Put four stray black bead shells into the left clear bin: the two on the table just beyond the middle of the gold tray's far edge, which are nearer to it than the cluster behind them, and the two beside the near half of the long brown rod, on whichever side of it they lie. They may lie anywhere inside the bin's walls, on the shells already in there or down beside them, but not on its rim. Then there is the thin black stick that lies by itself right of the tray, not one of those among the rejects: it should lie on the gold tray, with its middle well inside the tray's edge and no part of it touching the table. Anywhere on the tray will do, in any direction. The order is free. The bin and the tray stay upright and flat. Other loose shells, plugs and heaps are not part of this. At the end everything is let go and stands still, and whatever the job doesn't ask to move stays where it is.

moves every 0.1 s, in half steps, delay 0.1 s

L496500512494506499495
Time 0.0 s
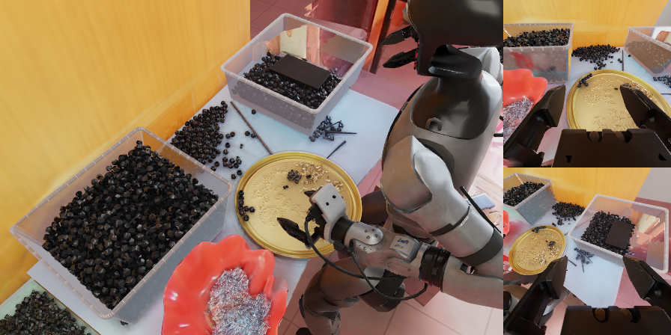C552 R576642444419557513517503599080e632637409 L519669358431531565568499573080e586636304

L489500524488514500495
L476502551473530498486
L467506571460542497488
L459508584452550503480
L460516583449550506486
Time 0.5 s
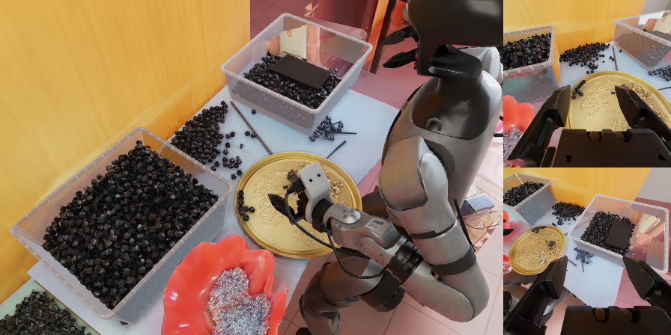C552 R576642444419557513517503599080e632637409 L513667370444539574582510556062e571645304

L459524581455550515480
L455532579459550522487
L444548569455548526484
L435552565453548528490
L433560550443546518490
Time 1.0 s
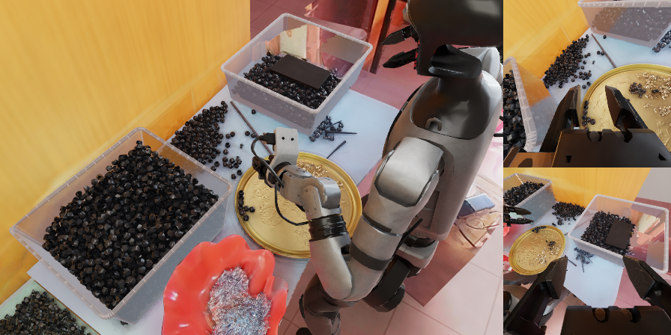C552 R576642444419557513517503599080e632637409 L502671392470558576592539506031e532650317

L432564539436542508494
L435560521429536493495
L439562506425530479500
L447550496434524476500
L453544490444518476500
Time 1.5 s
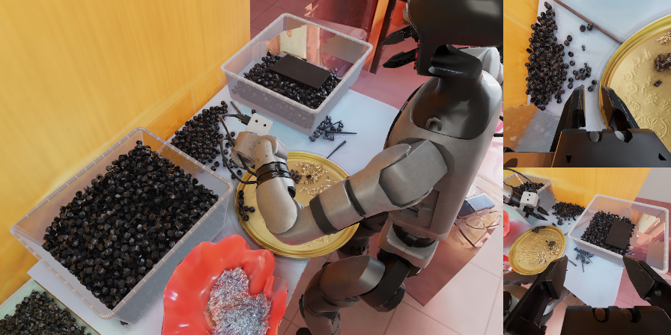C552 R576642444419557513517503599080e632637409 L492684400497589545588523459024e514639336

L459526488464512485500
L460510493477506494500
L468496494490502499500
L476484503
L477478505503496505500
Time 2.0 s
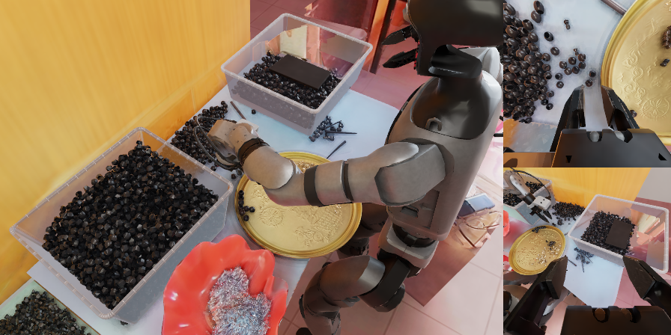C552 R576642444419557513517503599080e632637409 L489691397509596526586506449024e512634349

L480476510505496504500
L479476511506496506500
L480476510505496504500
L481474512506498506500
L481474512506498506500
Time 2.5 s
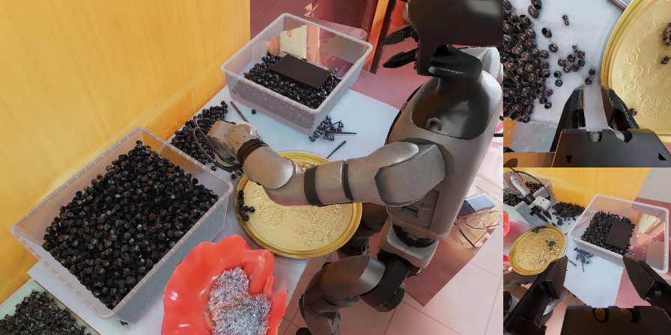C552 R576642444419557513517503599080e632637409 L489691397509596526586506450024e512634349

L481474512506498506500
L480476510505496504500
L479478509505496504500
L480478510505496504500
L481476512506496506500
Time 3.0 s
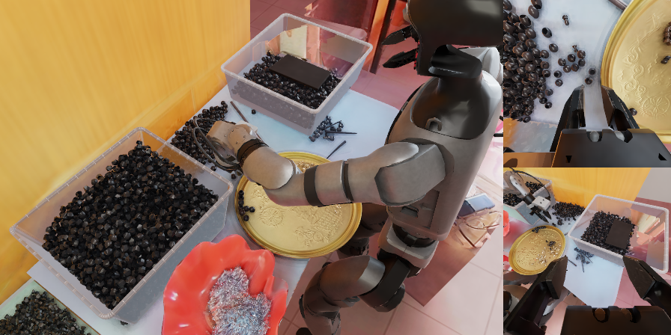C552 R576642444419557513517503599080e632637409 L489691397509596526586506449024e512634349

L481476512506496506500
L479480511505496504500
L475486509505496504500
L470490509505496504500
L467492512506496506500
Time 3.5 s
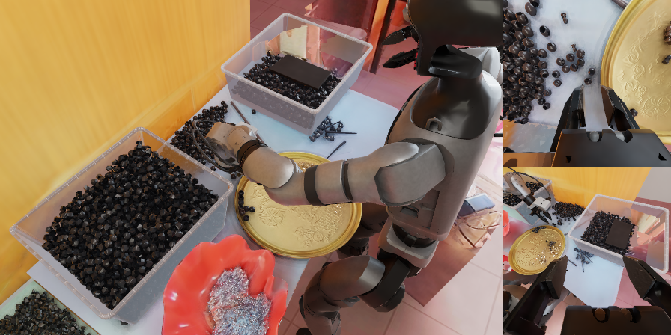C552 R576642444419557513517503599080e632637409 L489692397510596526586505449024e513634349

L470490512506496506500
L472486511506496506500
L474478512506496506500
L477476512506498506500
L478474514506498506500
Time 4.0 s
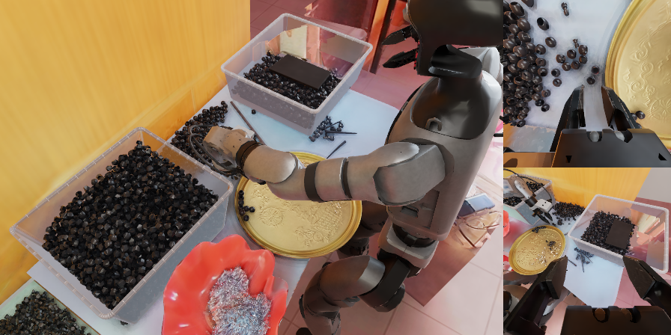C552 R576642444419557513517503599080e632637409 L487695397510596526586505450024e514635352

L478474514506496506500
L480474513506496506500
L480474513506496506500
L480474513506496506500
L480476510504496507500
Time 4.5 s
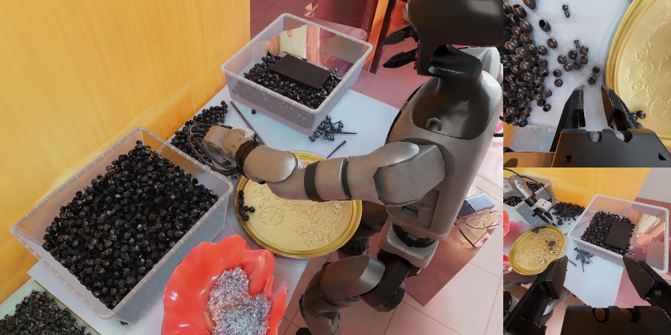C552 R576642444419557513517503599080e632637409 L487694397510596526586505449024e514634352

L479476511506496506500
L480478510506496506500
L480480510505496504500
L481478512505496504500
L482478509505496504500
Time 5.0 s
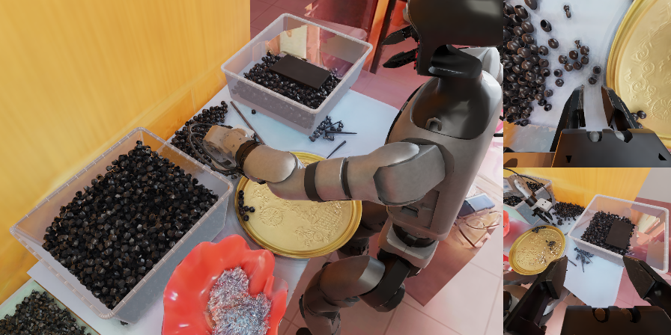C552 R576642444419557513517503599080e632637409 L487695397509596526586505450024e513634352

L481474512506498506500
L483474514506498506500
L483478511505496504500
L479478509505496504500
L480478510505496504500
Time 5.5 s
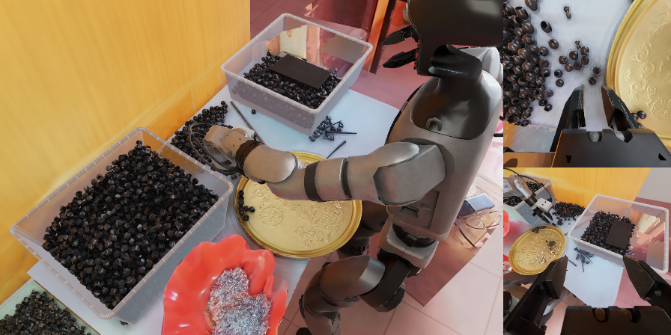C552 R576642444419557513517503599080e632637409 L487694397509596526586506449024e513634352

L482478509505496504500
L484476512505496504500
L481476512505496504500
L480478510505496504500
L481478512505496504500
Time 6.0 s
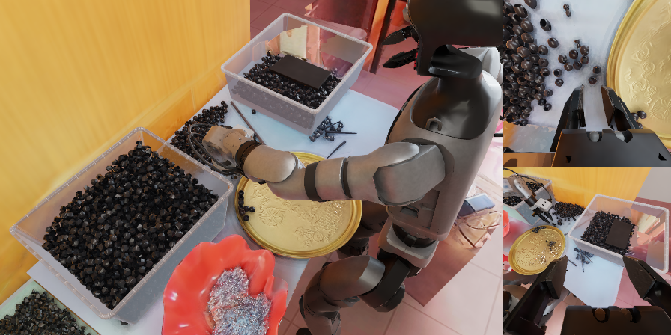C552 R576642444419557513517503599080e632637409 L487694397509596526586506449024e514634352

L485482517506498506500
L487488520506496506500
L487496520506496506500
L488502518505496504500
L481498512503496505500
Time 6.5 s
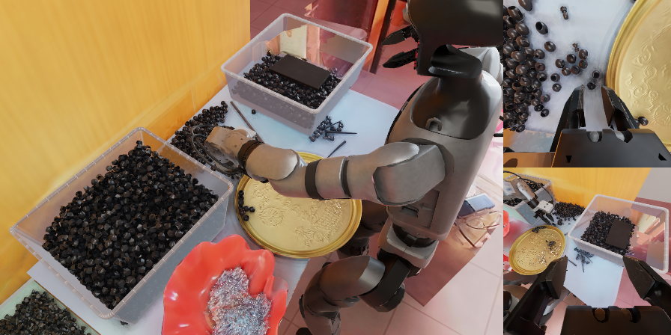C552 R576642444419557513517503599080e632637409 L488697399510596527586505449024e515635354

L479492511504496507500
L477484508504496507494
L478480510506496506494
L480478510505498504488
L480478510505498504490
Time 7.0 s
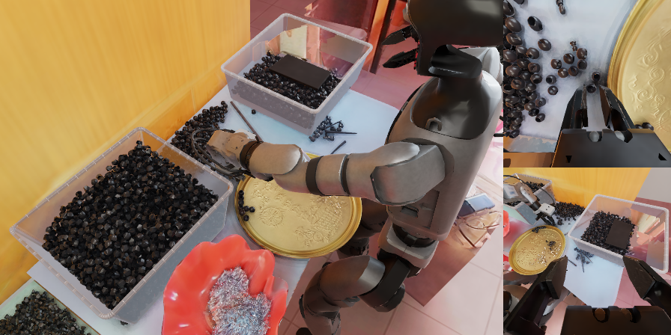C552 R576642444419557513517503599080e632637409 L488699399509596527586506450014e516635357

L481478512503498505492
L481478512504496507492
L483478511503496505495
L483480511505498504495
L484474508505496504504
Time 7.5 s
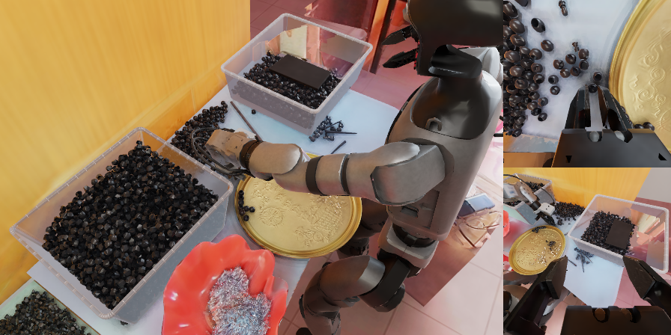C552 R576642444419557513517503599080e632637409 L488699399509596526586506450013e516635356

L482460509505498504500
L488440515505498504500
L491428515
L489434512504496502500
L494444516
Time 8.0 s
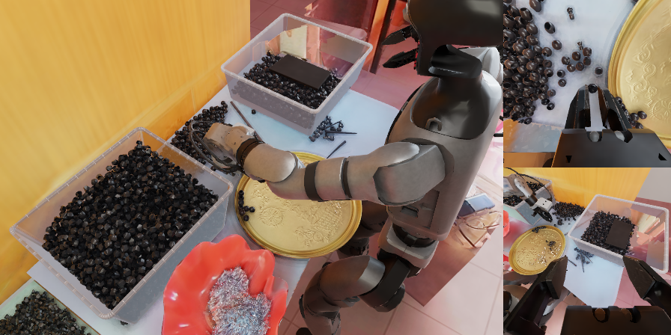C552 R576642444419557513517503599080e632637409 L487692398508596526586507450013e513634352

L486456516507498503500
L484464515508496505500
L484470515508496505500
L483472514507496503500
L483474511507496503500
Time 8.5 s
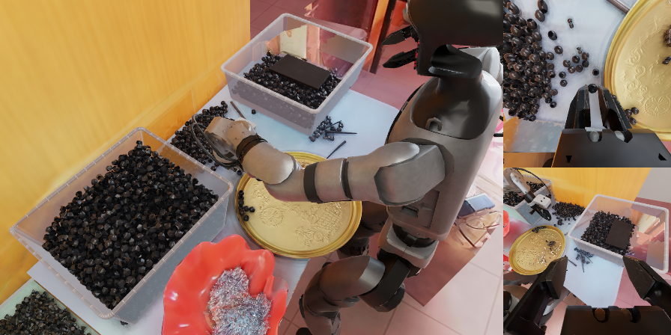C552 R576642444419557513517503599080e632637409 L488690398508596526586506449013e512633351

L483474514507496503500
L484474515507496503500
L483476514507496503500
L483474514508496505500
L484472515508496505500
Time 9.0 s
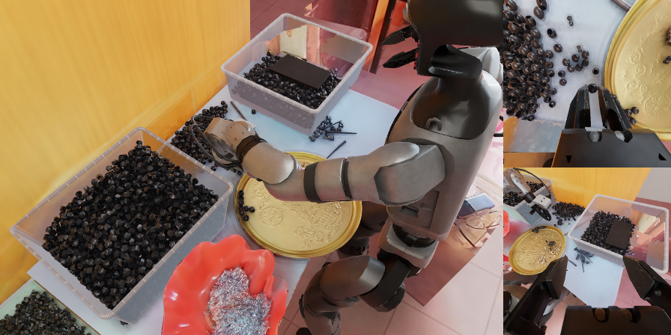C552 R576642444419557513517503599080e632637409 L488690398508596525586506449013e512633351

L484472515507496503500
L483474511505496504500
L484474512507496503500
L484474515508498505500
L481476512507496503500
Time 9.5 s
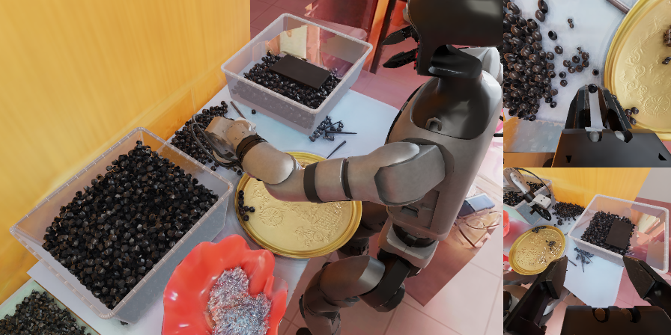C552 R576642444419557513517503599080e632637409 L488689398508596526586506449013e512633351

L481476512507496503500
L484474512507496503500
L485474514507496503500
L485474514507496503500
L483474514505496504500
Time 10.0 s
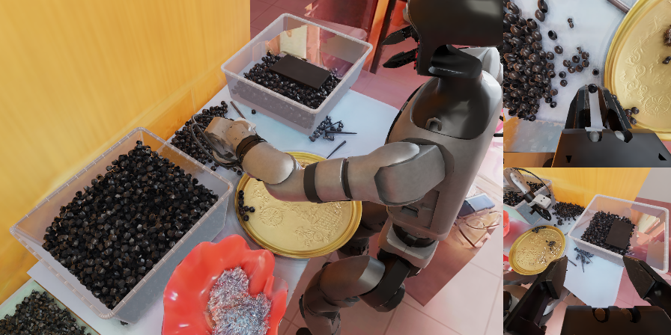C552 R576642444419557513517503599080e632637409 L488690398508596526586506449013e512633351

L483474514505496504500
L483474514505496504500
L481474512508496505500
L483474514508496505500
L483466514514492510500
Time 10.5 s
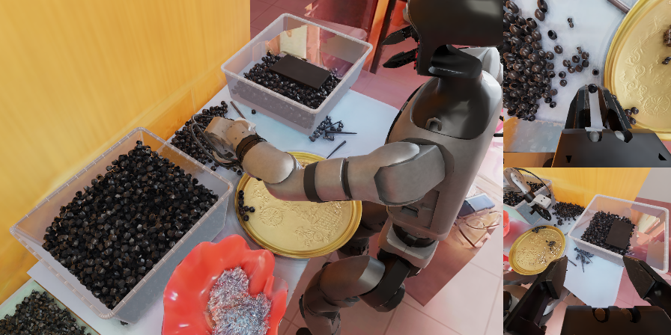C552 R576642444419557513517503599080e632637409 L488689398508596526586506449013e512634350

L483462514520486516500
L481440515540476529500
L482420521556468540500
L480394525569462544500
L478378533575460542500
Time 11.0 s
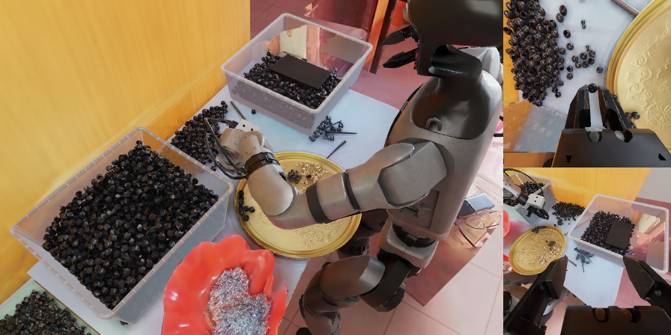C552 R576642444419557513517503599080e632637409 L488684398487587547589531467013e514639337

L465364523574452533500
L459358510571446526500
L449360495566440514500
L444372479564436507500
L421398455554432499500
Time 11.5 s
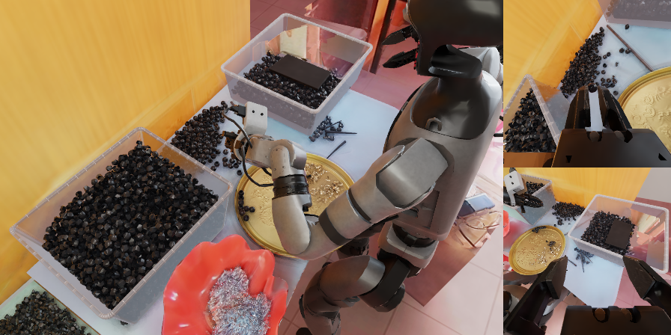C552 R576642444419557513517503599080e632637409 L486665400458558569587547514013e521648330

L410422437545430492500
L397454421534432486500
L397478414526434478500
L395500411520434473500
L404508417521436470500
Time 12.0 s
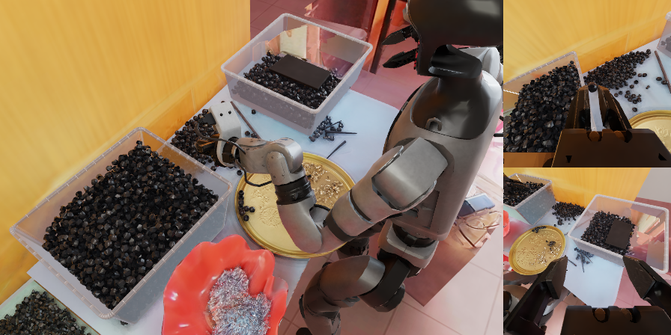C552 R576642444419557513517503599080e632637409 L467656386431548554570525567013e525652336

L409520418519436466500
L413526420516436466500
L428526432512446471500
L441524445511454476500
L458512460509468487500
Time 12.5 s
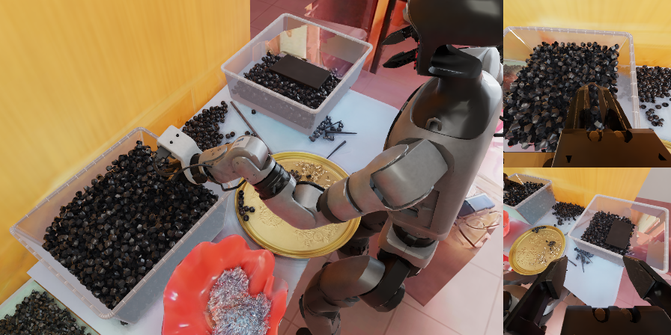C552 R576642444419557513517503599080e632637409 L452664371427562529540503592013e522648344

L468502476508476495500
L478490488503488501500
L486482500502494503500
L488478503
L489476505502498506500
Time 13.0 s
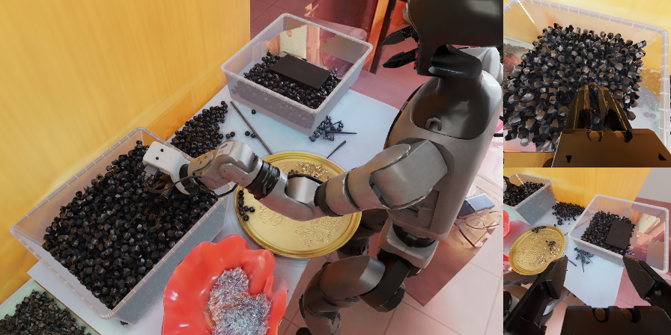C552 R576642444419557513517503599080e632637409 L449667367428565523530500595013e520647346

L490476506503500505500
L490474506503500505500
L490474506502500506500
L489476505502500506500
L489476505502500506500
L489476505502500506500
L491476504502500506500
L491476504502500506500
L489476505502500506500
L491478504
L491478504
L491476504503500505500
L491476504503500505500
L492476505502500506514
L491478504502500506512
L492478505502500506507
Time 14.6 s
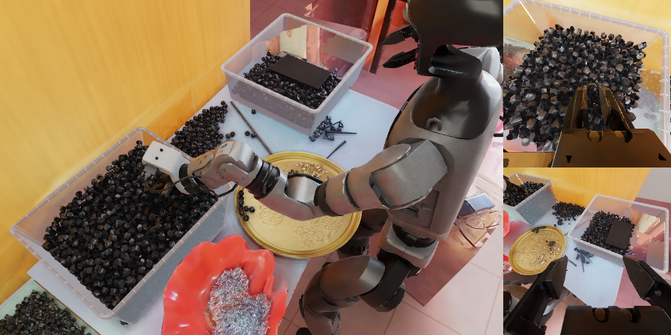C552 R576642444419557513517503599080e632637409 L449666367427565523530499595021e520647346

L492480505
L492480505
L492480505
L500470512503506508500
L507460519503512512500
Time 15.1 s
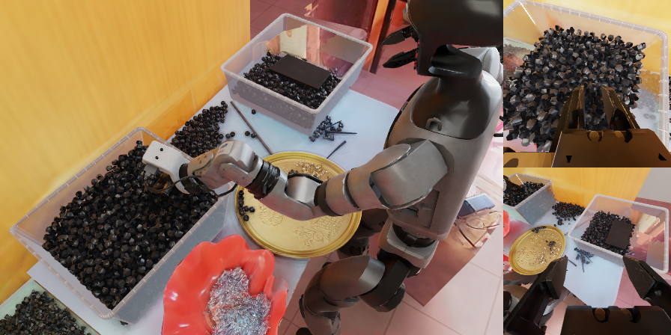C552 R576642444419557513517503599080e632637409 L449666367427564523530499595024e521647346

L536446541509528521500
L557434563511542528500
L580436584514550529500
L594444599515552524500
L606462606513548513500
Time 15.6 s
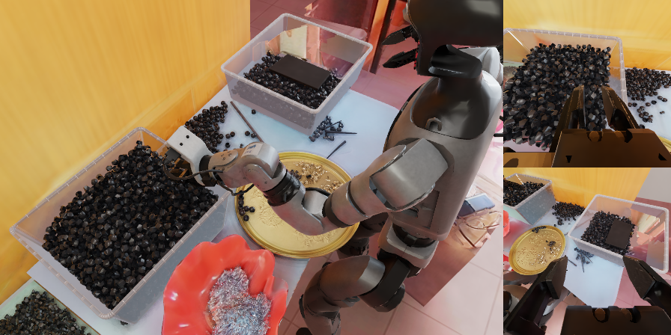C552 R576642444419557513517503599080e632637409 L460659376427553543551500586024e526652343

L610470605512544507500
L610500601501536494500
L607526593492530488500
L583568570475522480500
L556594547464514478500
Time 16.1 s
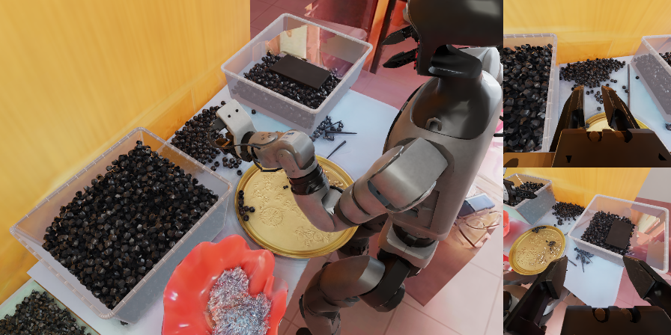C552 R576642444419557513517503599080e632637409 L484661397444554563573495568024e534656347

L526614522456504472500
L512614511454498470500
L500596504460494471500
L498582501467492474500
L494550502479494482500
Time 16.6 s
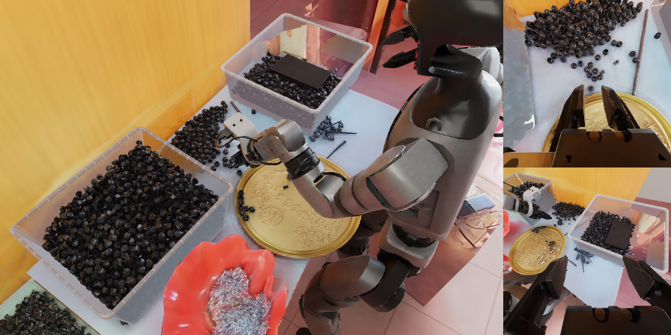C552 R576642444419557513517503599080e632637409 L491685401462582544574498568024e535654353

L491532501486496490500
L492508505493498497500
L488494508
L489486509
L489484509
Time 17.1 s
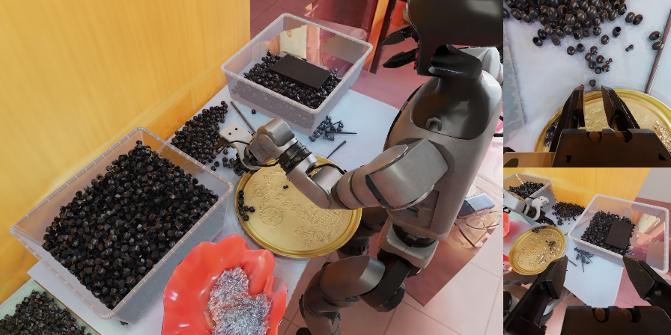C552 R576642444419557513517503599080e632637409 L491693400469588534571498570024e533652356

L488482510503500505500
L489482512503500505500
L489482512503500505500
L490482511503502505500
L489482509503502505500
L490482511503502505500
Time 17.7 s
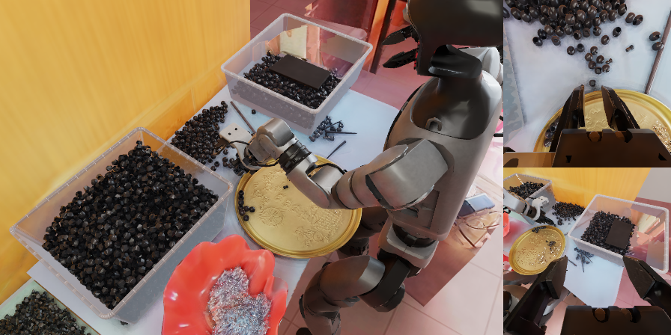C552 R576642444419557513517503599080e632637409 L491693400468588535571498570024e533652357

L490484511
L492484510
L492484510
L492484510
L492486510
L492486510
L494488509
L494488509
L494488509
L494488509
L494488509
L494490506
L498494504
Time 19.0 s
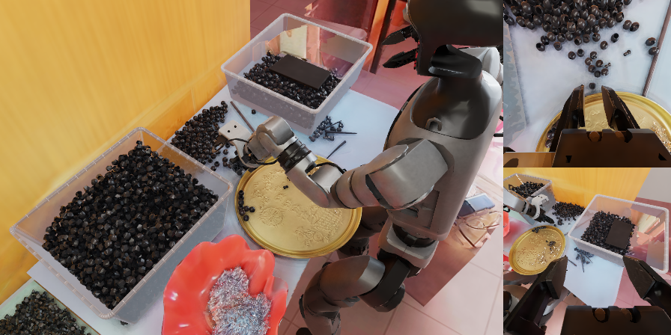C552 R576642444419557513517503599080e632637409 L490691401467587536571498570024e533651357

hold
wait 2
L498504501494500494500
L498510501488500489500
L500526500477498479500
L504540495472498471500
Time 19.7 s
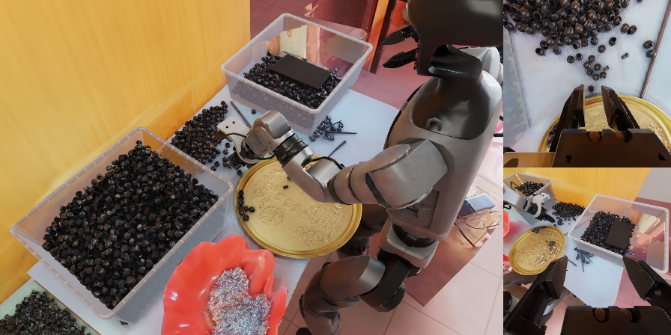C552 R576642444419557512517503599080e632637409 L490691402470590533572499569024e531648359

L506546491475498476500
L510550489483498480500
L509538492491498489500
L502524496497498495500
L502512499499498498494
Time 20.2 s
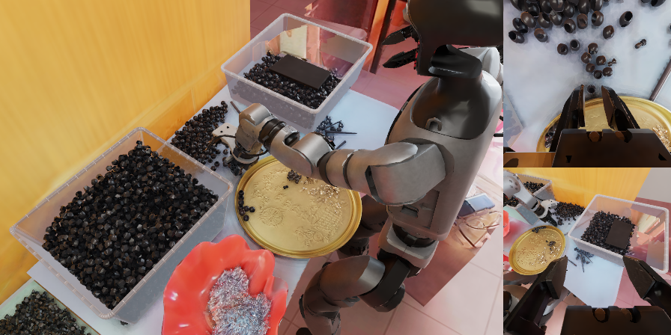C552 R576642444419557512517503599080e632637409 L491699402483597519572499569024e525639365

L498502501502498499494
L497498502500498500488
L497498502502498499489
L498498501502500499491
L498498501503500501493
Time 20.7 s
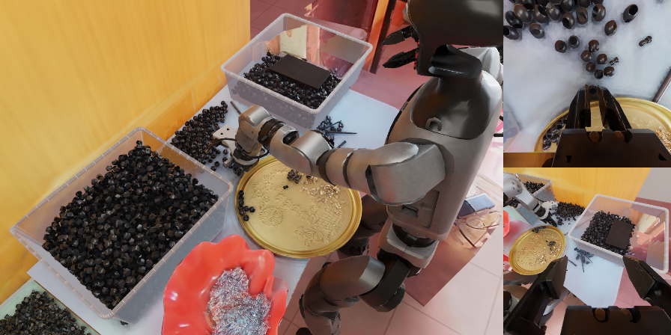C552 R576642444419557512517503599080e632637409 L490699402483597519572499570013e525638366

L500498500500500500495
L501502497499498498495
L502492499500500500504
L498480501505500504500
L498466501516500514500
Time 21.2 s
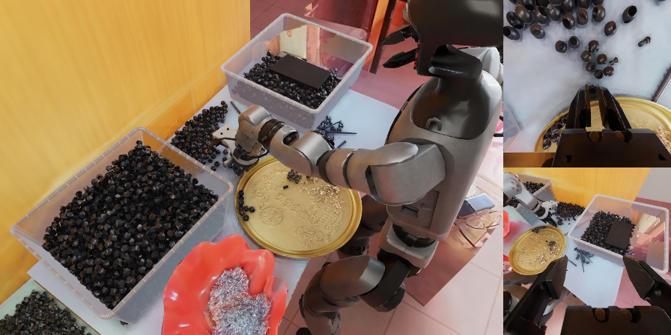C552 R576642444419557512517503599080e632637409 L490698402482596520571499570013e526641364

L499460503524500523500
L495450508533500533500
L489446512537500538500
L492458510529500531500
L491462513523502525500
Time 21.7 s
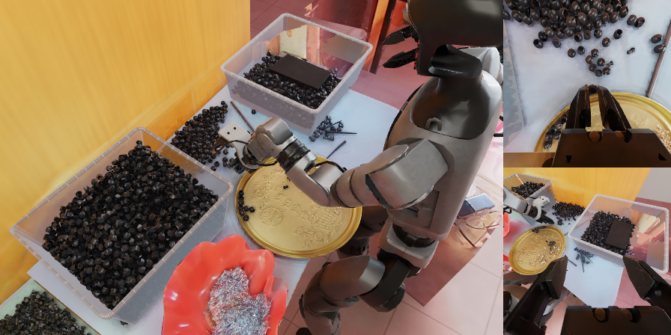C552 R576642444419557512517503599080e632637409 L490692401466587536571499571013e533652357

L495478510513502513500
L499492503506502506500
hold
hold
hold
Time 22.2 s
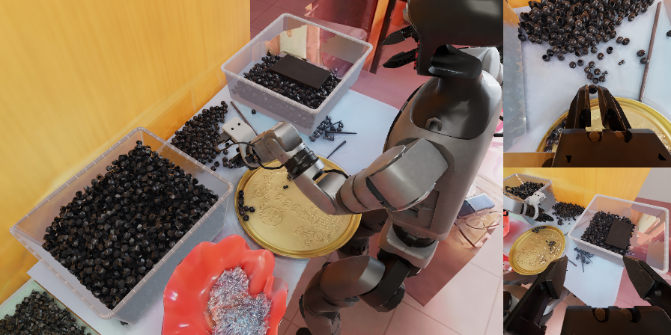C552 R576642444419557512517503599080e632637409 L489688402459580543572499570013e536654355

L501504497
hold
hold
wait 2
L502486499505500504500
L500470500511502510500
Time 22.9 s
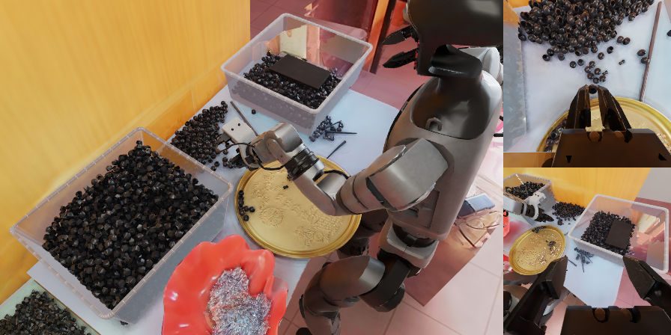C552 R576642444419557512517503599080e632637409 L489688402459580543572499570013e537655354

L499428503525506524500
L498396504538510533500
L484370489543506537500
L469358475543500534500
L439388439532488527500
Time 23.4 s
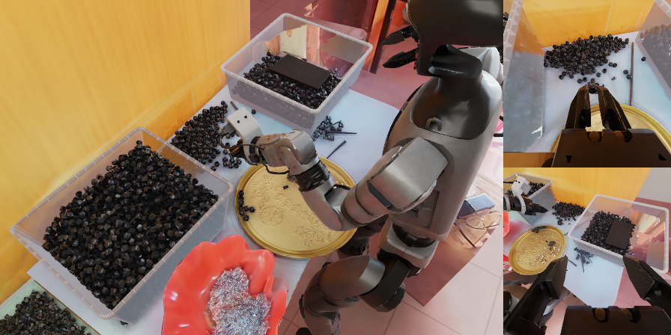C552 R576642444419557512517503599080e632637409 L486667400445556562574499567013e537658346

L415424405522476519500
L400466386508466509500
L398486382501458502500
L402510385495450492500
L405520390494446487500
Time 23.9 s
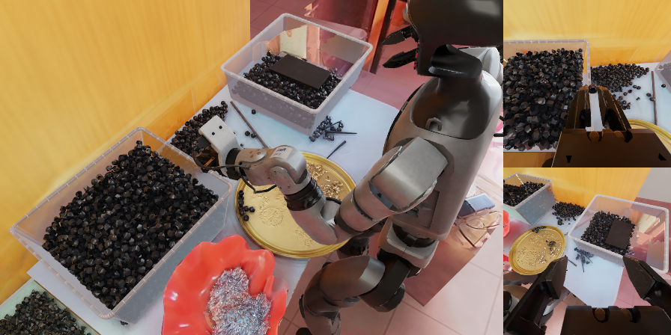C552 R576642444419557512517503599080e632637409 L469658381429547552560500580013e532656340

L421534403495448484500
L437542417494452483500
L459534443497466488500
L472526461497476492500
L486514478498486497500
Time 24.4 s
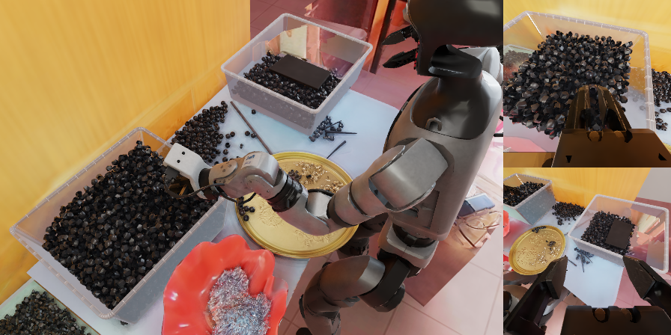C552 R576642444419557512517503599080e632637409 L456666365422557526531499595013e528654343

L491504489500492500500
L493496493
L494496494
L497496495
L497496495
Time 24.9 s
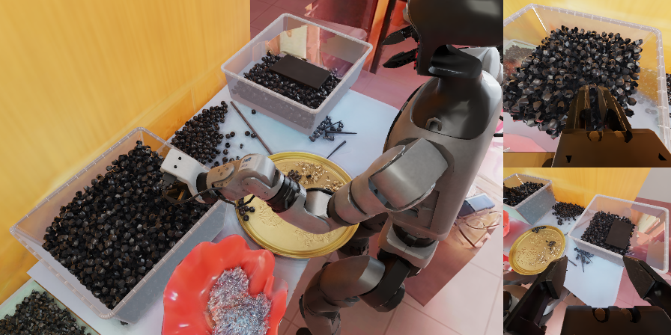C552 R576642444419557512517503599080e632637409 L455666364422557524529499596013e528654343

L497496495
L497496495
L497496495
L497496495
L497496495
L498496497
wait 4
L499498498500500500514
L499498498500500500512
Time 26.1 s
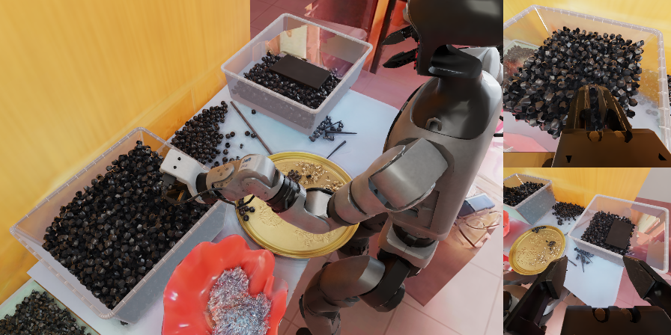C552 R576642444419557512517503599080e632637409 L455666363421557524528499596016e528654343

L500500500500500500508
hold
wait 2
R495514492502492496500 L512490492500502504500
R491528482503486493500 L522482483504506509500
R479560464508468483484 L551462458507512519500
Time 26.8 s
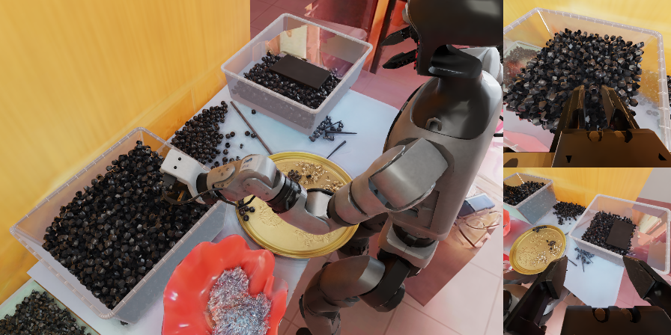C552 R575644443419558510513502599080e632637409 L456665361420555523528500596024e531655340

R471586447510454475484 L573442439511516528500
R462606434514442470479 L594438425514518534500
R458614427513438468487e505480516 L601442421514520534500
R458616427514436467481e494480539 L591452427513518532500
R460618426512436466487 L576458437512516530500
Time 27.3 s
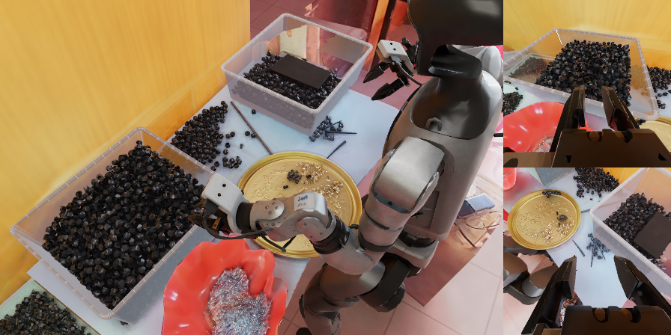C552 R568665430435575486474495596047e631636410 L475656345415537537539499592024e548660326

R458620432511438469483 L550470456510510522500
R463620438510440467489 L533476467506506517500
R472610456508448469490 L516486485502504511500
R481596470507456470495 L510498489
R491570487505468478500 L504502495
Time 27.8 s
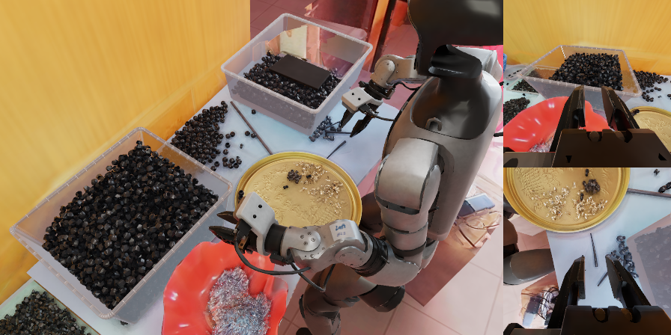C552 R558687421461588472436497577027e621637423 L482651339413524543544500590024e561660322

R496548493502478484500 L505508492
R500524496500488493500 L505508492e507494486
R496508498502494499500 L505508492e507494486
R496498498 L505508492
R493496497 L504510495
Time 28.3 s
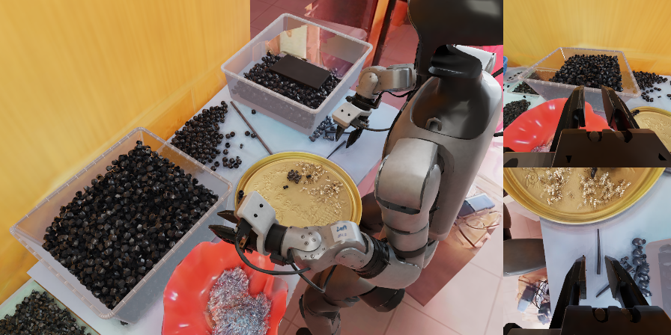C552 R558694420471591470429501571026e615639426 L482651339413523543544500590024e561660321

R493496497 L503510493
R493496497 L505510492
R493494497 L506510494
R493494497 L506510494
R493494497 L504510495
R493496497 L504510495
R493496497 L506510494
R494496499 L505510492
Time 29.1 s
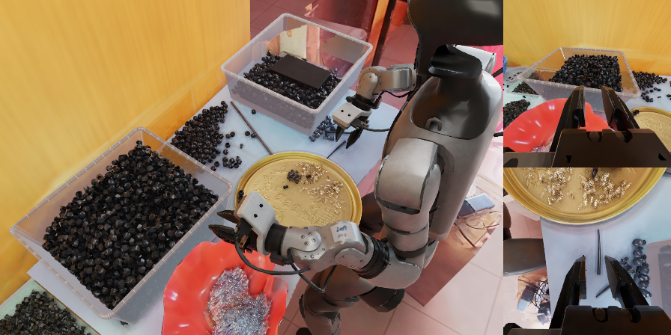C552 R558694420471591470429501570026e615640425 L482651339413523543544500590024e562660321

R494496499 L505510492
R494502502 L505510492
R492508505 L506510494
R491520508 L504510495
R489528509 L502506496
R493530507 L502506496
R493526504 L502506496
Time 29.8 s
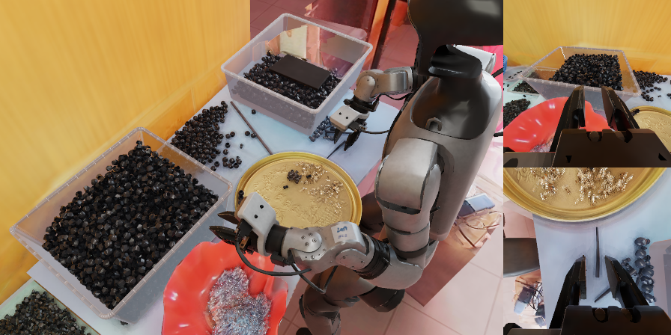C552 R557698421471590469429501571026e614641425 L482652339413524543544500590024e562660321

R495516503 L502506496
R492510503 L502506496
R496506500500498500492 L502504496
R497506499500500500492 L502504496
R501506497499500498486 L502506496
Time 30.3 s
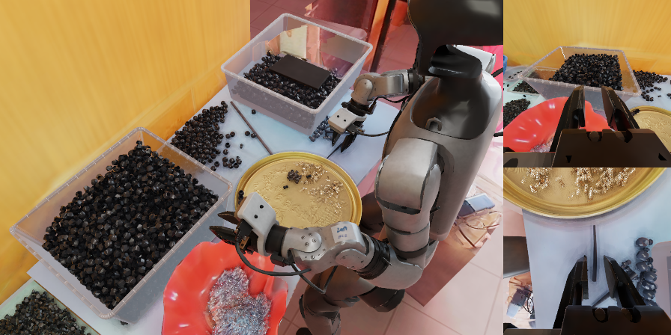C552 R556700422470590469428499570021e613642425 L482652339413524543544500590024e562660321

R502506496499500498488 L502506496
R504506495499502498490 L502504496
R506506494498500497494 L502504496
R507506493 L502504496
R507506493 L502504496
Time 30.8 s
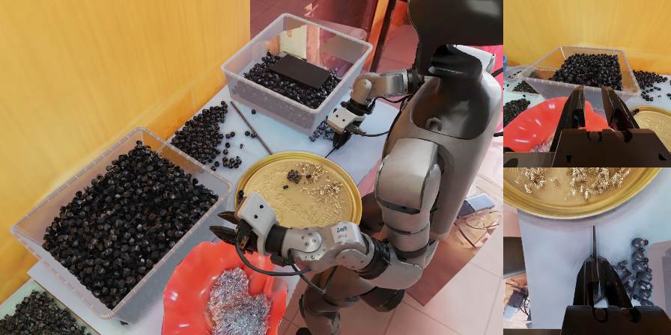C552 R555700423468590471428498570005e612642425 L482652339413524543544499590024e562660320

R507506493 L502504496
R509488492 L502504496
R511470488 L502504496
R511454484
R497442485
R495460489
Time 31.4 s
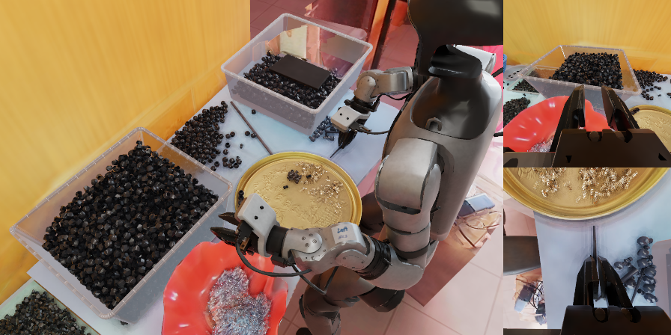C552 R558696420472591469428501570005e614640425 L482652339413525543544499590024e562660320

R494478494
R494490502
R494492502
R494492502
R494494502
R494494502
R494494502
R494494502
R494494502
R494494502
R494494502
R494494502
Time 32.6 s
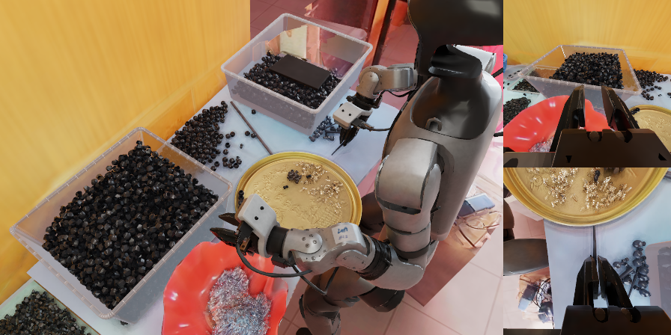C552 R558693419471591469429501570005e615639426 L483652338413525543544500590024e563659320

R497496502
hold
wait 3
R490500485
R482500471
R461500435
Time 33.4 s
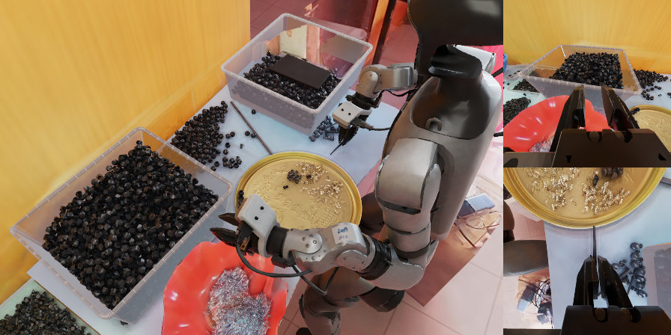C552 R556692418470590469428500570005e613640425 L483652338413525543544499590024e563659320

R446502409
R438502388
R439506382
R439506382504500495496
R444510386505502492496
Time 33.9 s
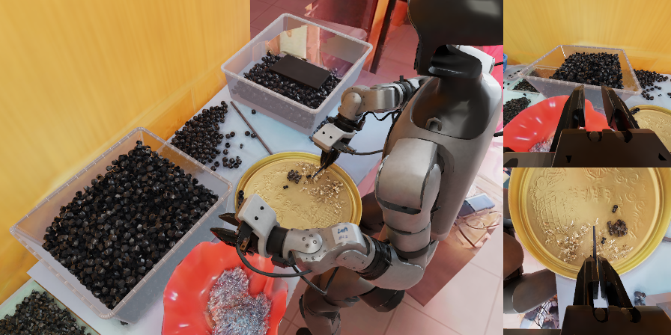C552 R539690393468589467427500569005e595650419 L483652338413525543544499590024e563659320

R454524403505502492496
R458534416506502494496
R467544441507500496496
R473546458506500498496
R482536476506498501496
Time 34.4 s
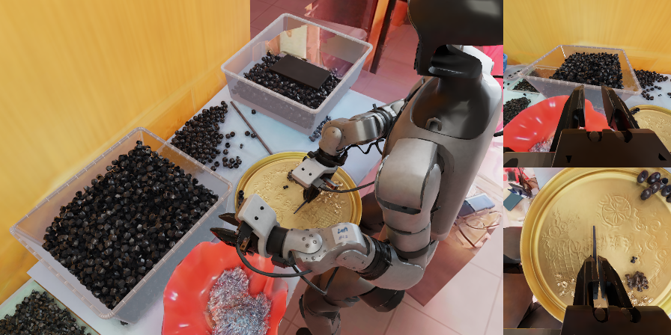C552 R530696376471590469429501570005e580654406 L483652338413525543544499590024e563659320

R489526479
R492512488
R495504489
R496498491
R499498491
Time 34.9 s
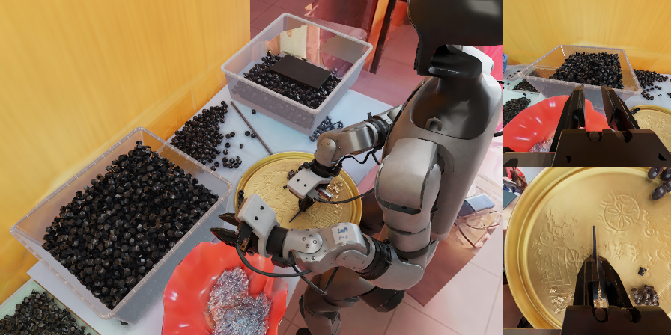C552 R529699374470591469429501570005e580655403 L483652338413525543544499590024e563659320

R499498491
R499498491
R499498491
R499498491
R499498491
R500500493
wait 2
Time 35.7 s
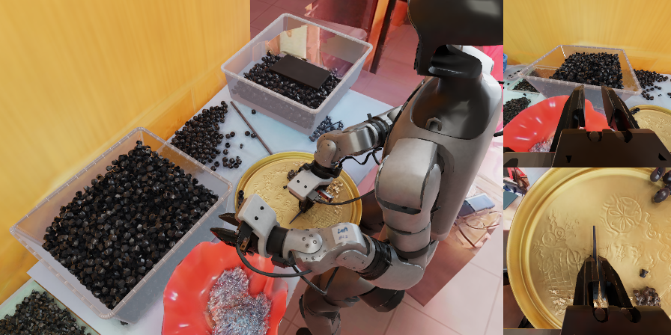C552 R529699373471591469428501570005e580655402 L483652338413525543544499590024e563659320

hold
R499498498500500500521
R499498498500500500521
R500500500500500500515
hold
hold
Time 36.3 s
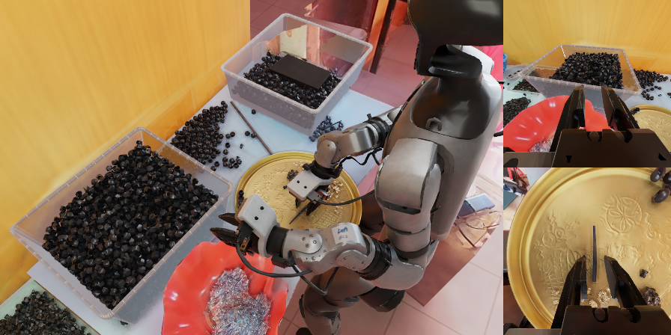C552 R529699373471591469428500570025e580655402 L483652338413525543544499590024e563659320

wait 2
R499484498498500508500
R497470499496500517500
R488438515493508530500
R479418535494516539500
R459436574501536535500
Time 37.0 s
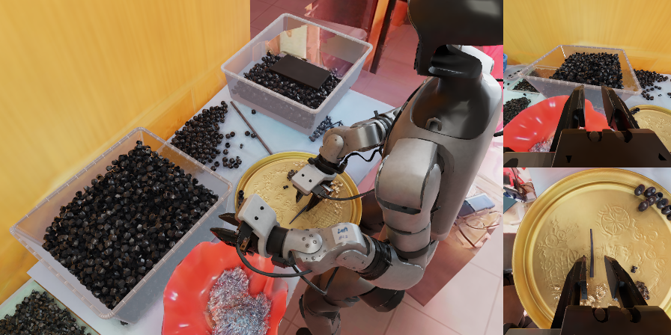C552 R528694375460586468430494571025e582656404 L483652338413525543544499590024e563659320

R441462600506552527500
R434490623510562515500
R434498630512564507500
R437504635512564500500
R439506634508564495500
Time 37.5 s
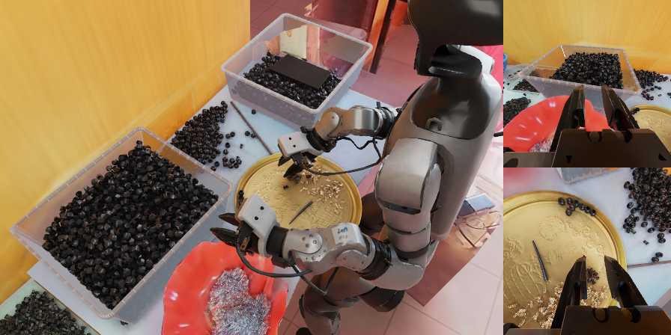C552 R515687396439579493463480591025e582655403 L483652338413525543544499590024e563659320

R448512633506564484500
R452514628504562476500
R464518611502552477500
R477524591499544479500
R487520561500530488500
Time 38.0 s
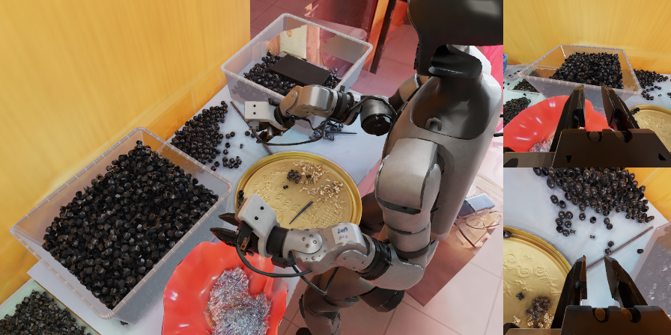C552 R503687423451584522503476597025e565647402 L483652338413525543544499590024e563659320

R489512538500520496500
R493506519500510500500
R492496510
R492492503
R490490499
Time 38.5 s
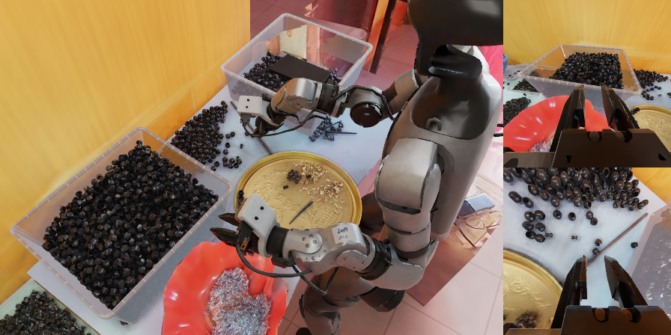C552 R502691430458587527514477596025e559642403 L483652338413525543544499590024e563659320

R490488499
R490490499
R491488501
R491490501
R491488501
R491488501
R490488499
R490488499
R491490501
R489496505
R484502508
R481514515
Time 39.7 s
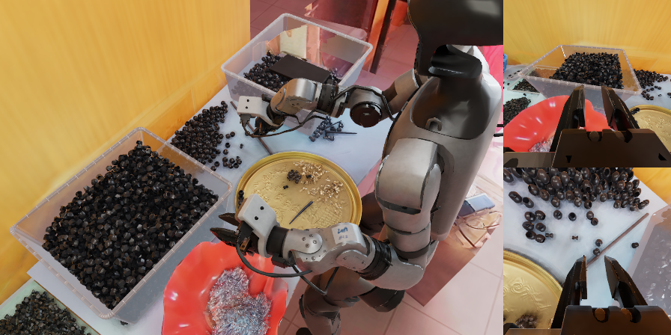C552 R502692430458587527514477596025e559642403 L483652338413525543544499590024e563659320

R481522519
R486526516
R488524510
R490514506
R492506505
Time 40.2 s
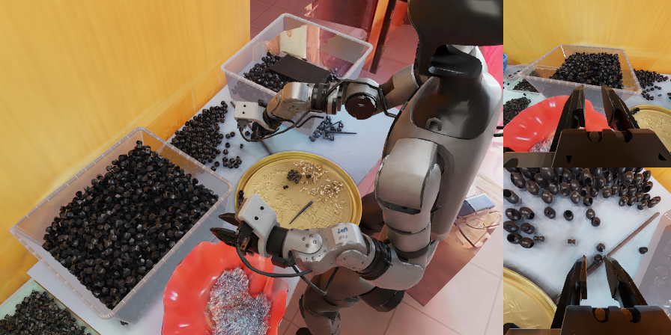C552 R500697431458587527513477596025e556639405 L483652338413525543544499590024e563659320

R492498505501500502494
R490490506502500503494
R493490507502500503488
R493488507502500503489
R493488504501500502491
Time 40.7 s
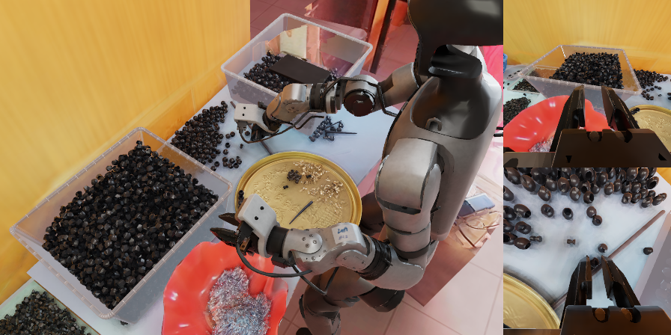C552 R500699432458587527514477596014e556637406 L483652338413525543544499590024e563659320

R493490504501500502493
R492490503501500502495
R491490504502498503495
R491480504502498503504
R491470504
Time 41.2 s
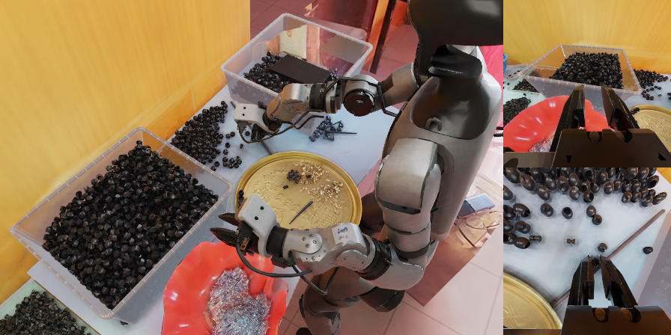C552 R500699432458587526514477596012e556637405 L483652338413525543544499590024e563659320

R489450498
R484434494
R485440495
R490454495
R490468499
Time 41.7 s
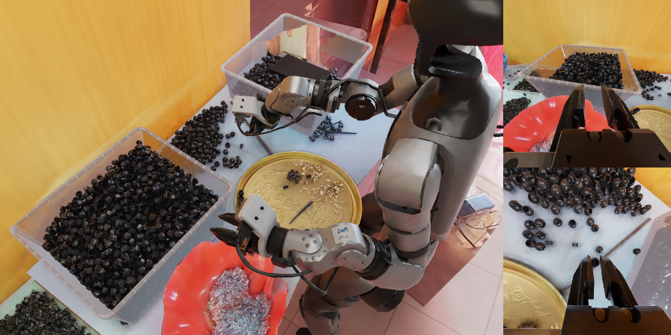C552 R499691430458587526515478597012e556639404 L483652338413525543544499590024e563659320

R488476500
R489482502
R489484502
R489484502
R488484503
R489484502
R491486504
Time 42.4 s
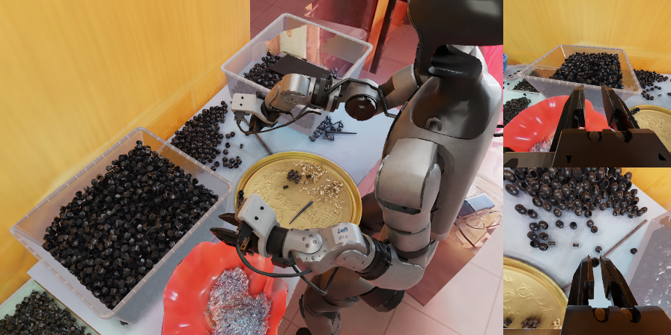C552 R498689430458587526514478596012e556638404 L483652338413525543544499590024e563659320

R492488503
R492488503
R492488503
R492488503
R492488503
R493490504
R492490503
R493490504
R493490504
R495490503
R495490503
R493490504
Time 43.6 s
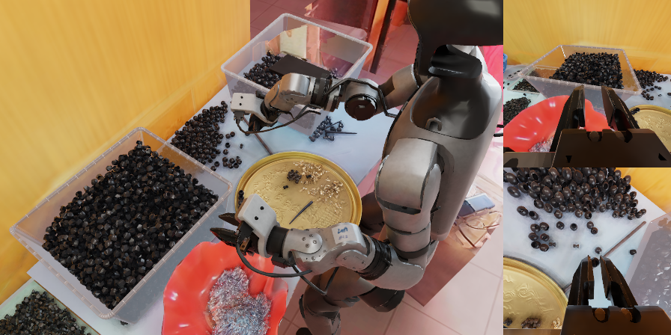C552 R498689430457587526514478596012e556638404 L483652338413525543544499590024e563659320

R495492503
R496494505
R495492503
R495492503
R495492503
R495492503
R496492505
R489482490500496504500
R482474476500492507500
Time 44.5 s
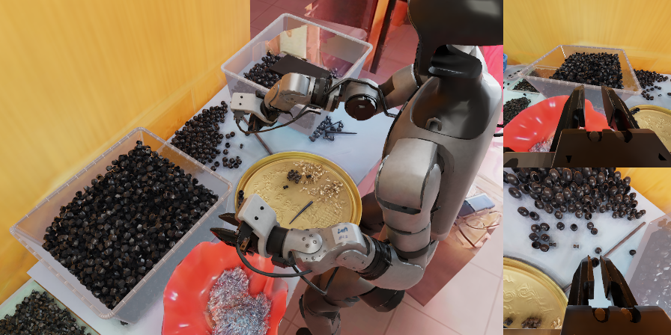C552 R498688429457586526514478596012e556638403 L483652338413525543544499590024e563659320

R468452440495484515500
R456436409490476521500
R447418389486470526500
R447414384487468528500
R447414380485468529500
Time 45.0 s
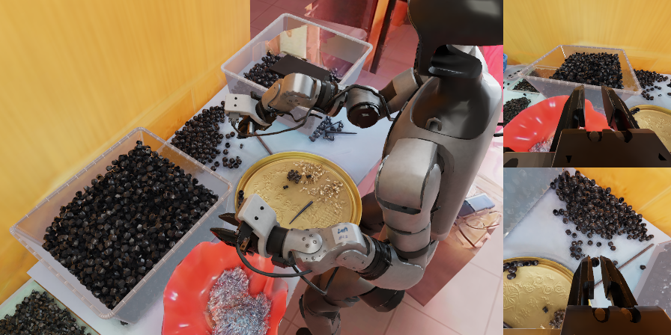C552 R490678414444581513503485599012e556639399 L483652338413525543544499590024e563659320

R443410375484466531500
R444414376483466530500
R443418375483466530500
R445446374483464530500
R447476373482464531500
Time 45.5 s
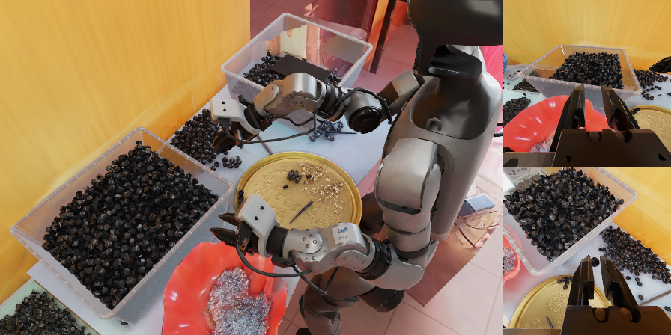C552 R477659383426566485477496597012e553635391 L483652338413525543544499590024e563659320

R454510394482468528500
R461528413486474526500
R475530442490482518500
R484522460491488513500
R490508480495494508500
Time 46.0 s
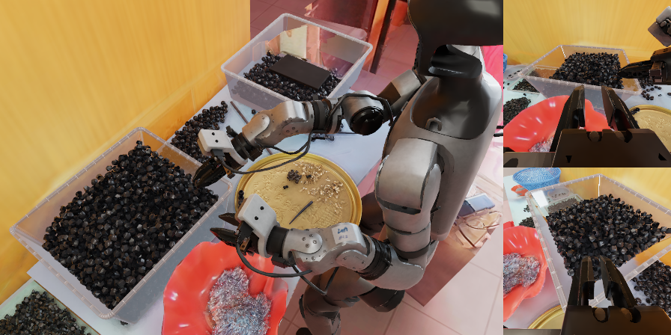C552 R470664367422553467461499592012e551632388 L483652338413525543544499590024e563659320

R496500491496496505500
R496496498
R497492499
R497494499
R497492499
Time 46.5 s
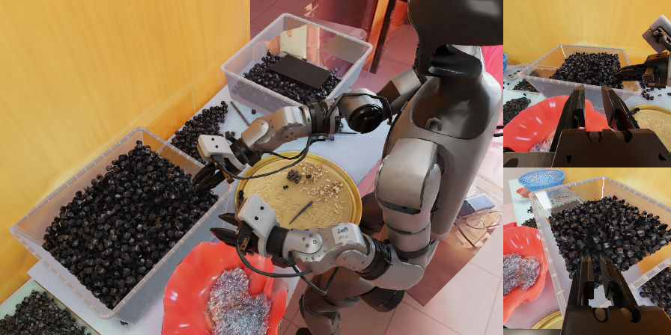C552 R469666366421551465459500591012e551631388 L483652338413525543544499590024e563659320

R497494499
R497494499
R499494498
R497492499
R497492499
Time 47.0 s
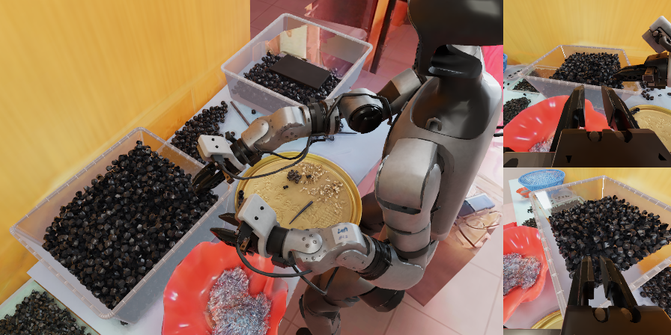C552 R469666366421550465459500591012e551631388 L483652338413525543544499590024e563659320

R499494498
R499494498
R497494499500500500514
R497494499500500500513
R499494498500500500509
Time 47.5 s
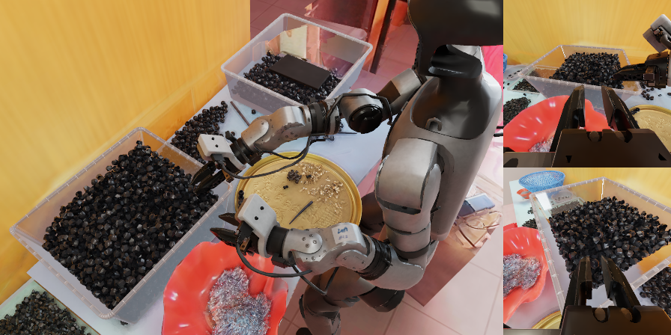C552 R469665366421551465459499591024e551631388 L483652338413525543544499590024e563659320

R499496498
R499494498
R498494497
R502480506499500498500
R506466517500498496500
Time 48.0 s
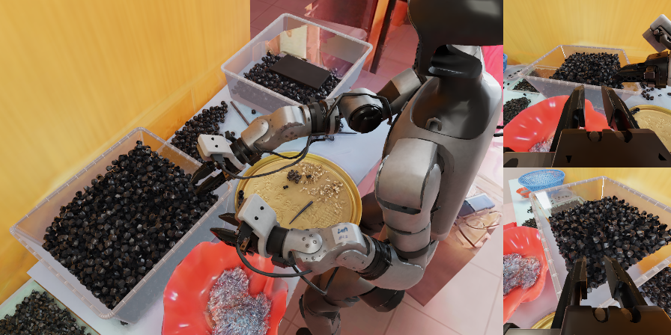C552 R469665366421551465460500591025e551631389 L483652338413525543544499590024e563659320

R522448553503500491500
R536440582508504483500
R548472607511510481500
R554510613512512478500
R554548606511514481500
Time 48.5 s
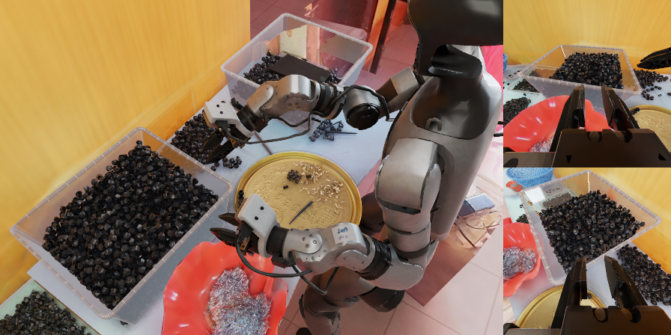C552 R477660386427562472465501594025e553636396 L483652338413525543544499590024e563659320

R550564603510518482500
R544570595509524485500
R541570597510530486500
R537568595510540486500
R537566598510546486500
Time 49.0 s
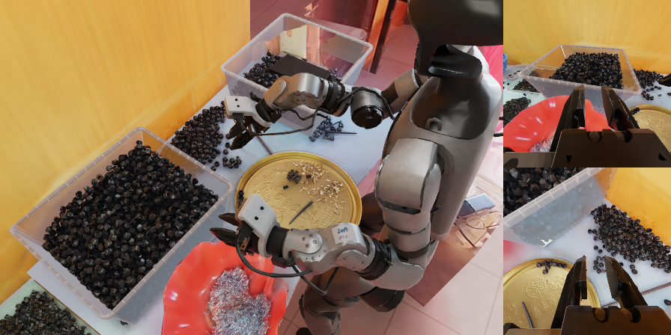C552 R488677408433574492485497599025e560643402 L483652338413525543544499590024e563659320

R535564599509550487500
R536566593509550487500
R531556578507544488500
R528548565505540490500
R519532545503528493500
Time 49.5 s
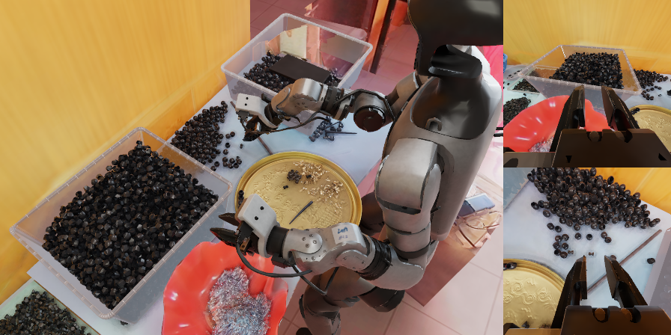C552 R496690425442580517517492598025e562645402 L483652338413525543544499590024e563659320

R507516529503518498500
R499504513500508500500
R495498503
R493494500
R493492500
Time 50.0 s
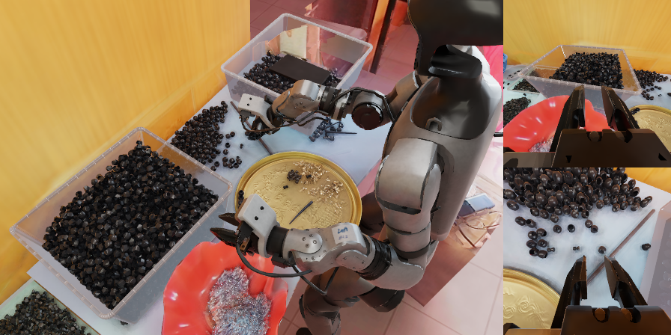C552 R499694430447582524528490596025e561644402 L483652338413525543544499590024e563659320

R492492498
R493492500
R493492500
R493492500
R493492500
R492492498
R493494500
R496496500
hold
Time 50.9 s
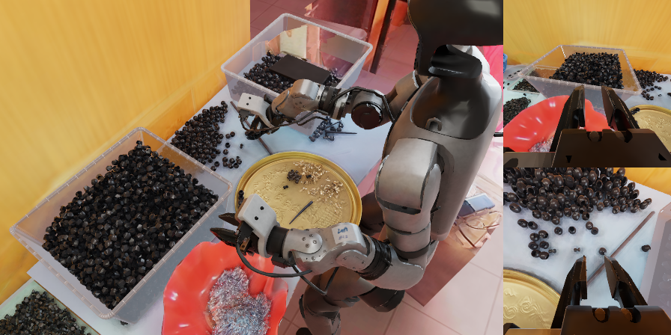C552 R498693430447581523527491596025e561644402 L483652338413525543544499590024e563659320

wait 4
R497500507502502503500
R494504513503508505500
R492514522504514509500
R493524526502518511500
R491526520501514509500
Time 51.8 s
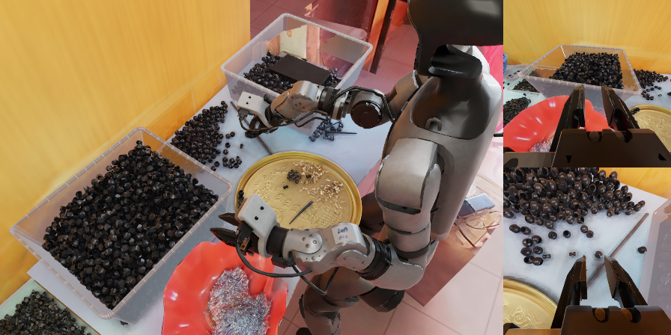C552 R497695433445578529534489594025e560644403 L483652338413525543544499590024e563659320

R494526513502510506500
R500524507499506503500
R501518502
R501508502500502500494
R500504500500502500494
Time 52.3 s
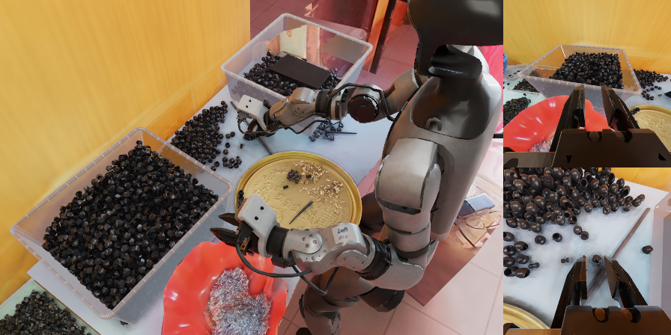C552 R496699434444576531538490592023e559642404 L483652338413525543544499590024e563659320

R500502500500502500488
R500500500497500499489
R500500500499500498491
R502500499499500498493
R502502499499500498495
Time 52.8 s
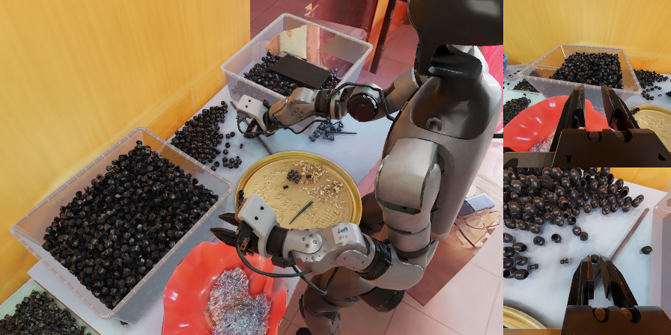C552 R496699435444576532538489592013e559642404 L483652338413525543544499590024e563659320

R502502499498500501495
R502494496498500501504
R502482499
R501462490
R500450478
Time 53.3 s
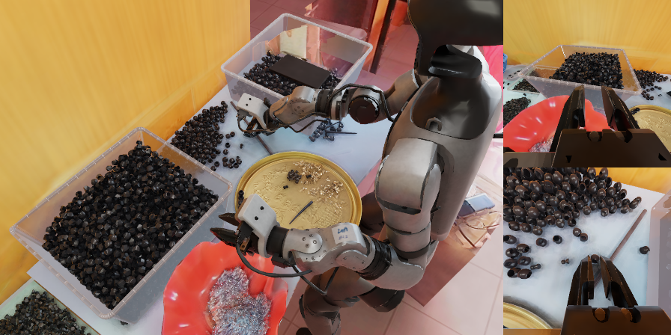C552 R496696434443576532539491592013e560643403 L483652338413525543544499590024e563659320

R501454480
R502464484
R505484492
R504494495
R502502496
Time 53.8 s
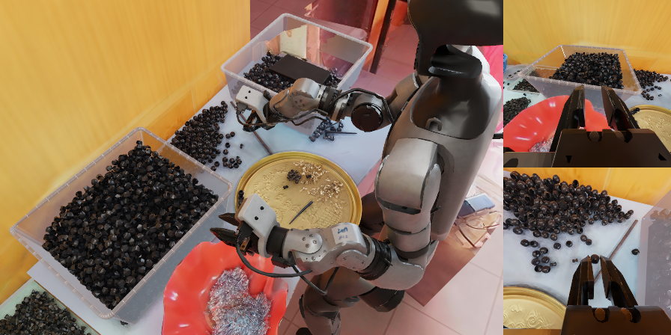C552 R495689432443576532539490592013e560644400 L483652338413525543544499590024e563659320

R503504498
R502502496
R502502496
R503502498
R503504498
R503504498
R503504498
R503504498
R503504498
R503504498
R502504499
hold
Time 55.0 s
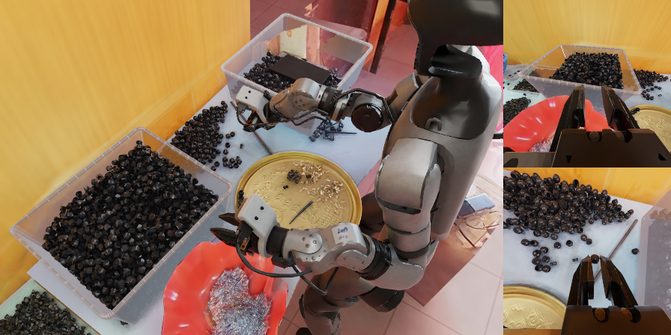C552 R496689432444576532539490592013e560644400 L483652338413525543544499590024e563659320

hold
hold
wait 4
R494492490500494500500
R487484480499486503500
R472464453497468507500
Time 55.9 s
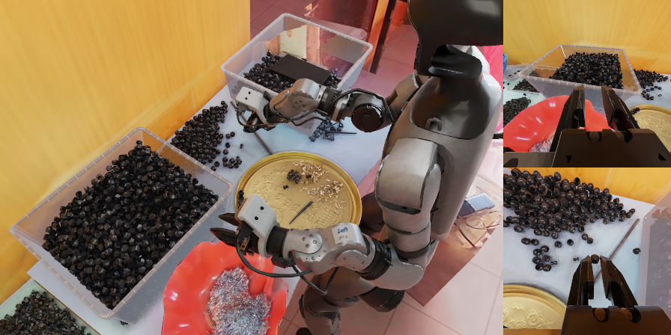C552 R495689431443577531537490592013e560644400 L483652338413525543544499590024e563659320

R458446434498454511500
R453440419498446511500
R448434412496444512500
R444428403494446513500
R445430400491448513500
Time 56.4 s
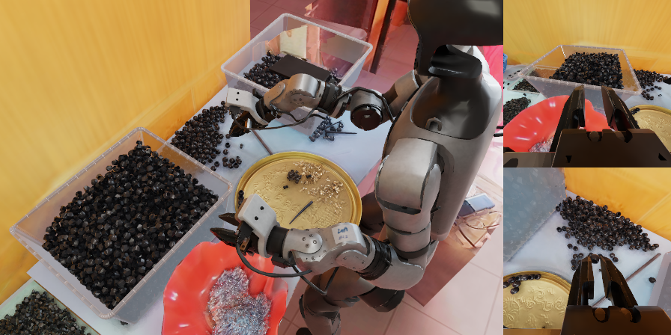C552 R485677415430571506503494600013e558642401 L483652338413525543544499590024e563659320

R446434397490454511500
R444432394489458512500
R445434388487466513500
R447440384485472514500
R462470377485478517500
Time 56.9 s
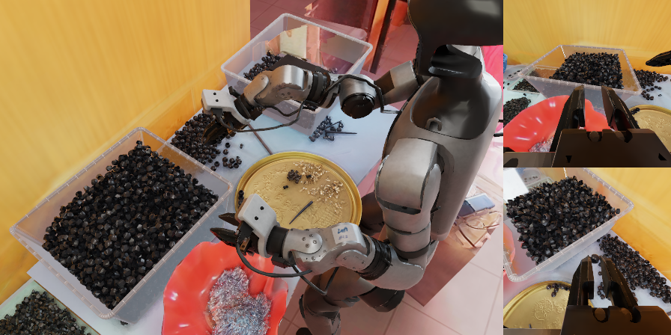C552 R472660392426563479470497595013e551632398 L483652338413525543544499590024e563659320

R475500376485480517500
R494526394488488518500
R505538419491494515500
R506530453494500513500
R501516476499500510500
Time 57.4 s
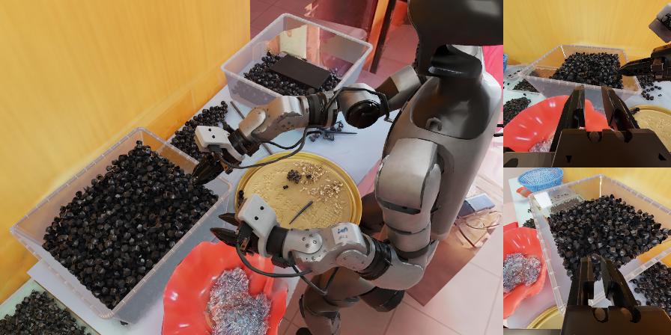C552 R469664368423553464459502591013e550630390 L483652338413525543544499590024e563659320

R501508487
R501506494
hold
hold
hold
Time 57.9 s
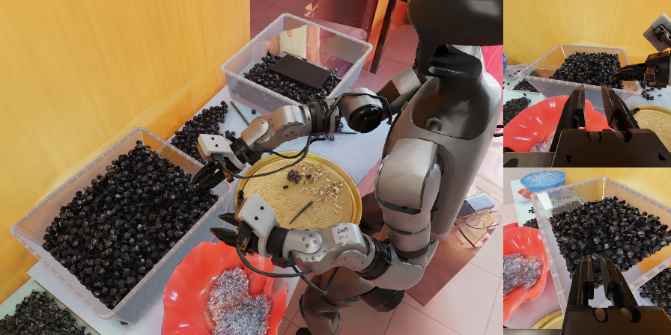C552 R469665366422551464459500591013e551631388 L483652338413525543544499590024e563659320

hold
R500498500498502501514
R500500500498502501513
R500498500500500500509
hold
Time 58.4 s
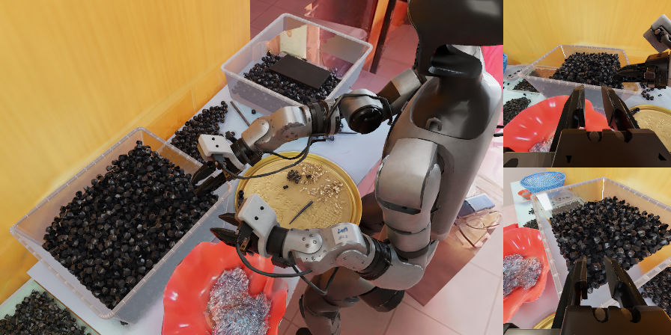C552 R470665366421550465459501591025e551632388 L483652338413525543544499590024e563659320

hold
hold
R504484509500496500500
R509472521500492500500
R521438551500486500500
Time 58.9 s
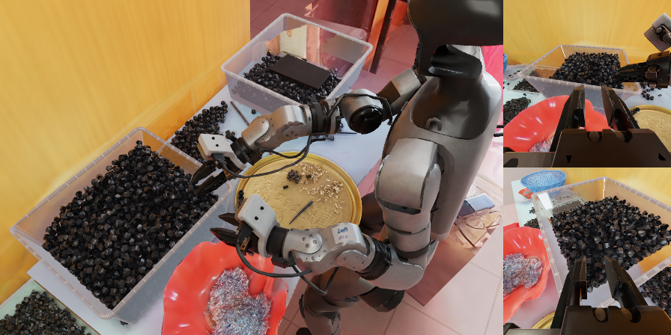C552 R470664367422550463458501591025e552633390 L483652338413525543544499590024e563659320

R533416574502484499500
R547424598502498499500
R556448606501514497500
R556480609500534496500
R550496608499548498500
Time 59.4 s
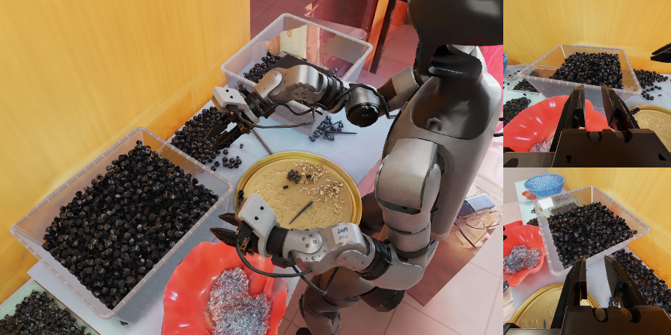C552 R478652387422552465459500591025e555638399 L483652338413525543544499590024e563659320

R538506589499550498500
R530504580501548502500
R521504558502536499500
R513502532500520500500e507508493 Le497500499
R507502522500514500500
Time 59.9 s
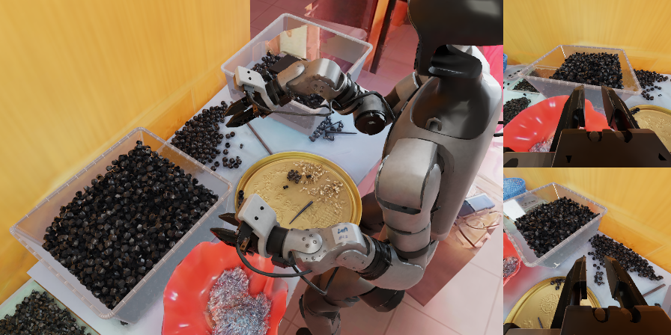C552 R486653403416553491489500599025e560644399 L483652338413525543544499590024e563659320

R506504513500508500500
R504504509
R503504505
R503504505
R503504505
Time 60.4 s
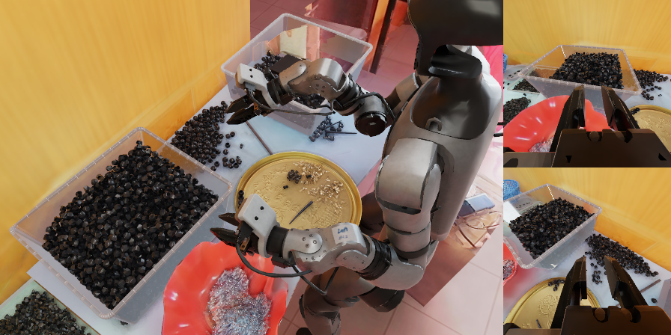C552 R486653404415553493492500600025e561645399 L483652338413525543544499590024e563659320

R502504506
R502504506
R502504506
R502504503
R502504503
R502504503
R502504503
R502504503
R502504503
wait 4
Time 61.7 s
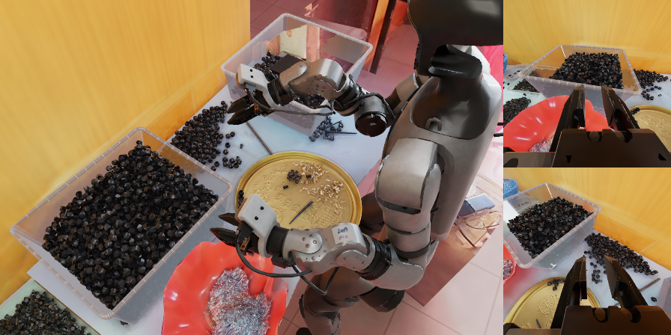C552 R486654405416553494493500600025e561645399 L483652338413525543544499590024e563659320

hold
hold
hold
hold
hold
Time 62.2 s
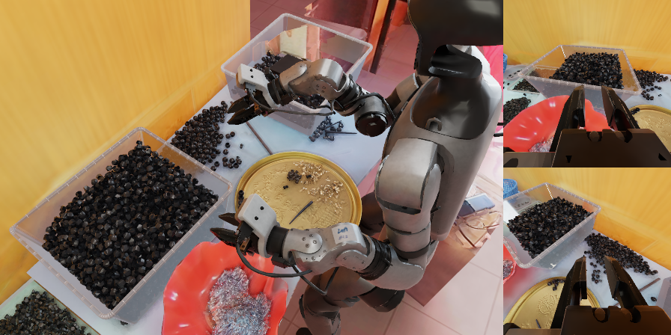C552 R486654405416553494493500600025e561645399 L483652338413525543544499590024e563659320

hold
hold
hold
hold
hold
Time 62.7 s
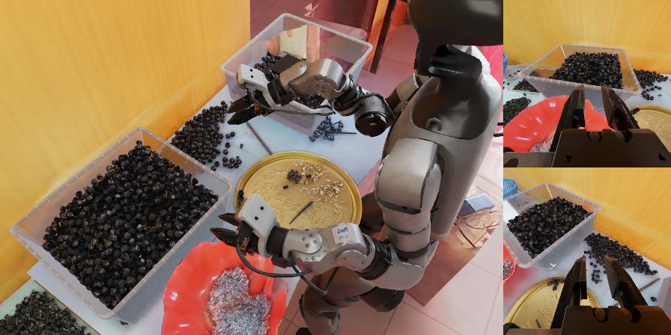C552 R486654405416553494493500600025e561645399 L483652338413525543544499590024e563659320

done
